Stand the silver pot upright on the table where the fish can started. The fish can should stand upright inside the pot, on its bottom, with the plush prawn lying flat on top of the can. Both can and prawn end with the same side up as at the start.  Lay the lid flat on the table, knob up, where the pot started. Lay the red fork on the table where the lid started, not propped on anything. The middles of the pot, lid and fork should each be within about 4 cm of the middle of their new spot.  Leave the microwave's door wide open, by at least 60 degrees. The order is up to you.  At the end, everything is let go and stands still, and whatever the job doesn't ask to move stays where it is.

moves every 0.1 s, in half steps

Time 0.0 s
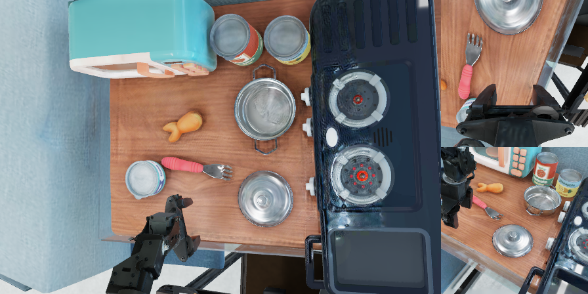C609 R426674216489599503522505403052

R484486521500508500500
R471476543498518499500
R477482535498512499500
R471496518485506494500
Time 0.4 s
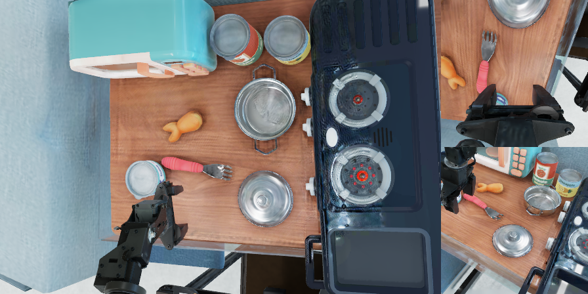C609 R423669221488599504511505401052

R464500514471510490500
R451502534477508492500
R446508543483510493500
R446514543483512493500
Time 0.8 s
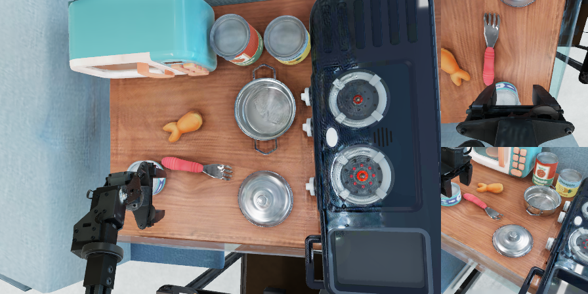C609 R415668227490599493502493400052

R453516538485510494500
R465516526487506495500
R470516520485510494500
R474516517485512494500
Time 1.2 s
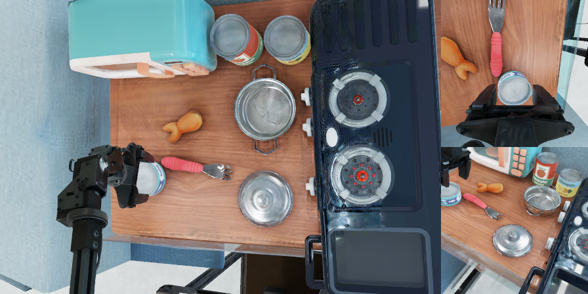C609 R408669233492599485494484401052

R481518512489508496500
R486518508487510495500
R486516508485514494500
R486516508489510496500
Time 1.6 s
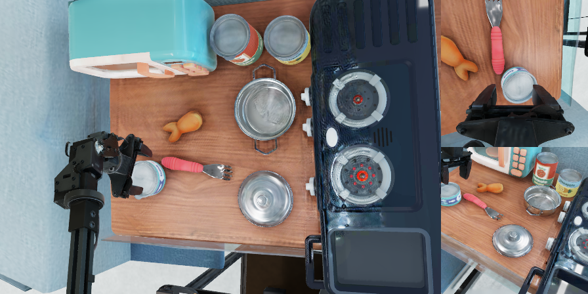C609 R405670236493597478486478404052

R488518500490504497500
R490516497490502497500
R491518499494500499500
R494520506500500500500
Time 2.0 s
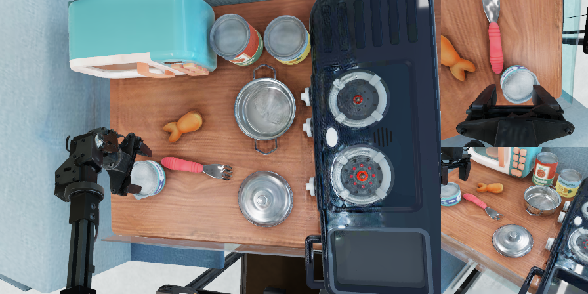C609 R404673236494596474484474405052

R495518504
R496512502
R497510501
R497508501
R497508501
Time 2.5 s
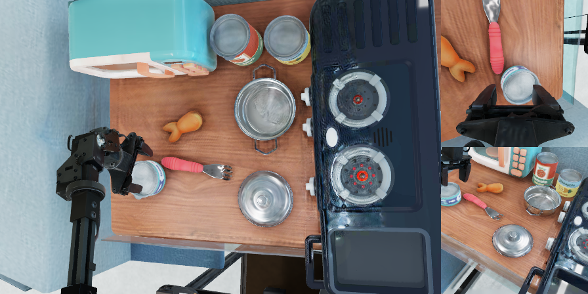C609 R404673236494596474484473405052

R497508501
R497506501
R497504501
hold
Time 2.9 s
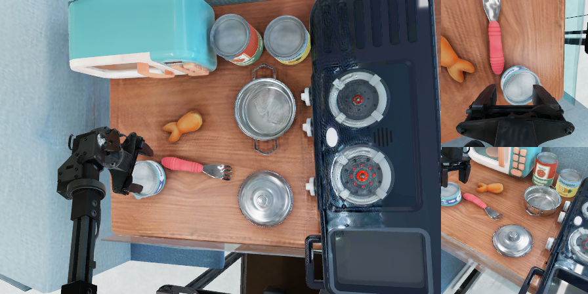C609 R404674236494596474484473405052

hold
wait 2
R498512492500502500500
R496522484
R497526477
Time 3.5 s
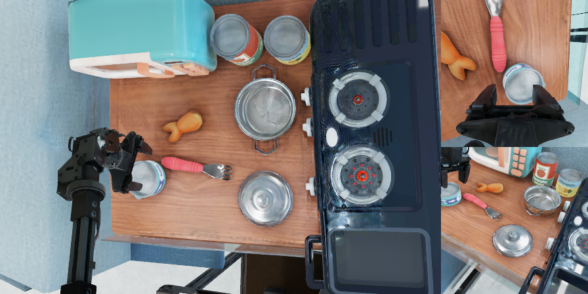C609 R403675237493597477484476404052

R498526476
R499524481497500498500
R503524483495498497500
R504520484493498496488
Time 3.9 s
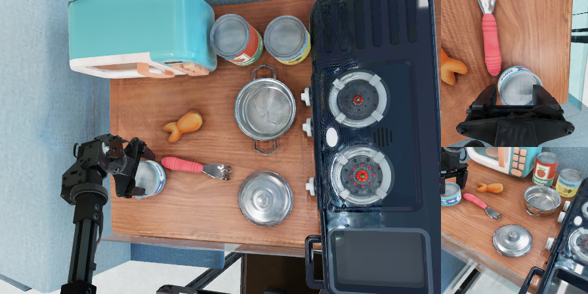C609 R402679234493597476484475404050

R503518486493498496488
R504514481503498495490
R502510476513498494494
R501504470523498492495
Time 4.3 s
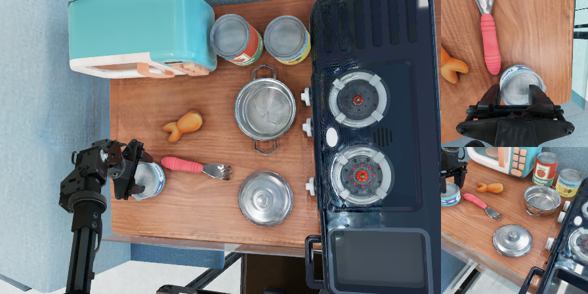C609 R402678234493599485480484403040

R502502464527496490500
R501500462529500489500
R503500463530504487500
R503500463530506485500
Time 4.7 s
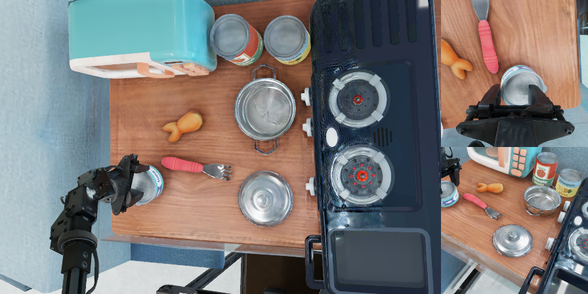C609 R402676232498600508475507404039

R504502465530506485500
R500502468531504486500
R500502468531504486500
R499504469530504485500
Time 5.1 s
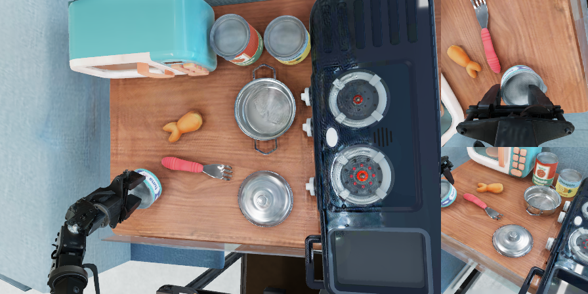C609 R402674229508594533467534412039

R498506471530506485500
R497506473531506483500
R495506472530506480500
R494510471531506478500
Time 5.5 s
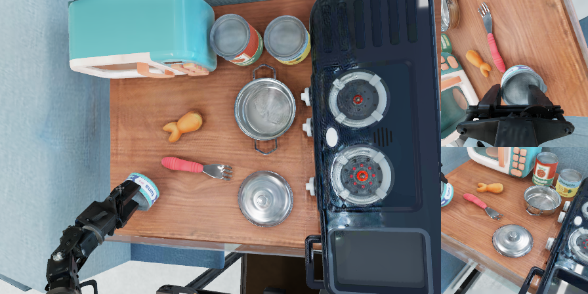C609 R401672226522580556461560430038

R493512473529506477500
R493514473528504475500
R494516474529506473500
R488514468505502487507
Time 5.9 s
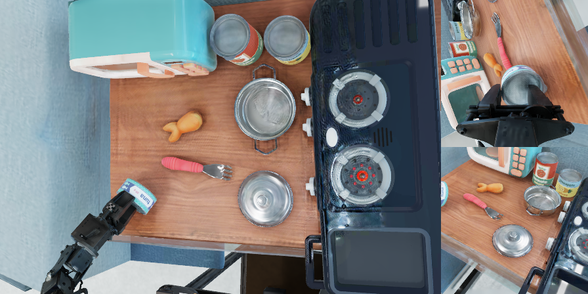C609 R399672222536562570466578448040

R485508466480498502507
R486502469469500514510
R484498472466500522506
R486480485467500525500
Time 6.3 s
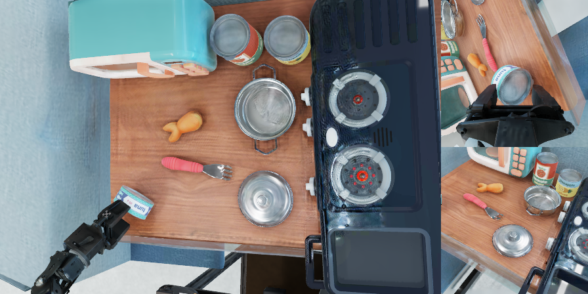C609 R396672216529578555462563432051

R489464499471502527500
R501462510473504524500
R509466517473506524500
R518476522472508521500
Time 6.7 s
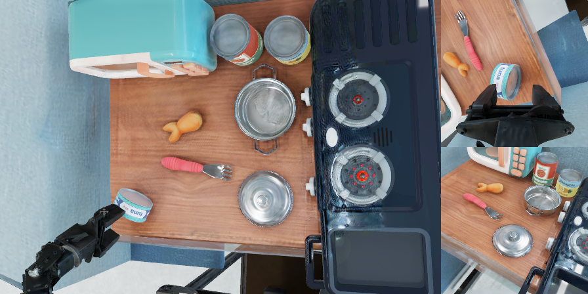C609 R394669214517592534457538418051

R523482525471508518500
R520488521484508512500
R519494520488510509500
R517500514481504510500
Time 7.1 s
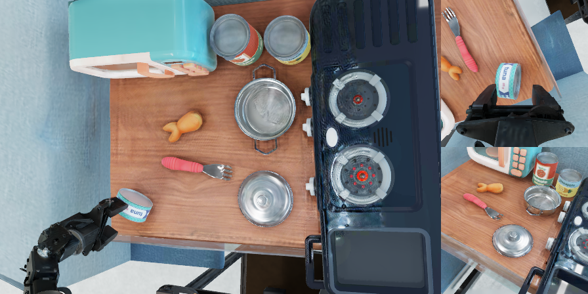C609 R395668216509597522454523415051

R518502517478504510500
R517502514486508504500
R518504513483508506500
R515506511472502512500
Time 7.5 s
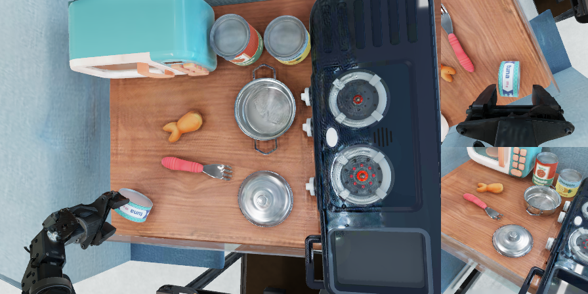C609 R396667218501599510453510412051

R518504513479504509500
R519504511490508501500
R511502504496504500500
R506500501
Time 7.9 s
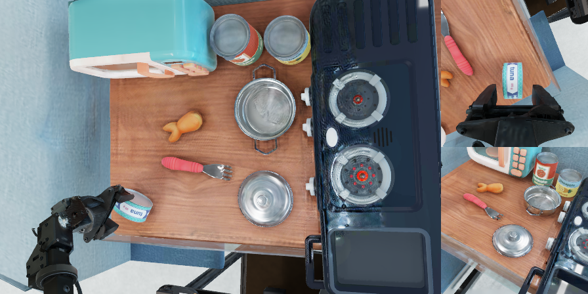C609 R397668220497600502451500413051

R507500500
R506500501
R506500501
hold
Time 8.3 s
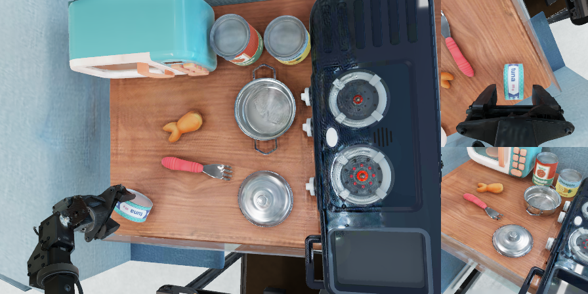C609 R398668220497600501451500413051

hold
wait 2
R498516496501498498500
R497532494501494498500
R497542494
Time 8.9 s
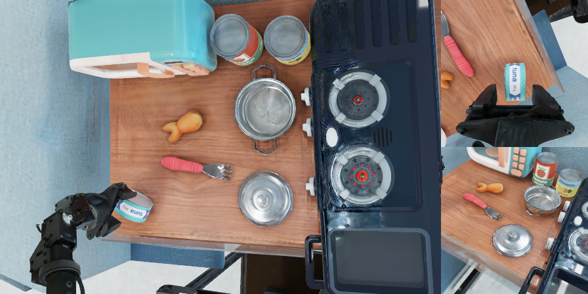C609 R398670221497600502451500413051

R499546495
R500536493
R500524493
R499512495500498500460
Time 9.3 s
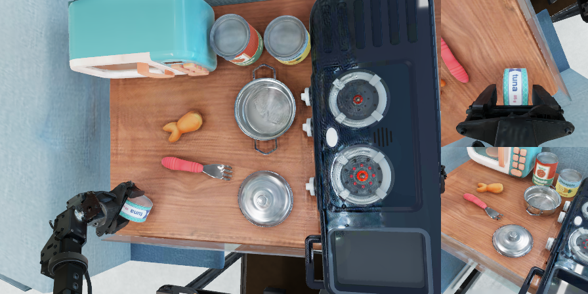C609 R398675221498600501451500413051

R500506496500498500460
R500504496500498500462
R499504497501498498470
R498504496501498498470
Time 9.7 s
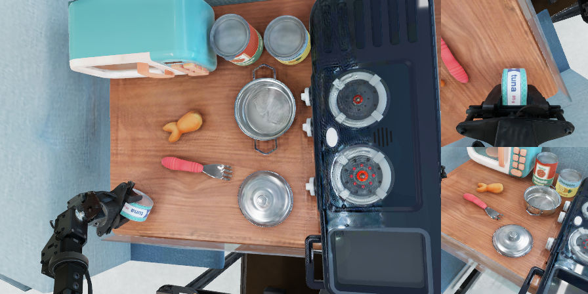C609 R398676221498600501452500413031

R499504495500498500470
R498492499
R497478505503500502490
R502472508
R507466508503502499490
R510460510
R511454513
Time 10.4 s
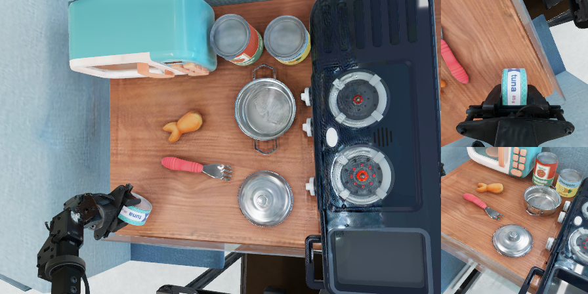C609 R398673220499600499452498412031

R506466513
R504480509
R501488505
R501490505
R501490505
R501490505
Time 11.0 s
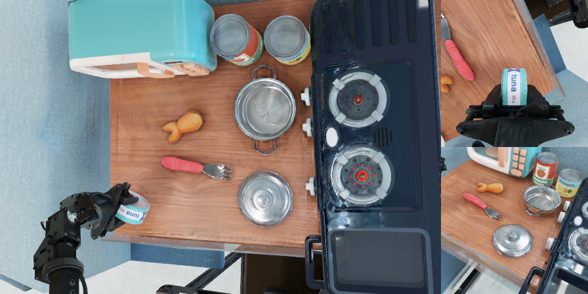C609 R399670221498600500452499412031

R500492504
R501496503
hold
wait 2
R518486517501510505490
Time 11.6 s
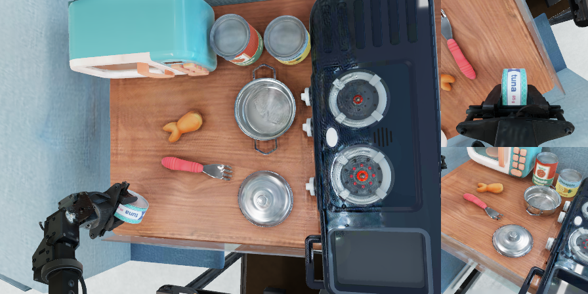C609 R399669221498600501451499413031

R536472534501520510490
R556474543494530515490
R566482542486534520490
R553492533490528513490
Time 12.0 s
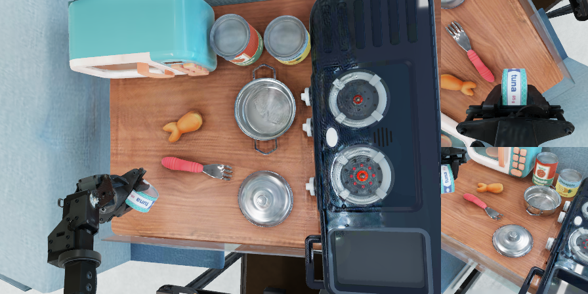C609 R408663228488599498439491421031

R555500534492526509490
R557500537490524513490
R563502543489528515490
R569506544488530514490
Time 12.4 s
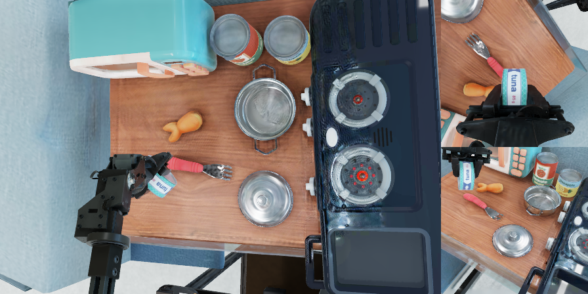C609 R417661235480598496431483430031

R569506544490528513490
R569508544490528513490
R546508529492518509490
R546510529492518509490
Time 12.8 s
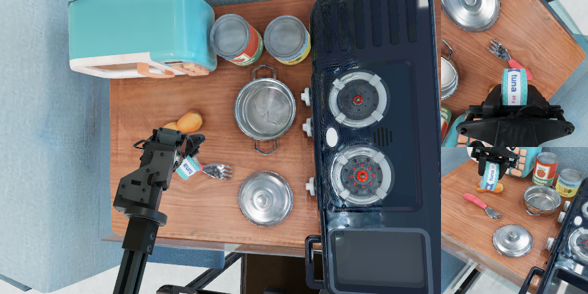C609 R429661243471596495422474443031

R553508537490522513490
R561508542490526513490
R567514540490528513490
R567514540489528515490
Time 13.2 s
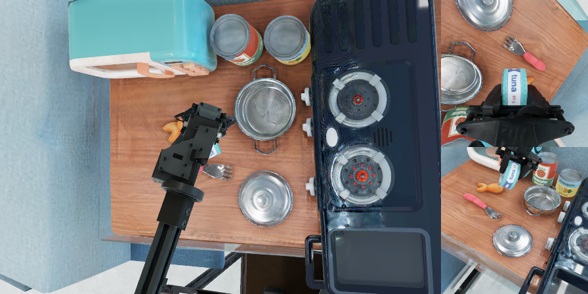C609 R438661250464593495418466453031

R565516540489526515490
R564518537487530515490
R556518532486530517490
R541518521488522514490
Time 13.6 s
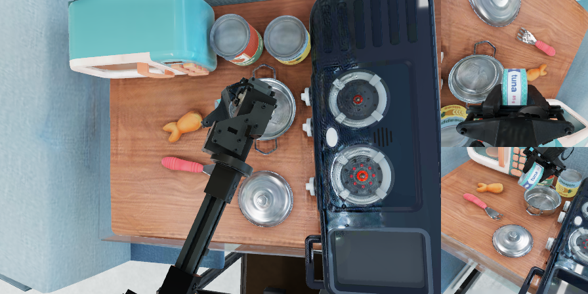C609 R450662258453588496416454472031

R533518514487524515490
R527516513487528518490
R520514509490520513490
R518516508489522515490
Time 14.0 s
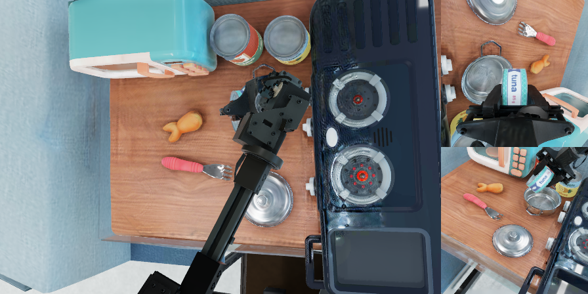C609 R454663260445583498417445488031

R515512511487526518490
R512512507490518513490
R507512508498510508490
R502510513502506508490
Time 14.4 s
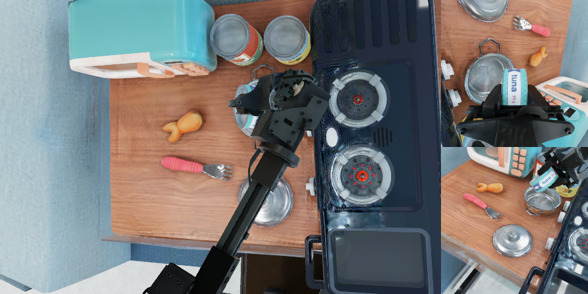C609 R456664262439579501421439497031

R500508512500504507490
R504514505499502502490
R506518501499502497490
R506518501
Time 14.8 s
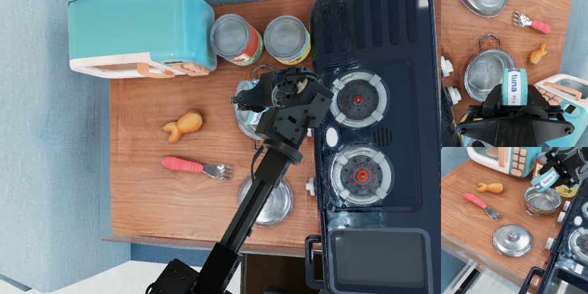C609 R456664263438578502422438497031

R504514500
R503512499
R502512501
R500510500
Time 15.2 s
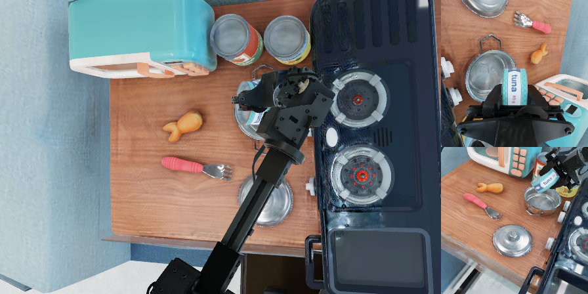C609 R457665263438578502422438498031

R502508501
R500508500
R500506500
hold
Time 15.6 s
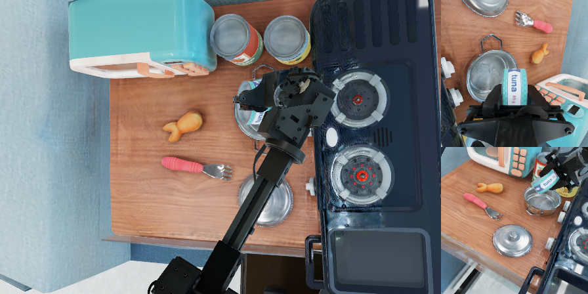C609 R457666263438578502422438498031

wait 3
R500520493498498499490
R502540485
R492540491499496502490
R481534496496496502490
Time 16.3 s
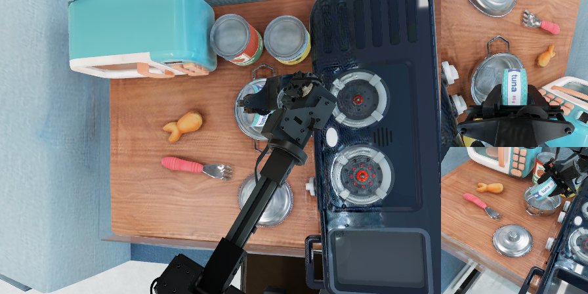C609 R457671262438578503422438497031

R486522501
R487516499
R489512499499498502514
R492506498499498502511
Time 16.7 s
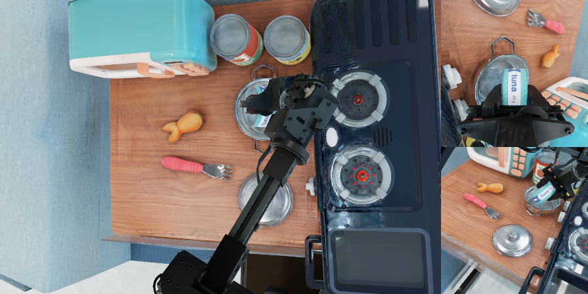C609 R457674262438578503422438498036

R496502500500498500509
R496502500
R494502499
R494502499
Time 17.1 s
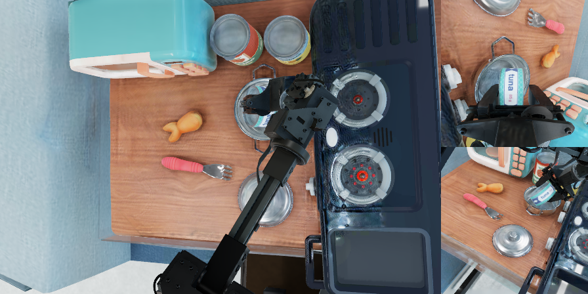C609 R457674262438578503422438498040

R513494498
R530486496498502499500
R535484499
R532482500
R533482498
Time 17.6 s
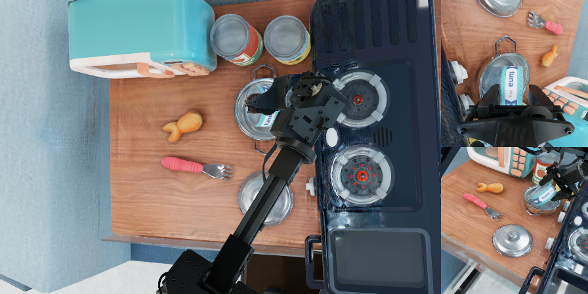C609 R459672262437578502422437497040

R533482498
R526474499
R522468499501502498500
R514478499
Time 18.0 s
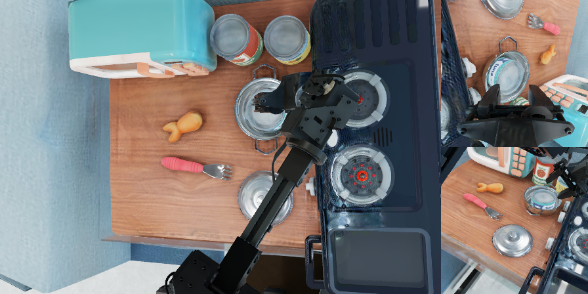C609 R463668263437578502422437497040

R510486499
R508490498
R508492498
R505494499
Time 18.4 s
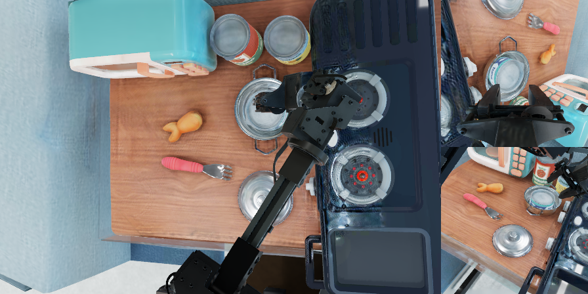C609 R463668263437578502422437497040

R505494499
R505494499
R504498498
hold
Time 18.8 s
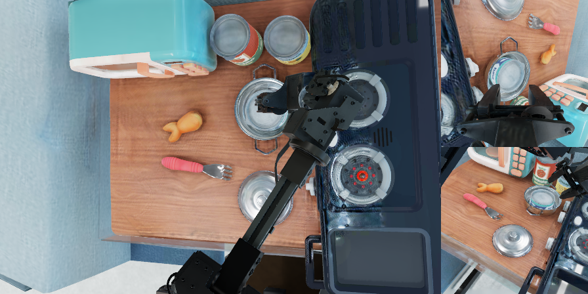C609 R464668262437578502422437498040

hold
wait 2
R471494495497498494500
R442488492494494487500
R443480495498492487500
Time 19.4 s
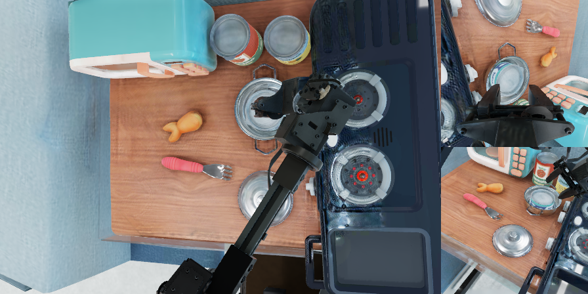C609 R464667260441580501420441502040

R446492506504494477500
R450506511506498465500
R443508507507498460477
R433504505505494459477
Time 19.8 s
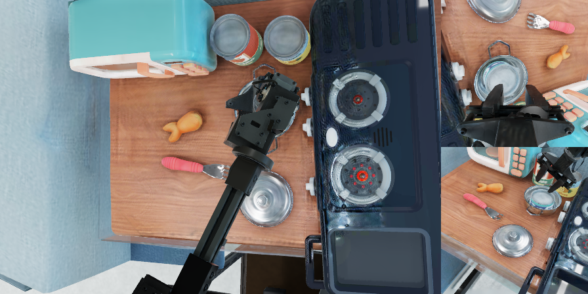C609 R456668261463593502407463503025

R431504504504492461487
R433508505503492463500
R451506502503494479500
R460510502502494480500
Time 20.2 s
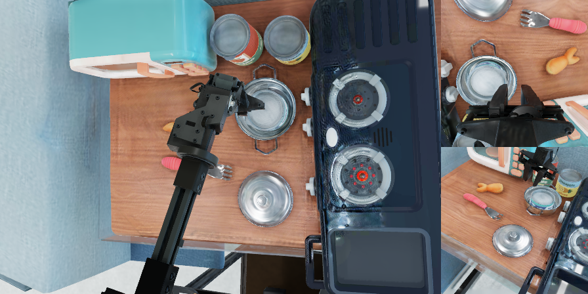C609 R448669262485599502401485502018

R473516503502496469500
R477512500500494479500
R479510500501490491500
R495512501501492491500
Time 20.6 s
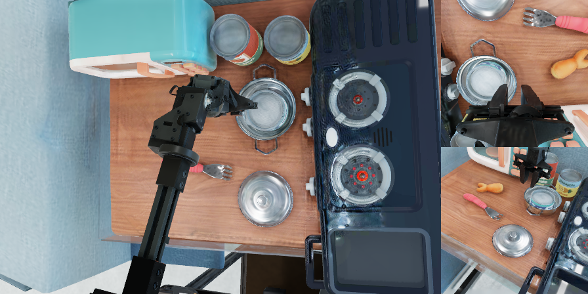C609 R446671262498600501400498500018

R503514499501494491500
R500514500500494493500
R489514499498496499500
R479512500500500504500
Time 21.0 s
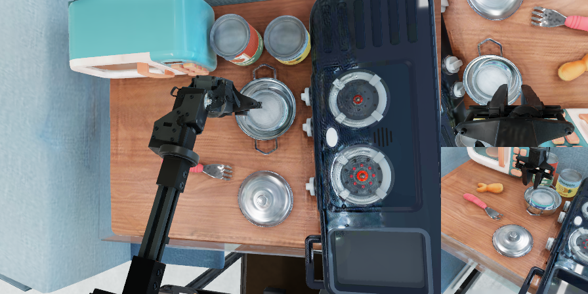C609 R448672262502600502400502499018

R477512500500500507500
R482512499
R485508498
R487508499
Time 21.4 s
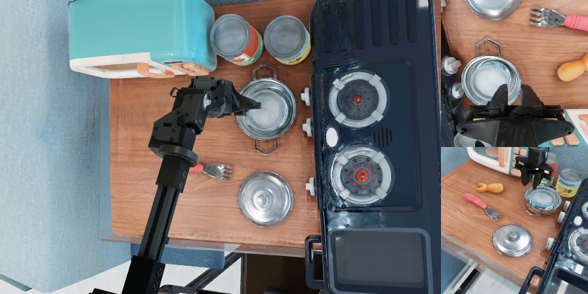C609 R448672262502600502400502499018

R486508501
R486508501
R486508501
R488504500
R493502500
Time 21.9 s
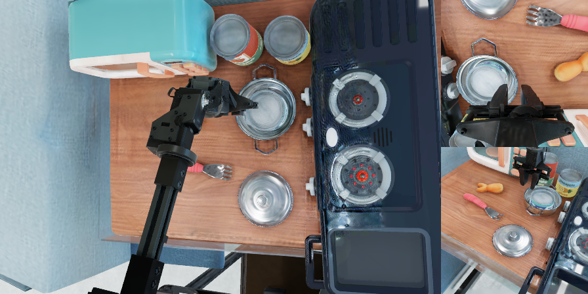C609 R446673262501600502400501498018

hold
hold
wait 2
R498510499
R497520498499502502500
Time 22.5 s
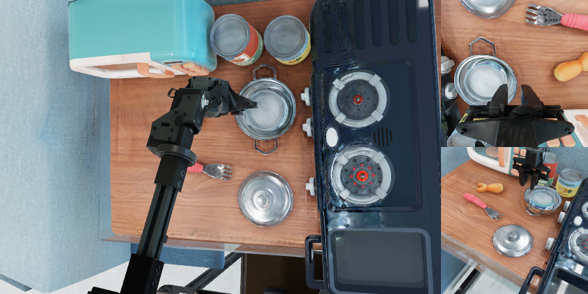C609 R446674262501600502400501498018

R496524495
R499522497
R505516499
R512512500
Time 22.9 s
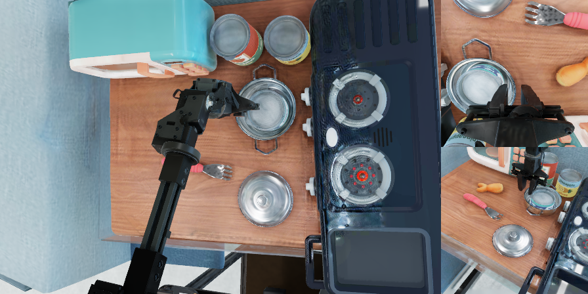C609 R445678262500600502400500499018

R517508498
R520508498
R514504499500502500481
R507502500500502500481
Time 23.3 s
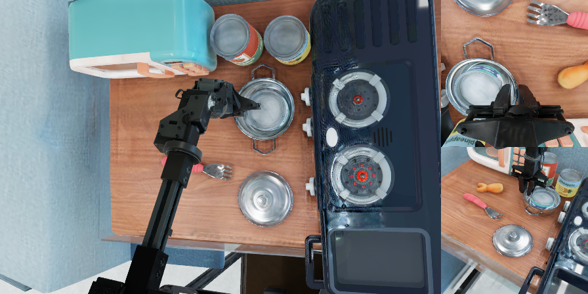C609 R445679262500600501400500497010

R507500500500502500490
R507500500500502500490
R507500500500502500490
R508486502503502499490
R508472507504502500490
R497464505
R490462501503500499490
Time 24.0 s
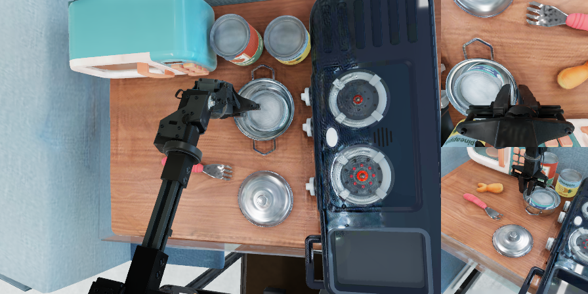C609 R445679261500600500400500497010

R488460493
R487456490501498498490
R491466492
R497478498
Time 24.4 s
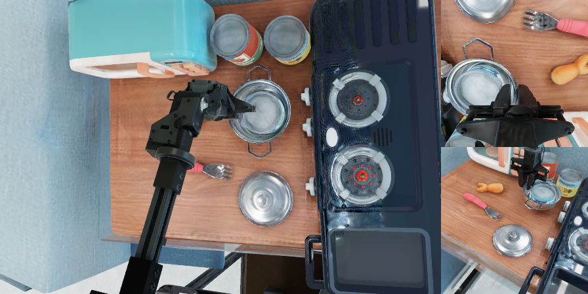C609 R445674260500600501400500498010

R500486500
R497486501
R498488499
R498488499
R497490501
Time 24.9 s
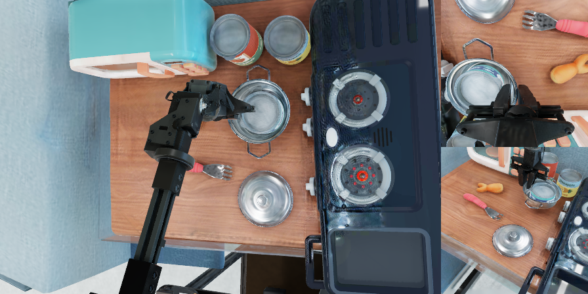C609 R445672260500600502400500499010

R497492501
hold
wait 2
R483490493
R470478485
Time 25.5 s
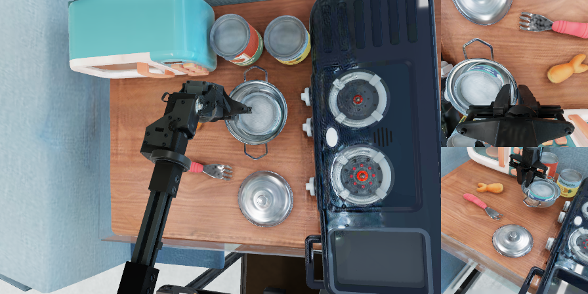C609 R443671260499600501400499499010

R449480473500506500490
R435488465500510500490
R429496459498510499490
R447496472498506499490
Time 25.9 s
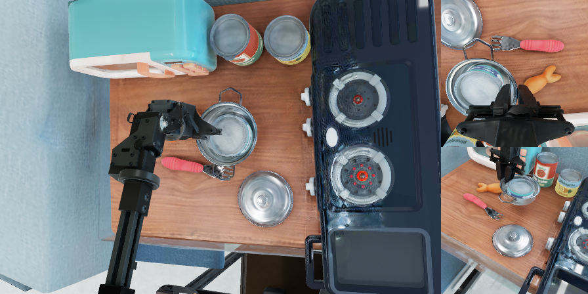C609 R432669252499600498400499509010

R447496479504506500490
R439500477507512500490
R429500471507512500490
R424500468504508500490
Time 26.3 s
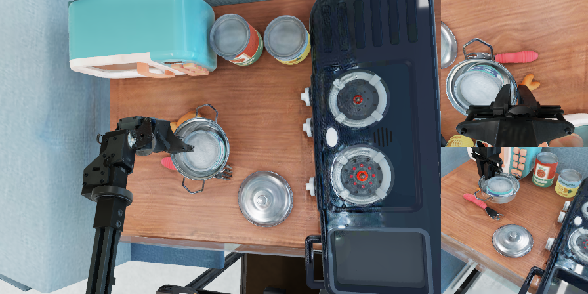C609 R420669247498600500402498521010

R427500467503508499490
R429500466503510499490
R452500479
R451502477503504499490
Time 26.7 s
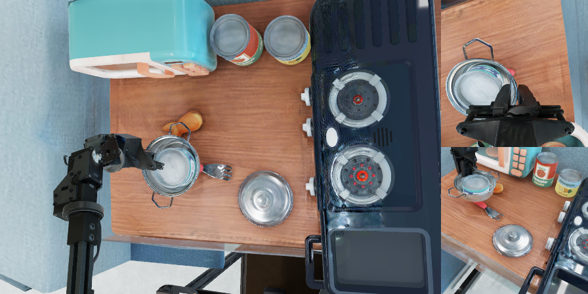C609 R409669241498600501404498529010

R445508471501512498490
R431508463501510498490
R449506476
R456512477501504498490
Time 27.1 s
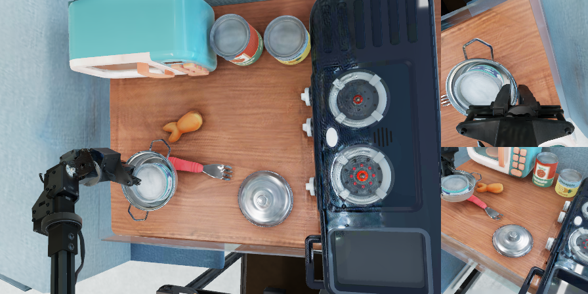C609 R398670236499600500407499538010

R458520476499514497490
R464520479499510497490
R473528482498510496490
R482532487498514496490
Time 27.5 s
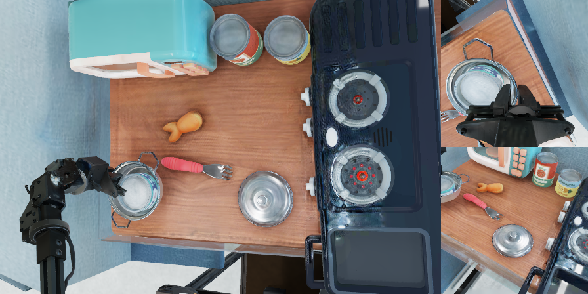C609 R392671232499600501412499548010

R490532490498512496490
R496530495
R497526501
R501524503501498498490
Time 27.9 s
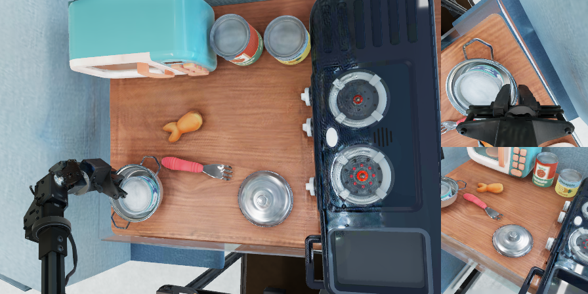C609 R390675232499600500414499552010

R502524501
R502524501
R502518501
R503516499
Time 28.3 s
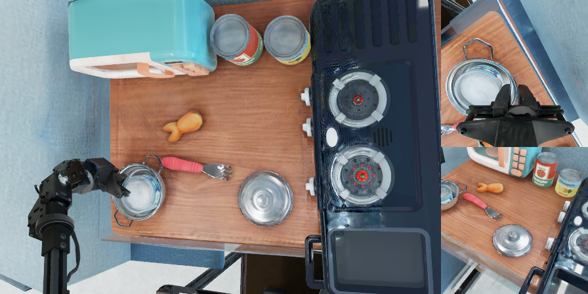C609 R390677232499600501414499552010

R501516498
R503514499501500498514
R504512500501500498508
R502510501501500498505
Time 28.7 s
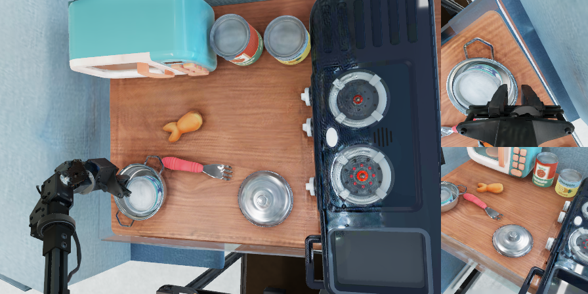C609 R390678232499600501415499552018

R502508501
R502508501
R503508499
R501506498
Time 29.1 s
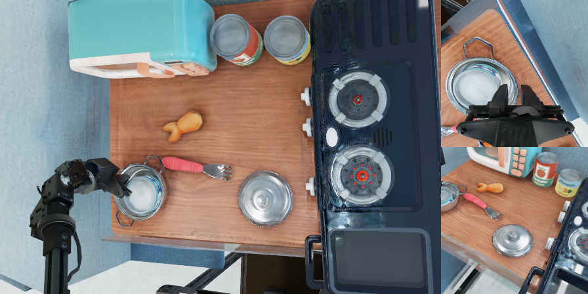C609 R390679232500600502415499552018

R502506501
R503504499
R500502500
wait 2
R501466514506500506500
R500430528513500510500
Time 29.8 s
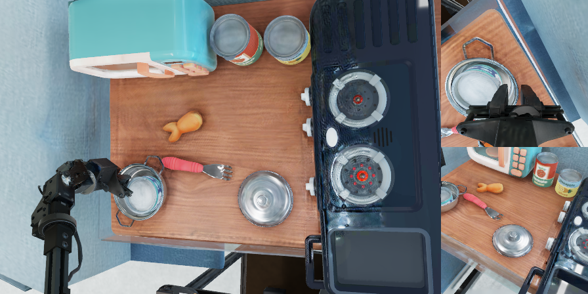C609 R390678232500600502414499552018

R530440512505504503518
R555454492497508498518
R573470482491510495511
R561480486493510496500
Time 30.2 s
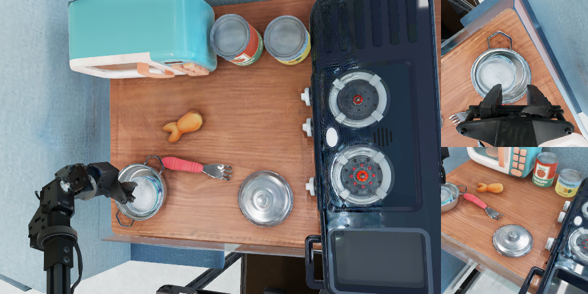C609 R398671230501600501415500553035

R562484492497512501500
R572486495501512503500
R573486498502514504500
R575486502505514503500
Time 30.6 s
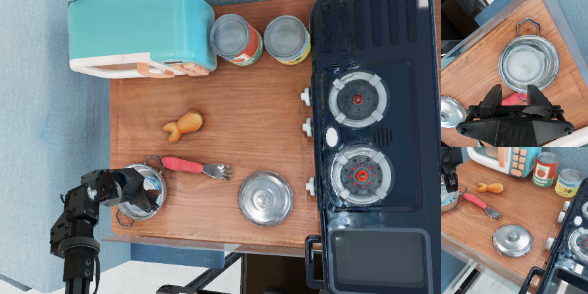C609 R409670228502600499417502556035

R578488501505514503500
R573490501505514503500
R576490500505514503500
R581492496503514502500
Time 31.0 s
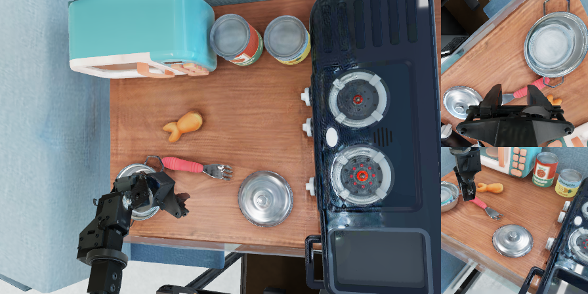C609 R424669228502600501420501560035

R576494495501516503500
R576494495501518503500
R580498493501518503500
R577500491501516503500
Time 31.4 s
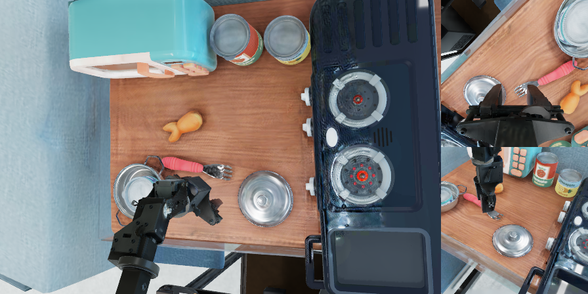C609 R437670226502600500423502564035

R573502493501518503500
R566504494501518503500
R552504493502516504500
R542506494501516503500
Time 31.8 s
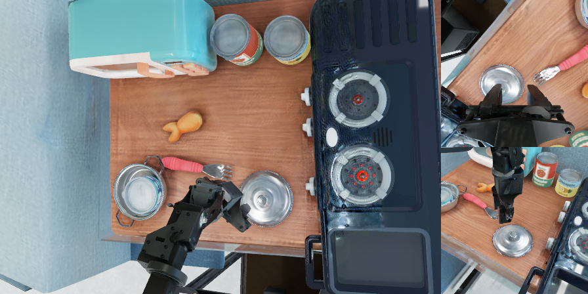C609 R448670225502600500428501570035

R537506496501516503500
R530504496501514503500
R525504496501514503500
R523506497501514503500
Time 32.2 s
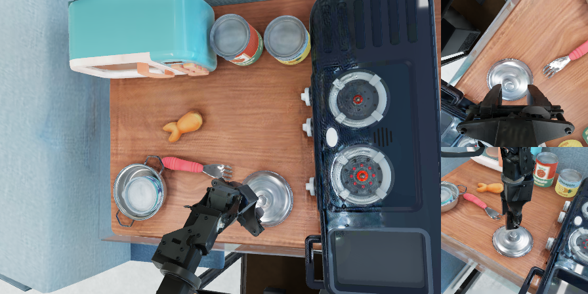C609 R453671225502600501433501574035

R519504499501512503500
R515506497501508503500
R515508497
R510504499
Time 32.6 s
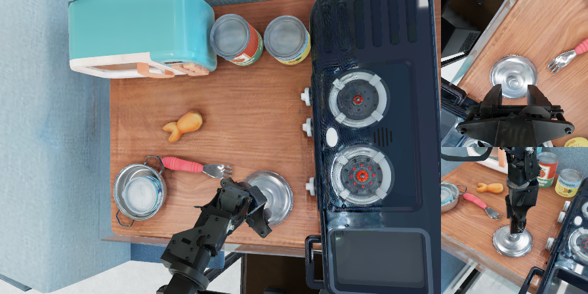C609 R456672224502600501435501576035

R507506500
R506508501
R504506500
R504502498
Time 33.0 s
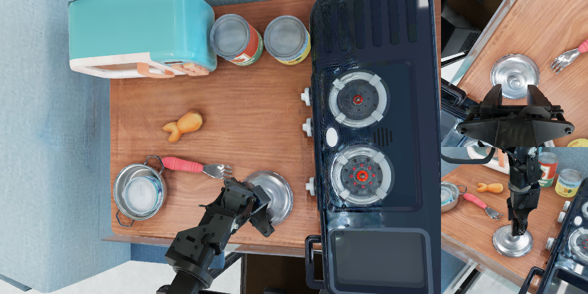C609 R456673224502600501435501576035

hold
hold
hold
hold
hold
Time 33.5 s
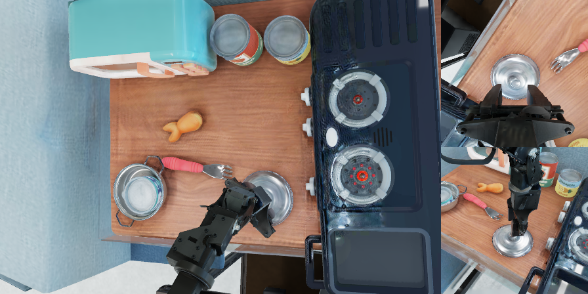C609 R456673224501600501436500577035

hold
hold
hold
R495516501500498500500
R490532501500494500500
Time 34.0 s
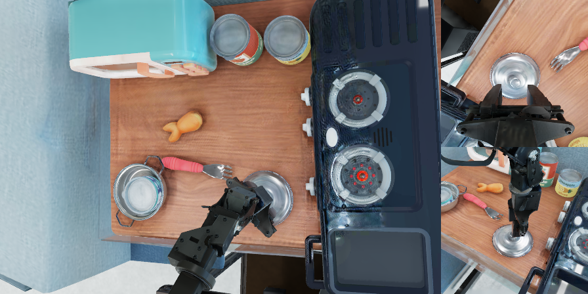C609 R457675224501600502436499577035

R489538499
R493538496
R494528499
R495520497
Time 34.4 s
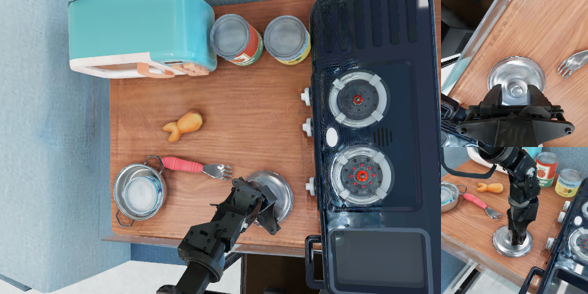C609 R457681224501600502436499577035

R496510500497500501464
R496506500497500501464
R496502500500498500478
R496502502500498500484
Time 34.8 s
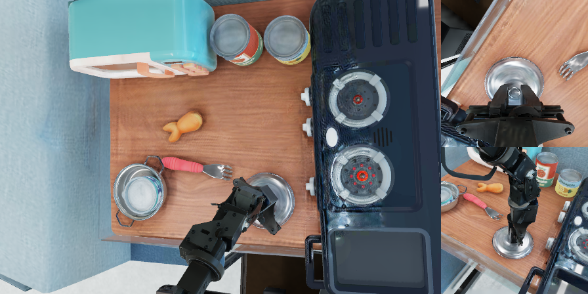C609 R457681224501600501436500577017

R496502502500498500484
R495502501500498500484
R499490506503500499490
R503476511504500498490
R502468513
R500468507
R502458517
R500454521
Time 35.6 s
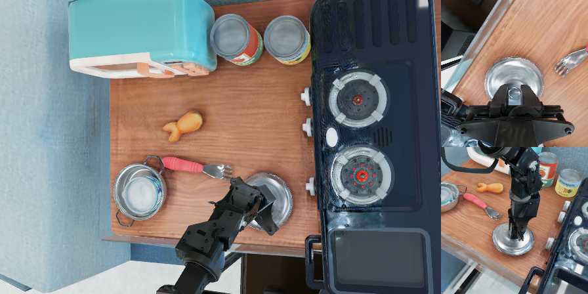C609 R457677225500600500437500577017

R500468516
R499482509
R500490504
R500490504
R501490505
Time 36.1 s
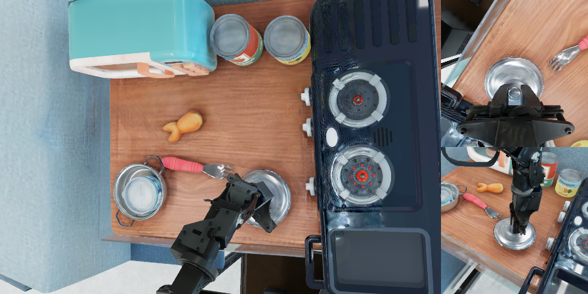C609 R456675226500600500437500577017

R500490504
R501494503
R501496503
hold
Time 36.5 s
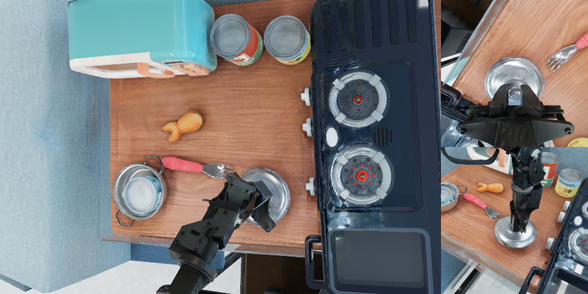C609 R456674226500600501437499577017

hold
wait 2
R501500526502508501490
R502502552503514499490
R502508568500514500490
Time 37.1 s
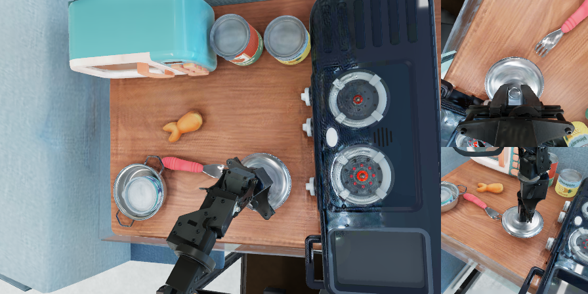C609 R457671234502600506442496582017

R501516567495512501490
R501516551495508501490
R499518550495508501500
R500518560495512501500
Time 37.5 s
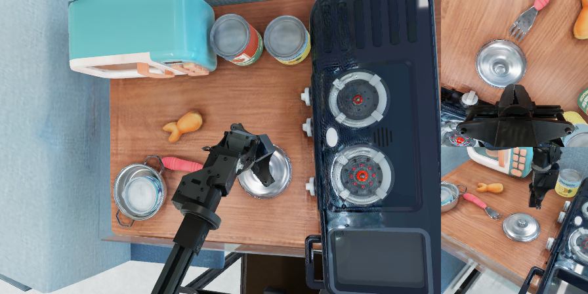C609 R458672246501600505449496586000

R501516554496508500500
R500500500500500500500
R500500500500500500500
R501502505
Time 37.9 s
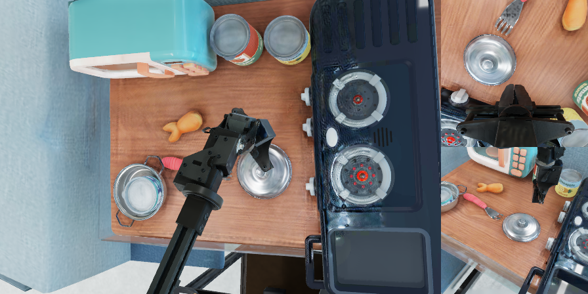C609 R457672250501600504451497587000

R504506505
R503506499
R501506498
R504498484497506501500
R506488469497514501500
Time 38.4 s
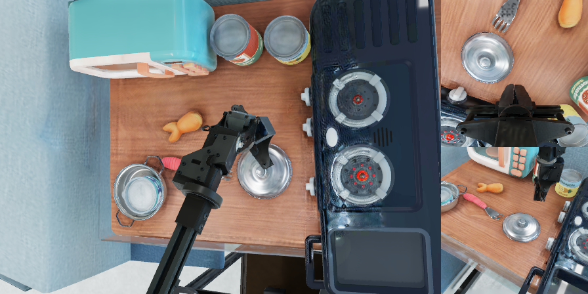C609 R457671251501600505452496588000

R504488456496516500500
R503490446496514500500
R501498450496514500536
R501502459498512499536
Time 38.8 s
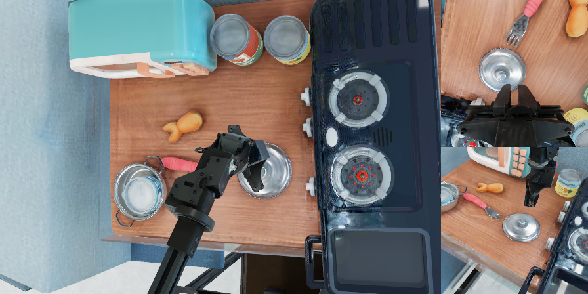C609 R455670242500600502460499592009

R504502472498508499526
R506504481501510498507
R506508481501512498500
R507508483498508499500
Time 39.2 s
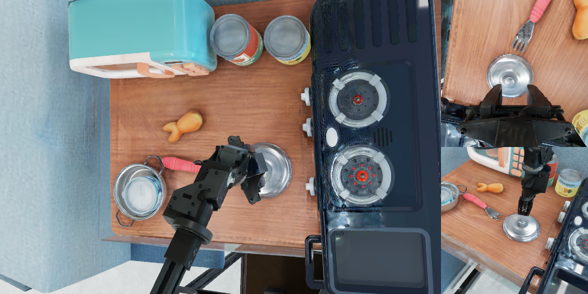C609 R454671238500600500466499594035

R508508486
R508512486498500499500
R507510488
R507510492
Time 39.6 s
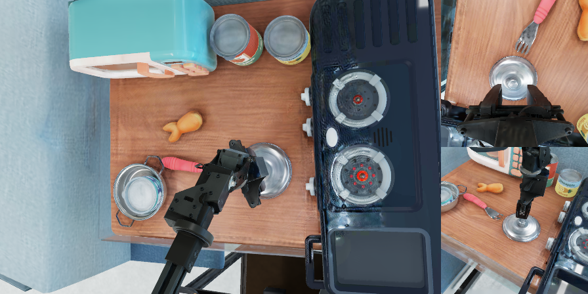C609 R454672236499600500466500594035

R508514493
R507518492498502499500
R507516492
R507510492
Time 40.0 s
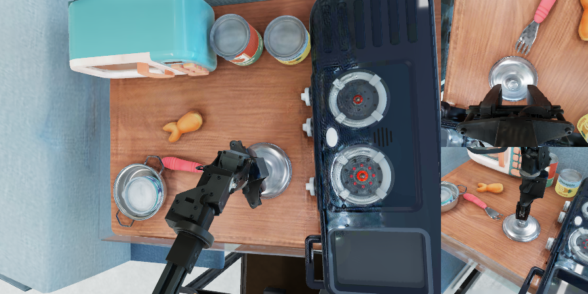C609 R454673236500600501466499594035

R507506495
R507506495
R507506495
R507506495
R506506494
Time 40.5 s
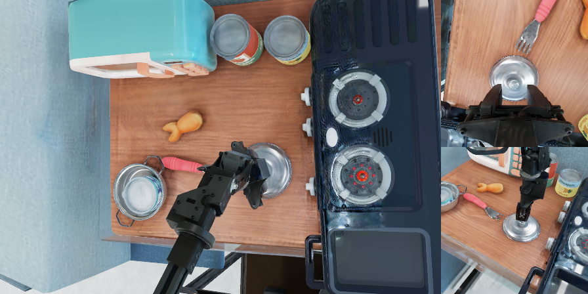C609 R455673236500600501467499594035

R504502498
hold
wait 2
R496518500497498501500
R490532501499496502500
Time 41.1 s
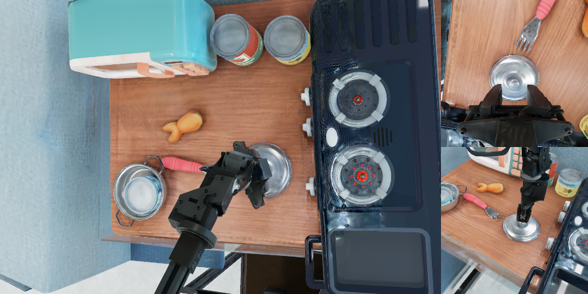C609 R455675236500600501467499594035

R489540499
R489538499
R491528499
R494520499
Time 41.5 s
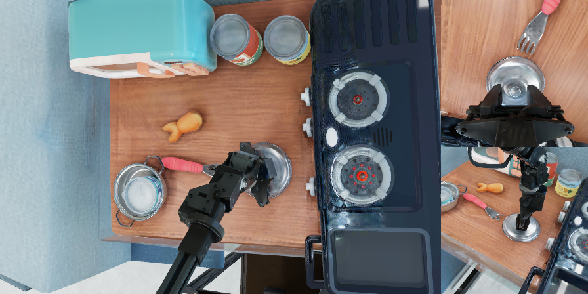C609 R456681236501600500467500594035

R494510499499498502464
R494504499499498502464
R494504499499500502478
R494504499497500501484
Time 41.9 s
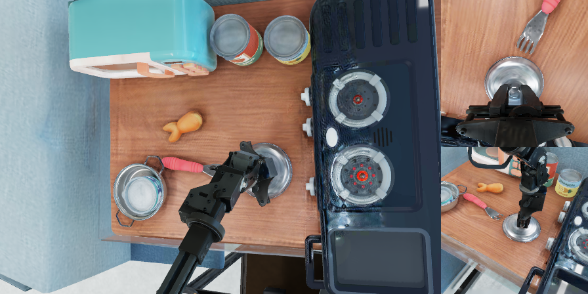C609 R456681236501600501467499594017

R492506498497498501484
R494506499499498502484
R498490503
R502478508503500499490
R503470511
R502464508503502499490
R499460513
R499452522
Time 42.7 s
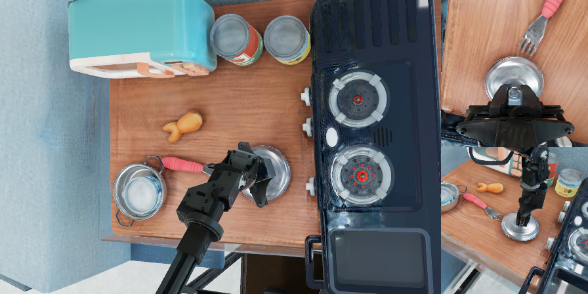C609 R456678236500600498467502594017

R499462518505500499490
R500478512505500499490
R499486506
R500486507
R500486507
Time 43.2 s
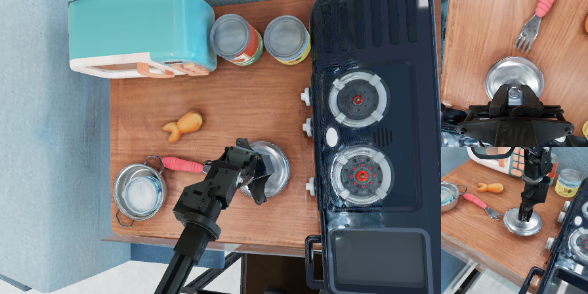C609 R456676237500600499467501594017

R500486507
R500490504
R498494503
R499496502
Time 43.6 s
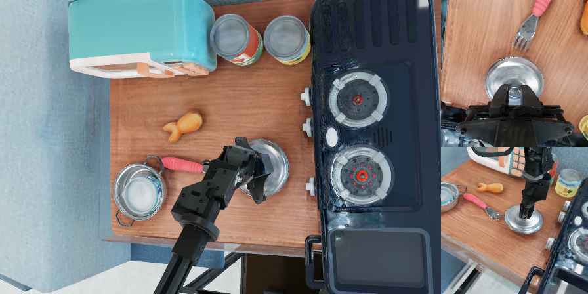C609 R456675238500600500467500594017

hold
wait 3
R503502527501504498490
R506504554503508499490
R505506567501508498490
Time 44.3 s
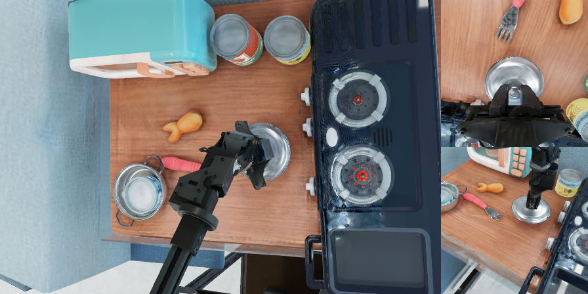C609 R457672245501600505471496596017

R504522558492508502490
R504524558493506500490
R503524555496508500490
R499524538496504500490
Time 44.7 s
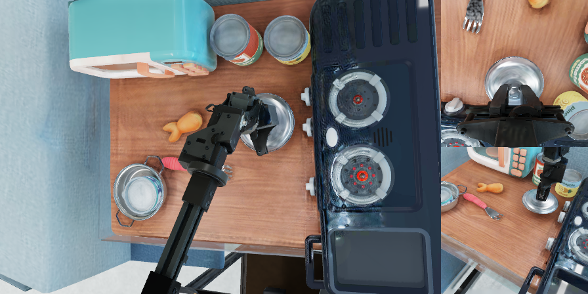C609 R458673257501600503477498597017

R498528527495504501490
R501528522493506500490
R501524514496506500490
R499526506496506500490
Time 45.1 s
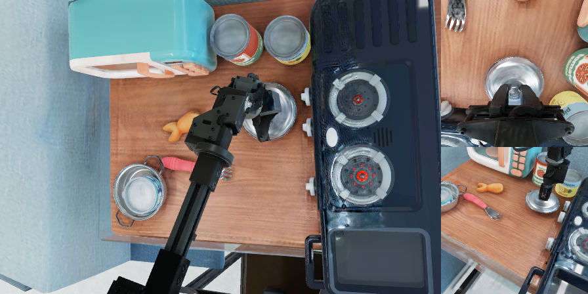C609 R458677261500600500482500598017

R500526504496506500490
R500522504
R500522500
R499524497
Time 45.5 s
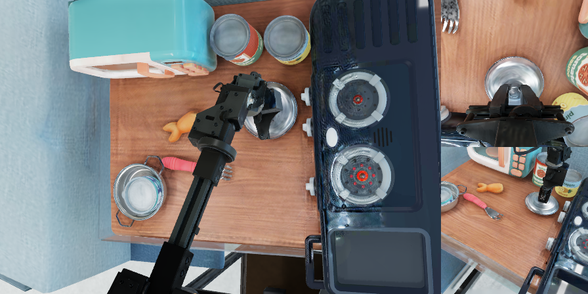C609 R458679261500600499484501599017

R499524497
R499524497
R499524497
R498516499500500500515
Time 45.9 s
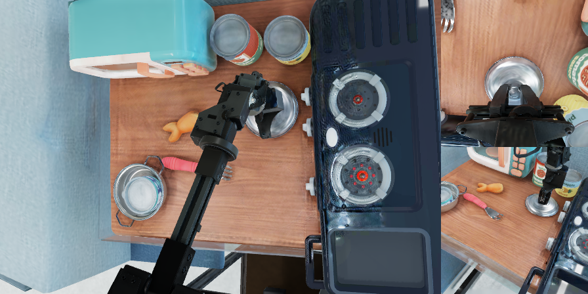C609 R458681262500600499484501599018

R501512498500500500515
R500510500500500500512
R498510499
R499510497
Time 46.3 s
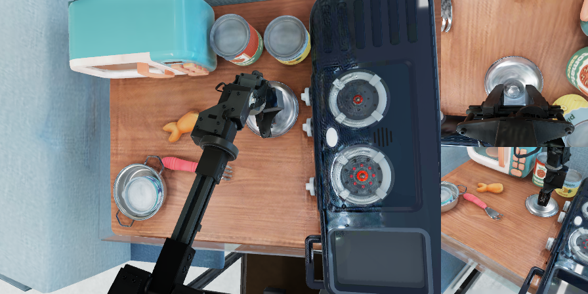C609 R458681262500600500484500599030

R499508497
R499506497
R499506497
hold
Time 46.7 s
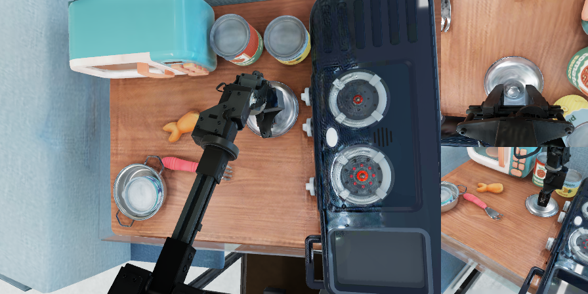C609 R458681262500600500484500599030

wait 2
R496468507505500499500
R496434516514500496500
R477440492505504499511
R458452464496506500511
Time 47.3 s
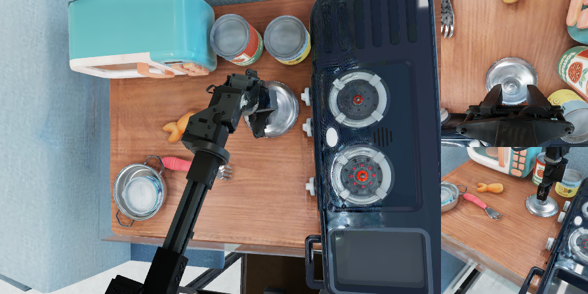C609 R457676263501600504487496599035

R447468447487506502507
R463478465493502500500
R459480472501504498500
R447484467505510499500
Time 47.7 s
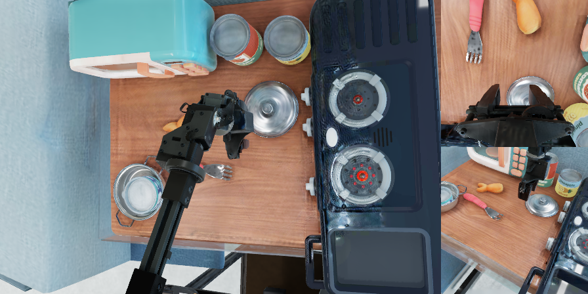C609 R447674253500600496494504600041

R451484472505506499500
R448484475505504499500
R443488467505508499500
R449490468504504498500
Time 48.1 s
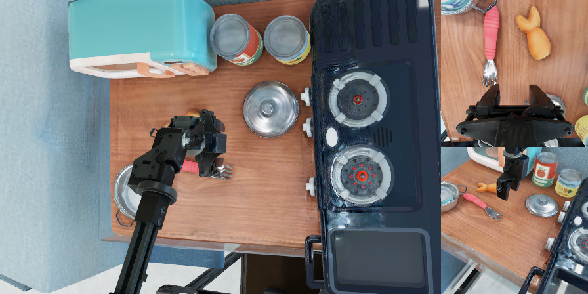C609 R437674246500600497501503600041

R448490470505504499500
R450492471505508499500
R460494477
R466496483503504499500
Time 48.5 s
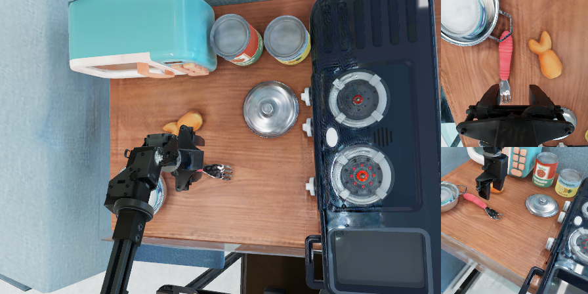C609 R429674241501600498507502600041

R472498484503510499500
R481496489
R484498491503504499500
R486500492503510499500
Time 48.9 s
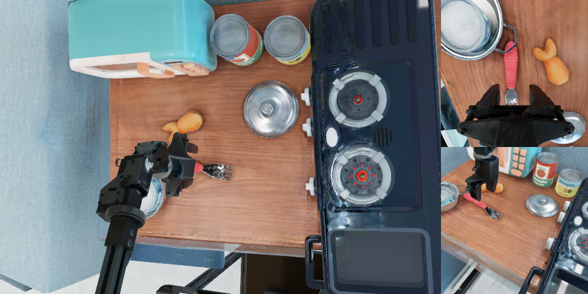C609 R425675238501600498514502599041

R488500493501508498500
R490502497
R495504497
R496506495498498499500
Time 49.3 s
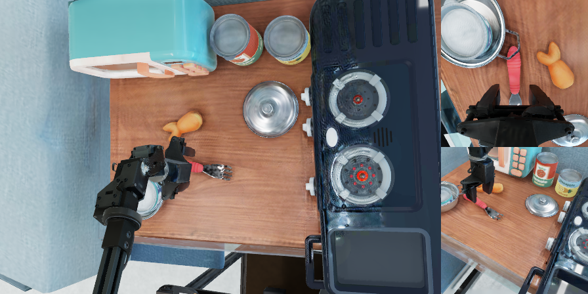C609 R423677237501600498517502599041

R498504496
R498504499
R497504501
hold
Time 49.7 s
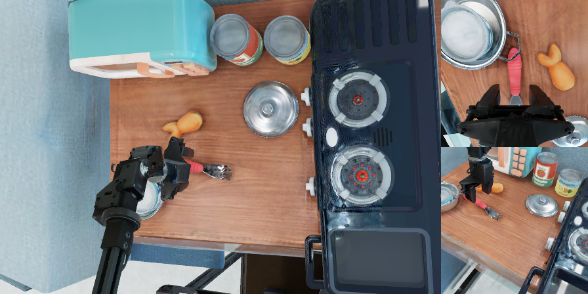C609 R423677237501600498517502599041

hold
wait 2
R502512501502498501500
R500528500
R499534497
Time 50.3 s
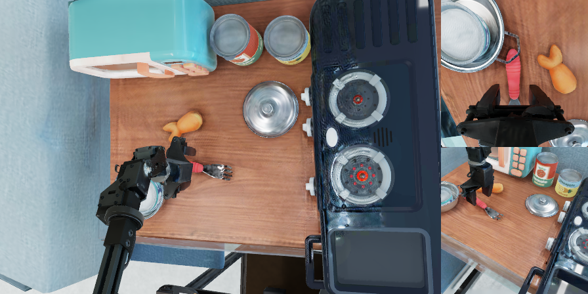C609 R423680237501600500516500599041

R501534498
R501526498
R499518497
R499508497500500500460
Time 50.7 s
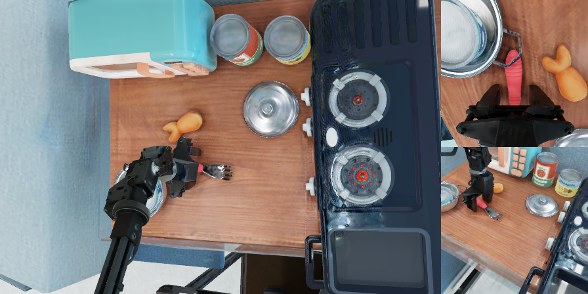C609 R423685237501600499516501599034

R498504499500500500460
R500500500500500500472
R500500500500500500483
R500500500500500500483
R500500500500500500483
R507492511
R517484523
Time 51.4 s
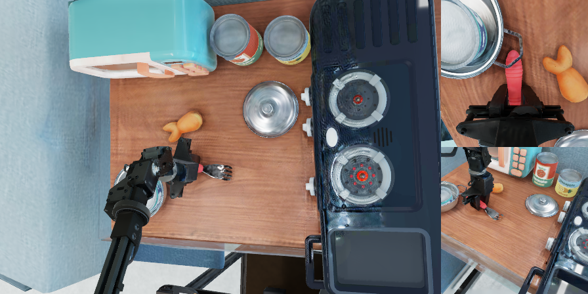C609 R423685237501600499516501599018

R517472526503502502490
R516460525506504501490
R512454519
R512452516
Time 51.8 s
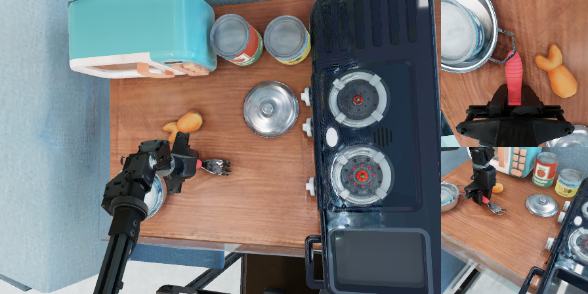C609 R423681239501600498515502599018

R508464514
R507480511
R508488507
R508488507
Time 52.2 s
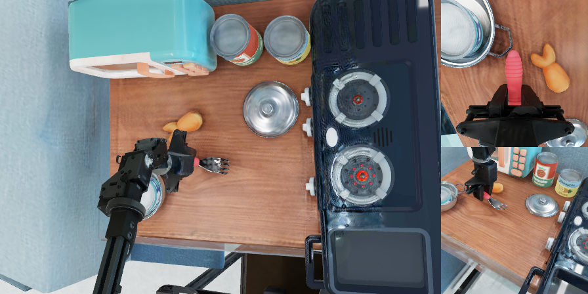C609 R423679240501600499515501599018

R508490507
R508488507
R504492505
R503494502
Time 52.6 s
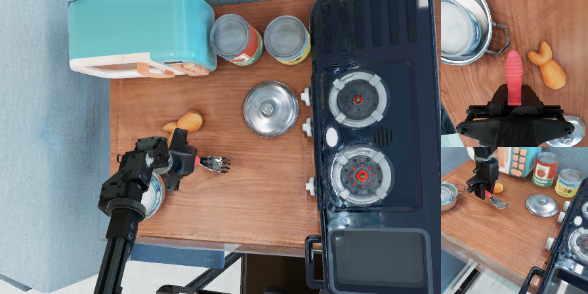C609 R424678241501600500516500599018

hold
hold
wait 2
R521500484497502501490
R543500469496506500490
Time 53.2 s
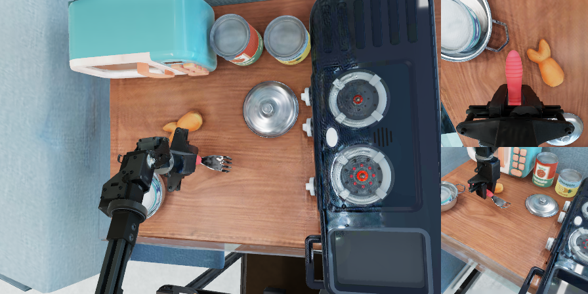C609 R426677240501600500515500599018

R560498463497512501490
R568504458499514502490
R546502476502510501490
R547502478503510499490
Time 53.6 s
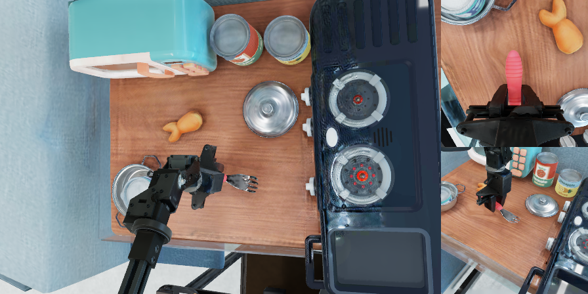C609 R437677234502600498521501598018

R556504470502510501490
R544504475500508500490
R545508477500510500490
R543514474500508500490
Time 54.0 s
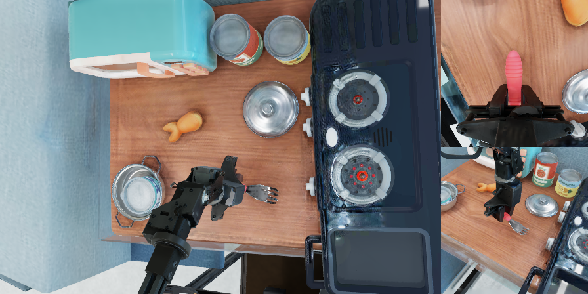C609 R446677229502600498524501597018

R540514474499510502490
R533516479499510502490
R528518484500510500490
R521518484499510502490
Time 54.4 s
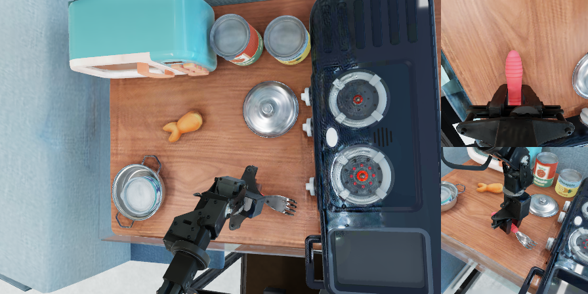C609 R452679226502600499529501596018

R514520487497510501490
R510520490497510501490
R506520490497508501490
R501516489497506501490
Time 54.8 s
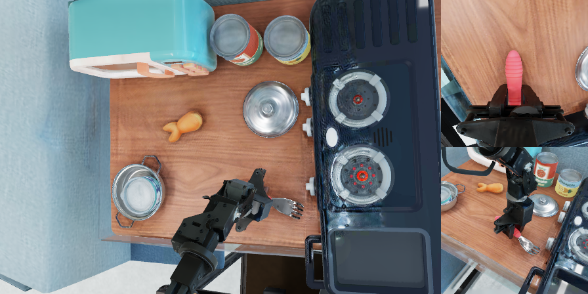C609 R454681226502600499532500595018

R500518493
R499520497
R498522496
R496520495
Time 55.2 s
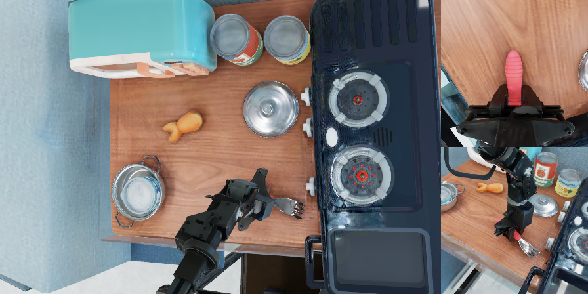C609 R454683226502600499532500595018

R497516494499502502515
R497510494499500502515
R497508494499502502512
R497508494
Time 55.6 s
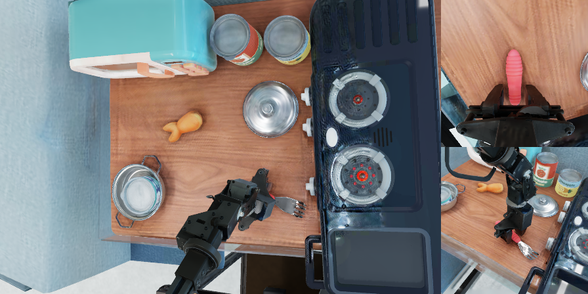C609 R455684226502600500533500594031

R496508495
R496508495
R498506496
R498504499
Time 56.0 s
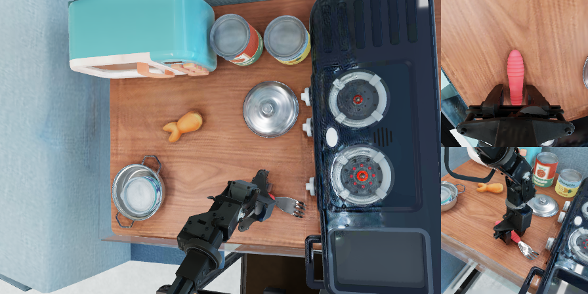C609 R454684225502600499533500594031

hold
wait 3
R503468515508500498500
R507436532517500494500
R478424543511484497520
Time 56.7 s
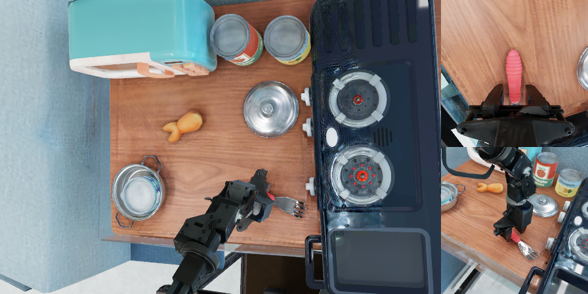C609 R454680227502600501534498594035

R449420549501466498520
R434448550497462498511
R426472550496462500500
R431486541493468500500
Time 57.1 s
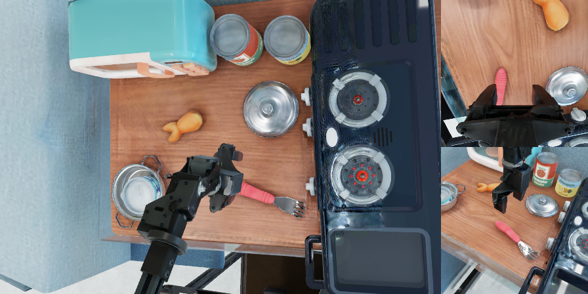C609 R445670236501600501516498599050

R436496544496472500500
R435500548498472499500
R436502551499470497500
R438504548499466497500
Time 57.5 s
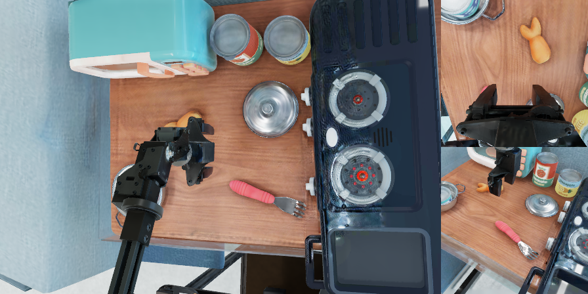C609 R435670245501600501502499600050

R443506539497468498500
R456506525497474498500
R465506521498472499500
R468506519498470499500
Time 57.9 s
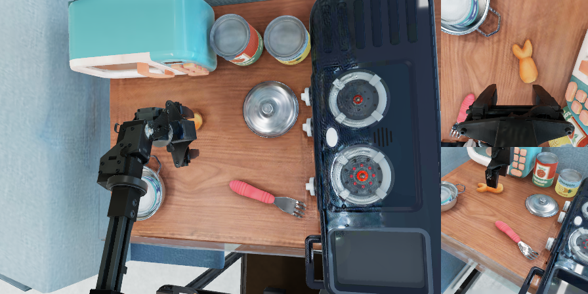C609 R427671251501600501481499598050

R476504514498478499500
R480506511498476499500
R480504511498474499500
R483504509498478499500
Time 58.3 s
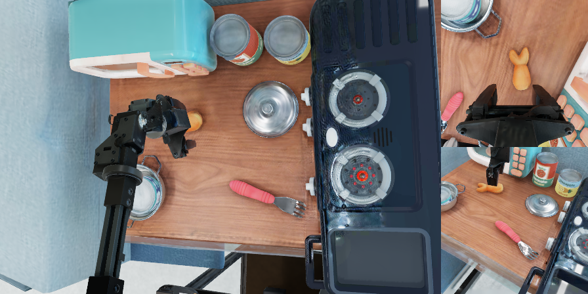C609 R424672254501600500467500594050

R484506507499488497500
R486506508
R487504506501498498500
R490504506
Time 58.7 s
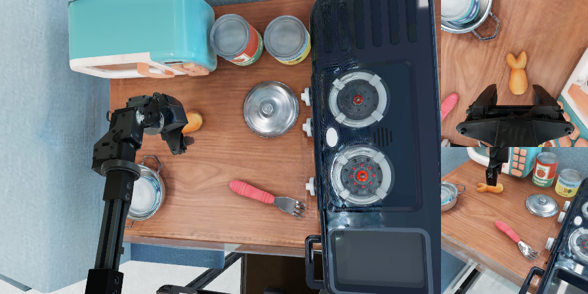C609 R423674255501600500464501593050

R493506505
R494502503
R494500503
R494496503
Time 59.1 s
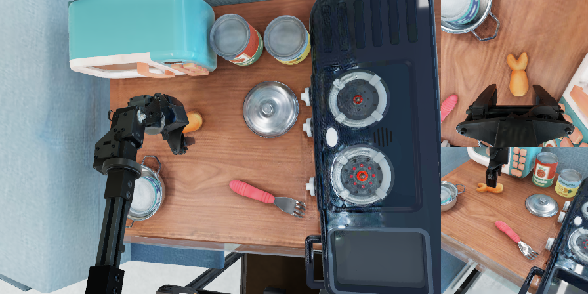C609 R423675255501600499464501593050

R494496503
R494498503
R494496503
R493498500
hold
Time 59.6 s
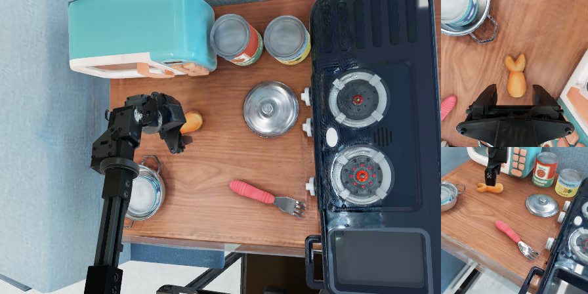C609 R422674255501600500464501593050

hold
hold
hold
R503524495500498500500
R503550490
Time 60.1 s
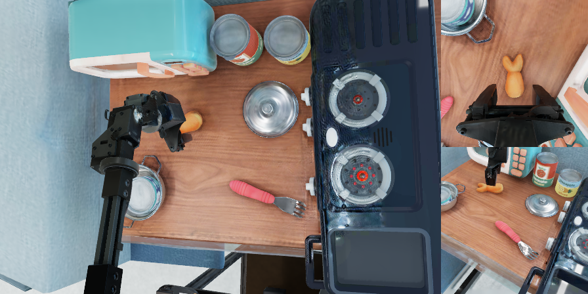C609 R421676256500600502463498593050

R502552492
R502546488494500499500
R502530492
R500522496
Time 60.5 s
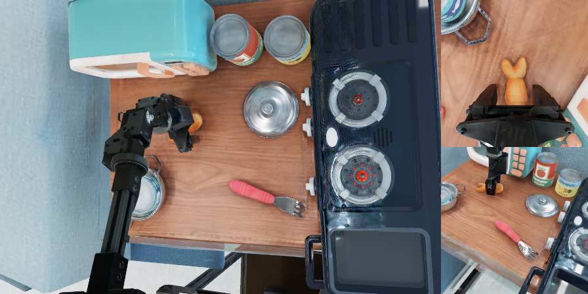C609 R422683256501600501463500593050

R500514496497498501460
R501508494497498501460
R500504496500500500463
R500504496500500500471
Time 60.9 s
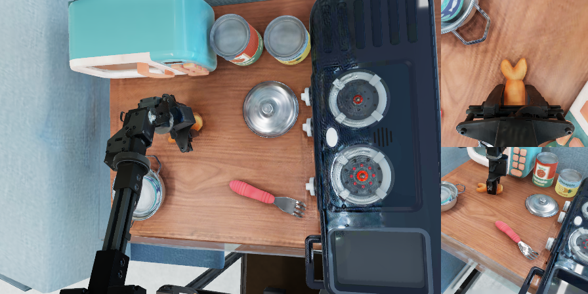C609 R422684256501600500463500593029

R501502498500500500472
R499502497500500500472
R499486502502500501490
R500472507503500502490
R499466506
R499464502
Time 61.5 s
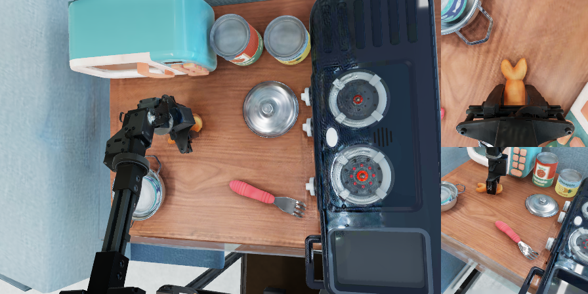C609 R422683255501600499463501593029

R496462491
R494462483498500499490
R494472490
R496486495
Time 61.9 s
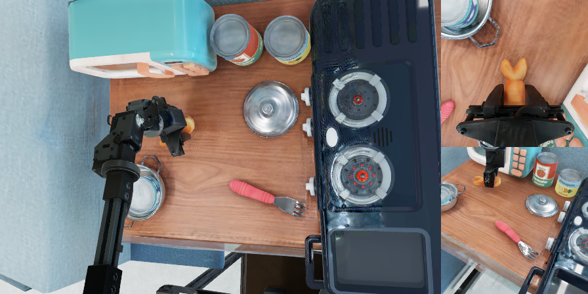C609 R421677254501600500462500593029

R499494497
R501494498
R501494498
R501494498
R501496498
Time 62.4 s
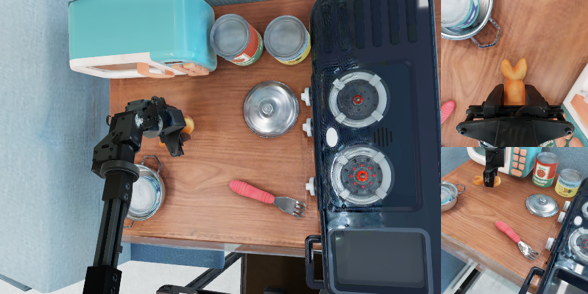C609 R421677254501600500462500593029

hold
hold
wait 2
R492480493503488499490
R485460487506474501490
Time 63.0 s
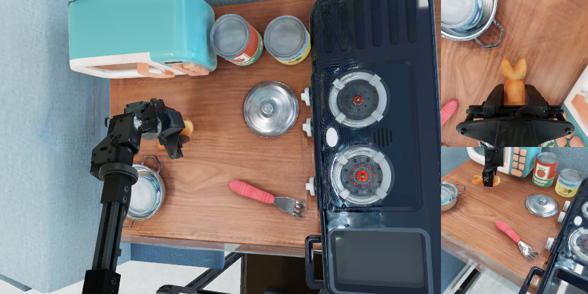C609 R421676253501600500462501592029

R472460465502470501490
R464470447498474499490
R466482446496478500490
R463486449500476500490
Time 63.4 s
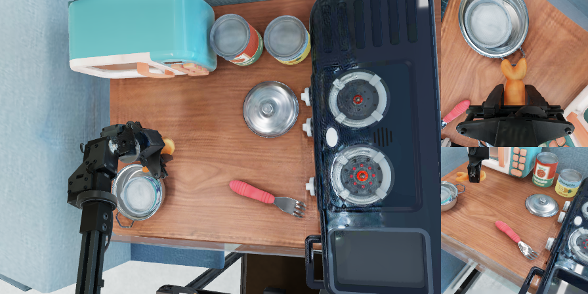C609 R415670243501600499445502584029

R457492446503474499490
R464494459504478500490
R462498462506476501490
R467504461504476500490
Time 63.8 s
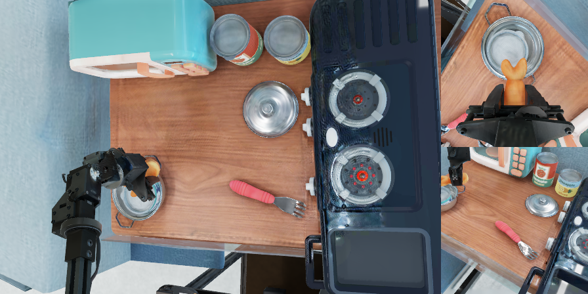C609 R408670233501600498435502576029

R472504468503478499490
R475506474503476502490
R478510478503474502490
R485508482503480499490
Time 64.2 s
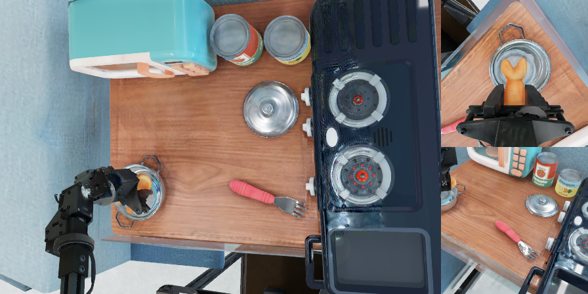C609 R404671228501600499425502566029

R488510489500480500490
R491514492500480500490
R492516493500482500490
R495512497500488500490
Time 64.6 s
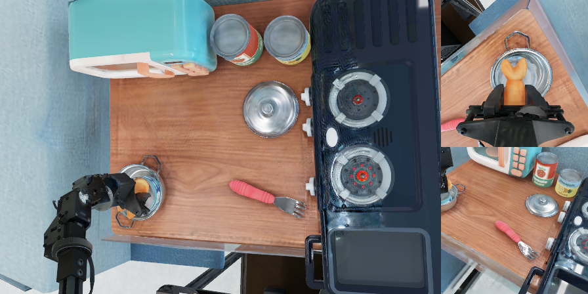C609 R403673226501600499418501557029

R497512501
R497516501
R497514501502500501490
R497516501
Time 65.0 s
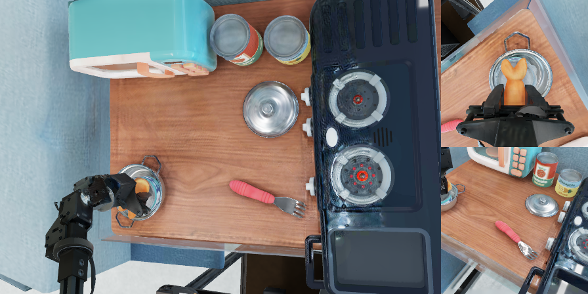C609 R403674226500600500417500556029

R499516502
R499512502500498500515
R497508501500498500515
R499506502500500500513
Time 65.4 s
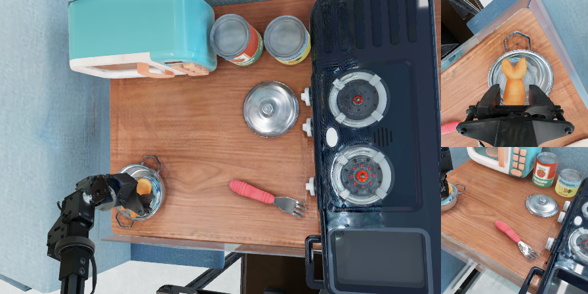C609 R402675226500600500417500556041

R499506502
R499506502
R499504502
hold
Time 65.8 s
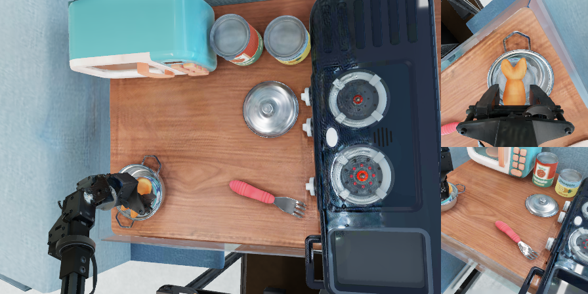C609 R402676226500600500417500556043

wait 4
R497464517510500503500
R496428532517502507500
R515426550511490501500
R532426569505480496500
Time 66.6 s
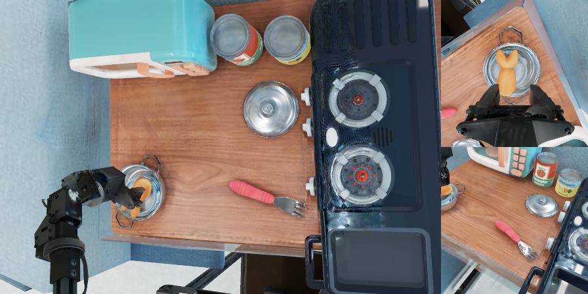C609 R401667231499600504412497548043

R543456573504482493500
R550478577506486494500
R551492573502486492500
R538496547501496494500
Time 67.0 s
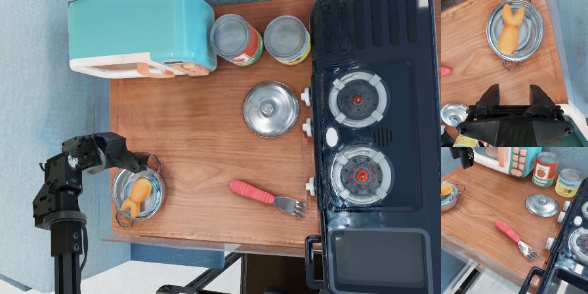C609 R408661244501600508407498536043

R532498548505496496500
R531496562508488498500
R537496576510486499500
R534498554505494499500
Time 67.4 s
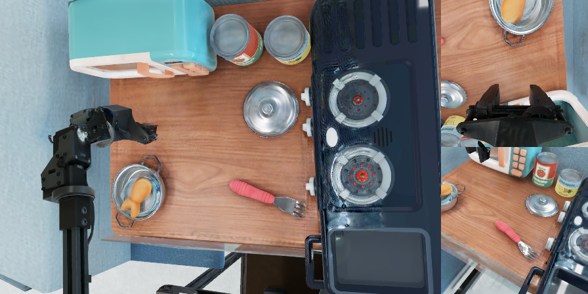C609 R411661255501599514404497527043

R530500552506492497500
R525500556508484498500
R522500547505486499500
R519502539505486499500
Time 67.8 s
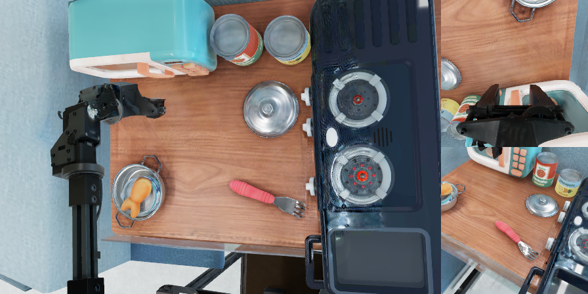C609 R414661264501598518401498514043

R516498537508484498500
R512498528508488498500
R509498524510486499500
R509498524510482499500
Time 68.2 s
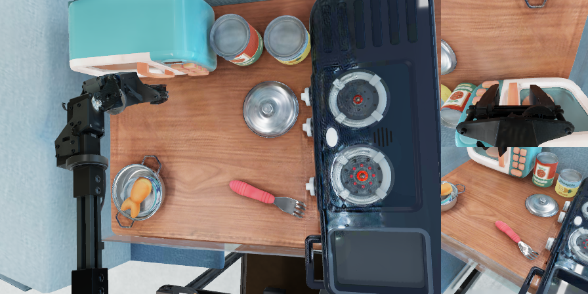C609 R415661269500597523400500501043

R511494520507486500500
R511494518504496500500
R508494518506502501500
R505494519506502501500
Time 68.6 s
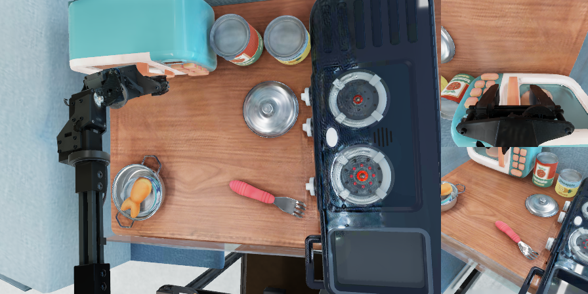C609 R415661271500596526400501496043

R506496517505502503500
R509498512500502500500
R512498507496502500500
R510498503
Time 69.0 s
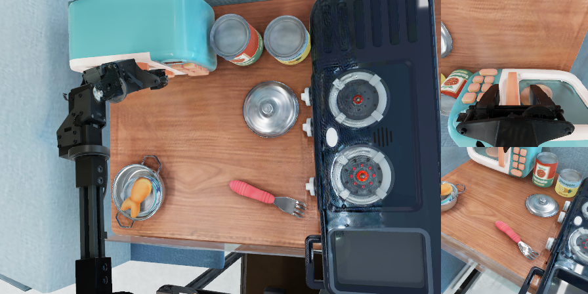C609 R415661274499596528400501495043

R511498501
R510496503
R510496503
R511496501
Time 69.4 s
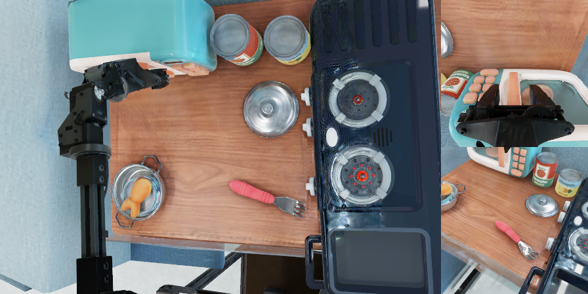C609 R415661274500596527400501496043

R506496501
R503498502
hold
hold
hold
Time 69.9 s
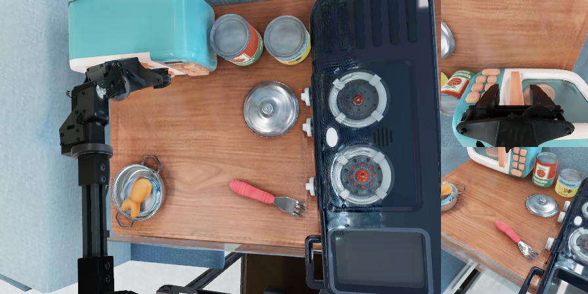C609 R416661274499596527400500497043

R497496498502502501487
R493496496502500501487
R494496499503500499462
R494498499501500498468
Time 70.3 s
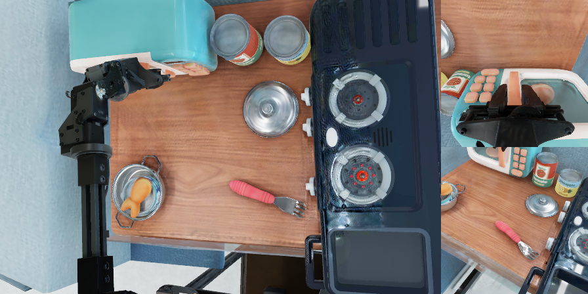C609 R416661274499596527400500496020

R497498498500500500481
R497498501502500501481
R497500498501500498481
R494500490500506500490
R493498484499510502490
R490500473499520502490
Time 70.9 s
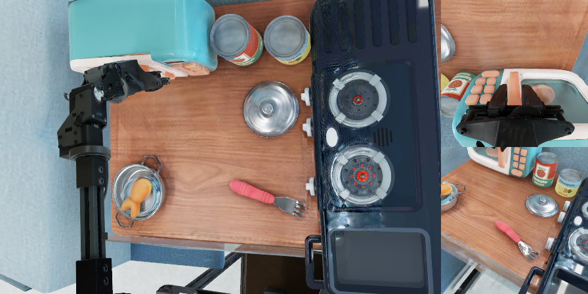C609 R416661273500596527400501499020

R488500465499528502490
R484500459500532500490
R479500456502534501490
R476500457502534501490
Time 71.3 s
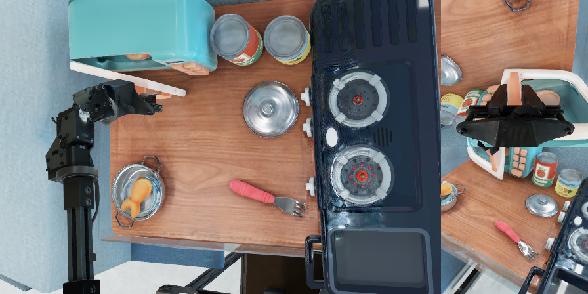C609 R413660264507597525403500525019

R473500459503534499490
R470500460503534499490
R466498460502534501490
R465498461500534500490
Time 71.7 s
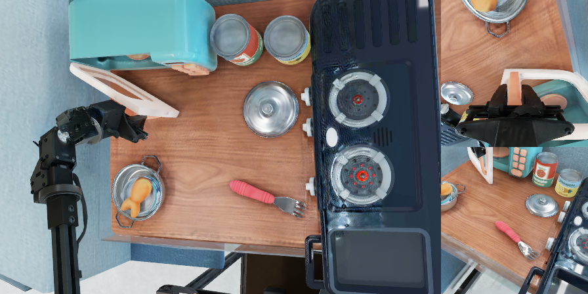C609 R409661258513596524412500547019

R464498463501534498490
R460498465503534499490
R457498466502534501490
R455496470502534501490
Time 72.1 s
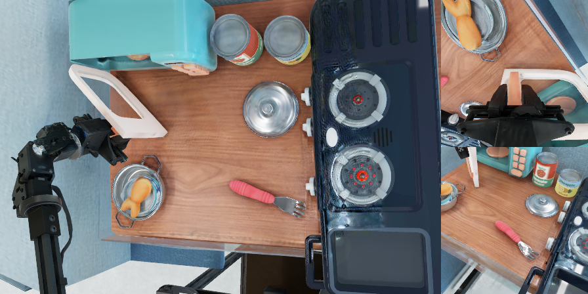C609 R401661250519596519429500571019

R455498474503534499490
R454500476503534499490
R450496483504534500490
R466496492503518502490
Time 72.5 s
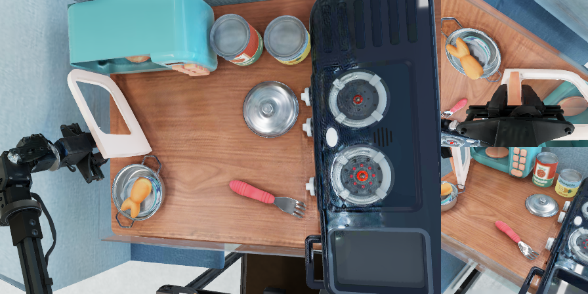C609 R394661245524596513449501586019

R468498496502514501490
R469496494502520501490
R467496497503522502490
R479498497504512500490
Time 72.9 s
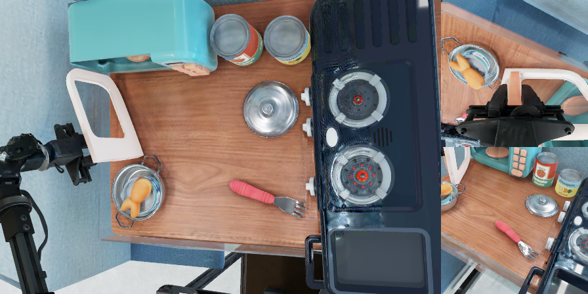C609 R390661244526596509461501592019

R480498498503510499490
R481498496502514501490
R479496500502514501490
R480496498502512501490
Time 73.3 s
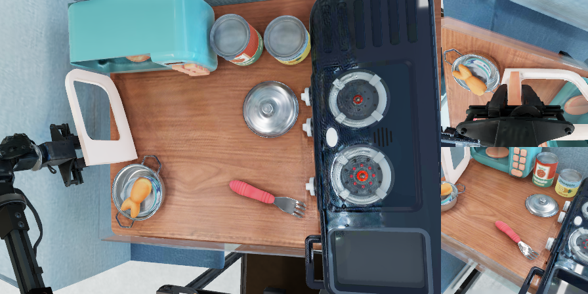C609 R387661243526596507469502595019

R482496499503512499490
R483496497503514499490
R488498500502508501521
R495498501502502501521
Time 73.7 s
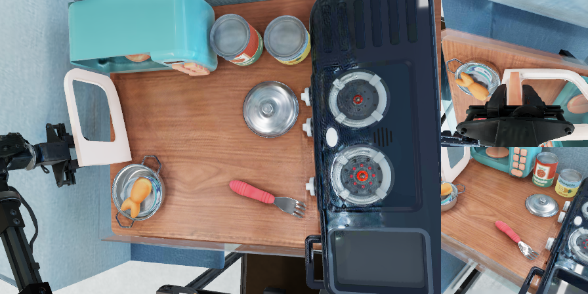C609 R384661243527596506476501597022

R497496501503500499517
hold
hold
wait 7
R483486502502498504500
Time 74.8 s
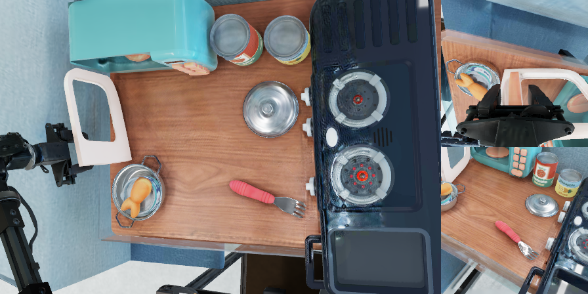C609 R384660243526596506476500597039

R467474502504498505500
R466452499502496504512
R473440491497494501512
R489436491498498496507
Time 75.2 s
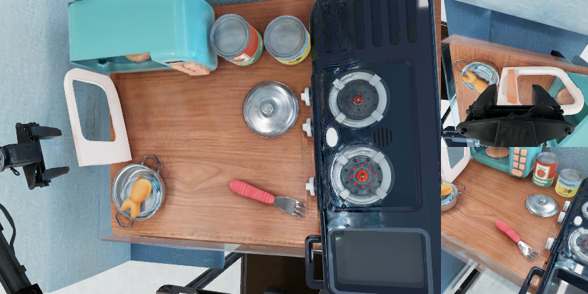C609 R379649243525596508476498597050

R500440493497500494500
R500468496
R497492501
R500506500
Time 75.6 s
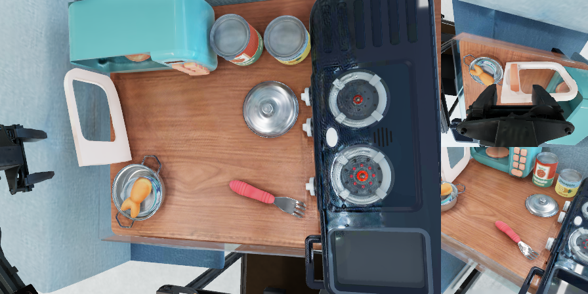C609 R379643242526596507477500597050

R500504500
R498504499
hold
hold
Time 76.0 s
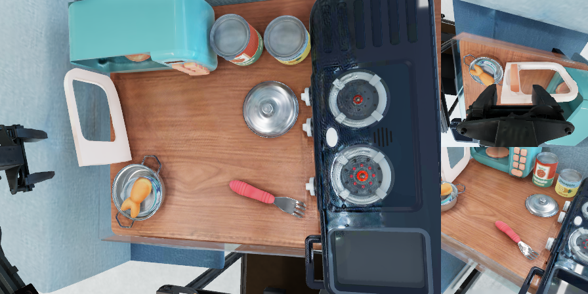C609 R379643242526596506476500597050

hold
hold
hold
hold
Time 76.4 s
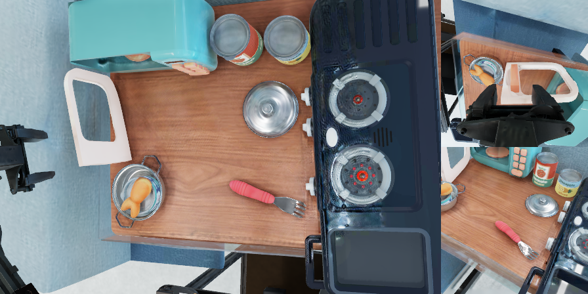C609 R379643242527596506476500597050

hold
hold
hold
hold
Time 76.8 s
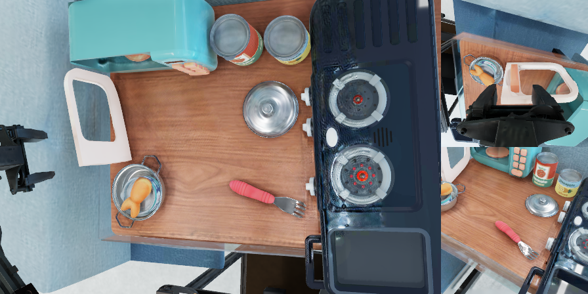C609 R379643242527596506476500597050

hold
hold
hold
hold
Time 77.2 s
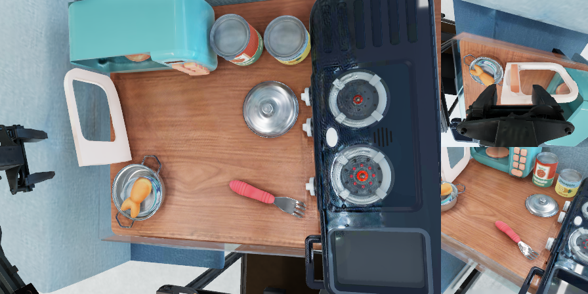C609 R379643242527596506476500597050

done
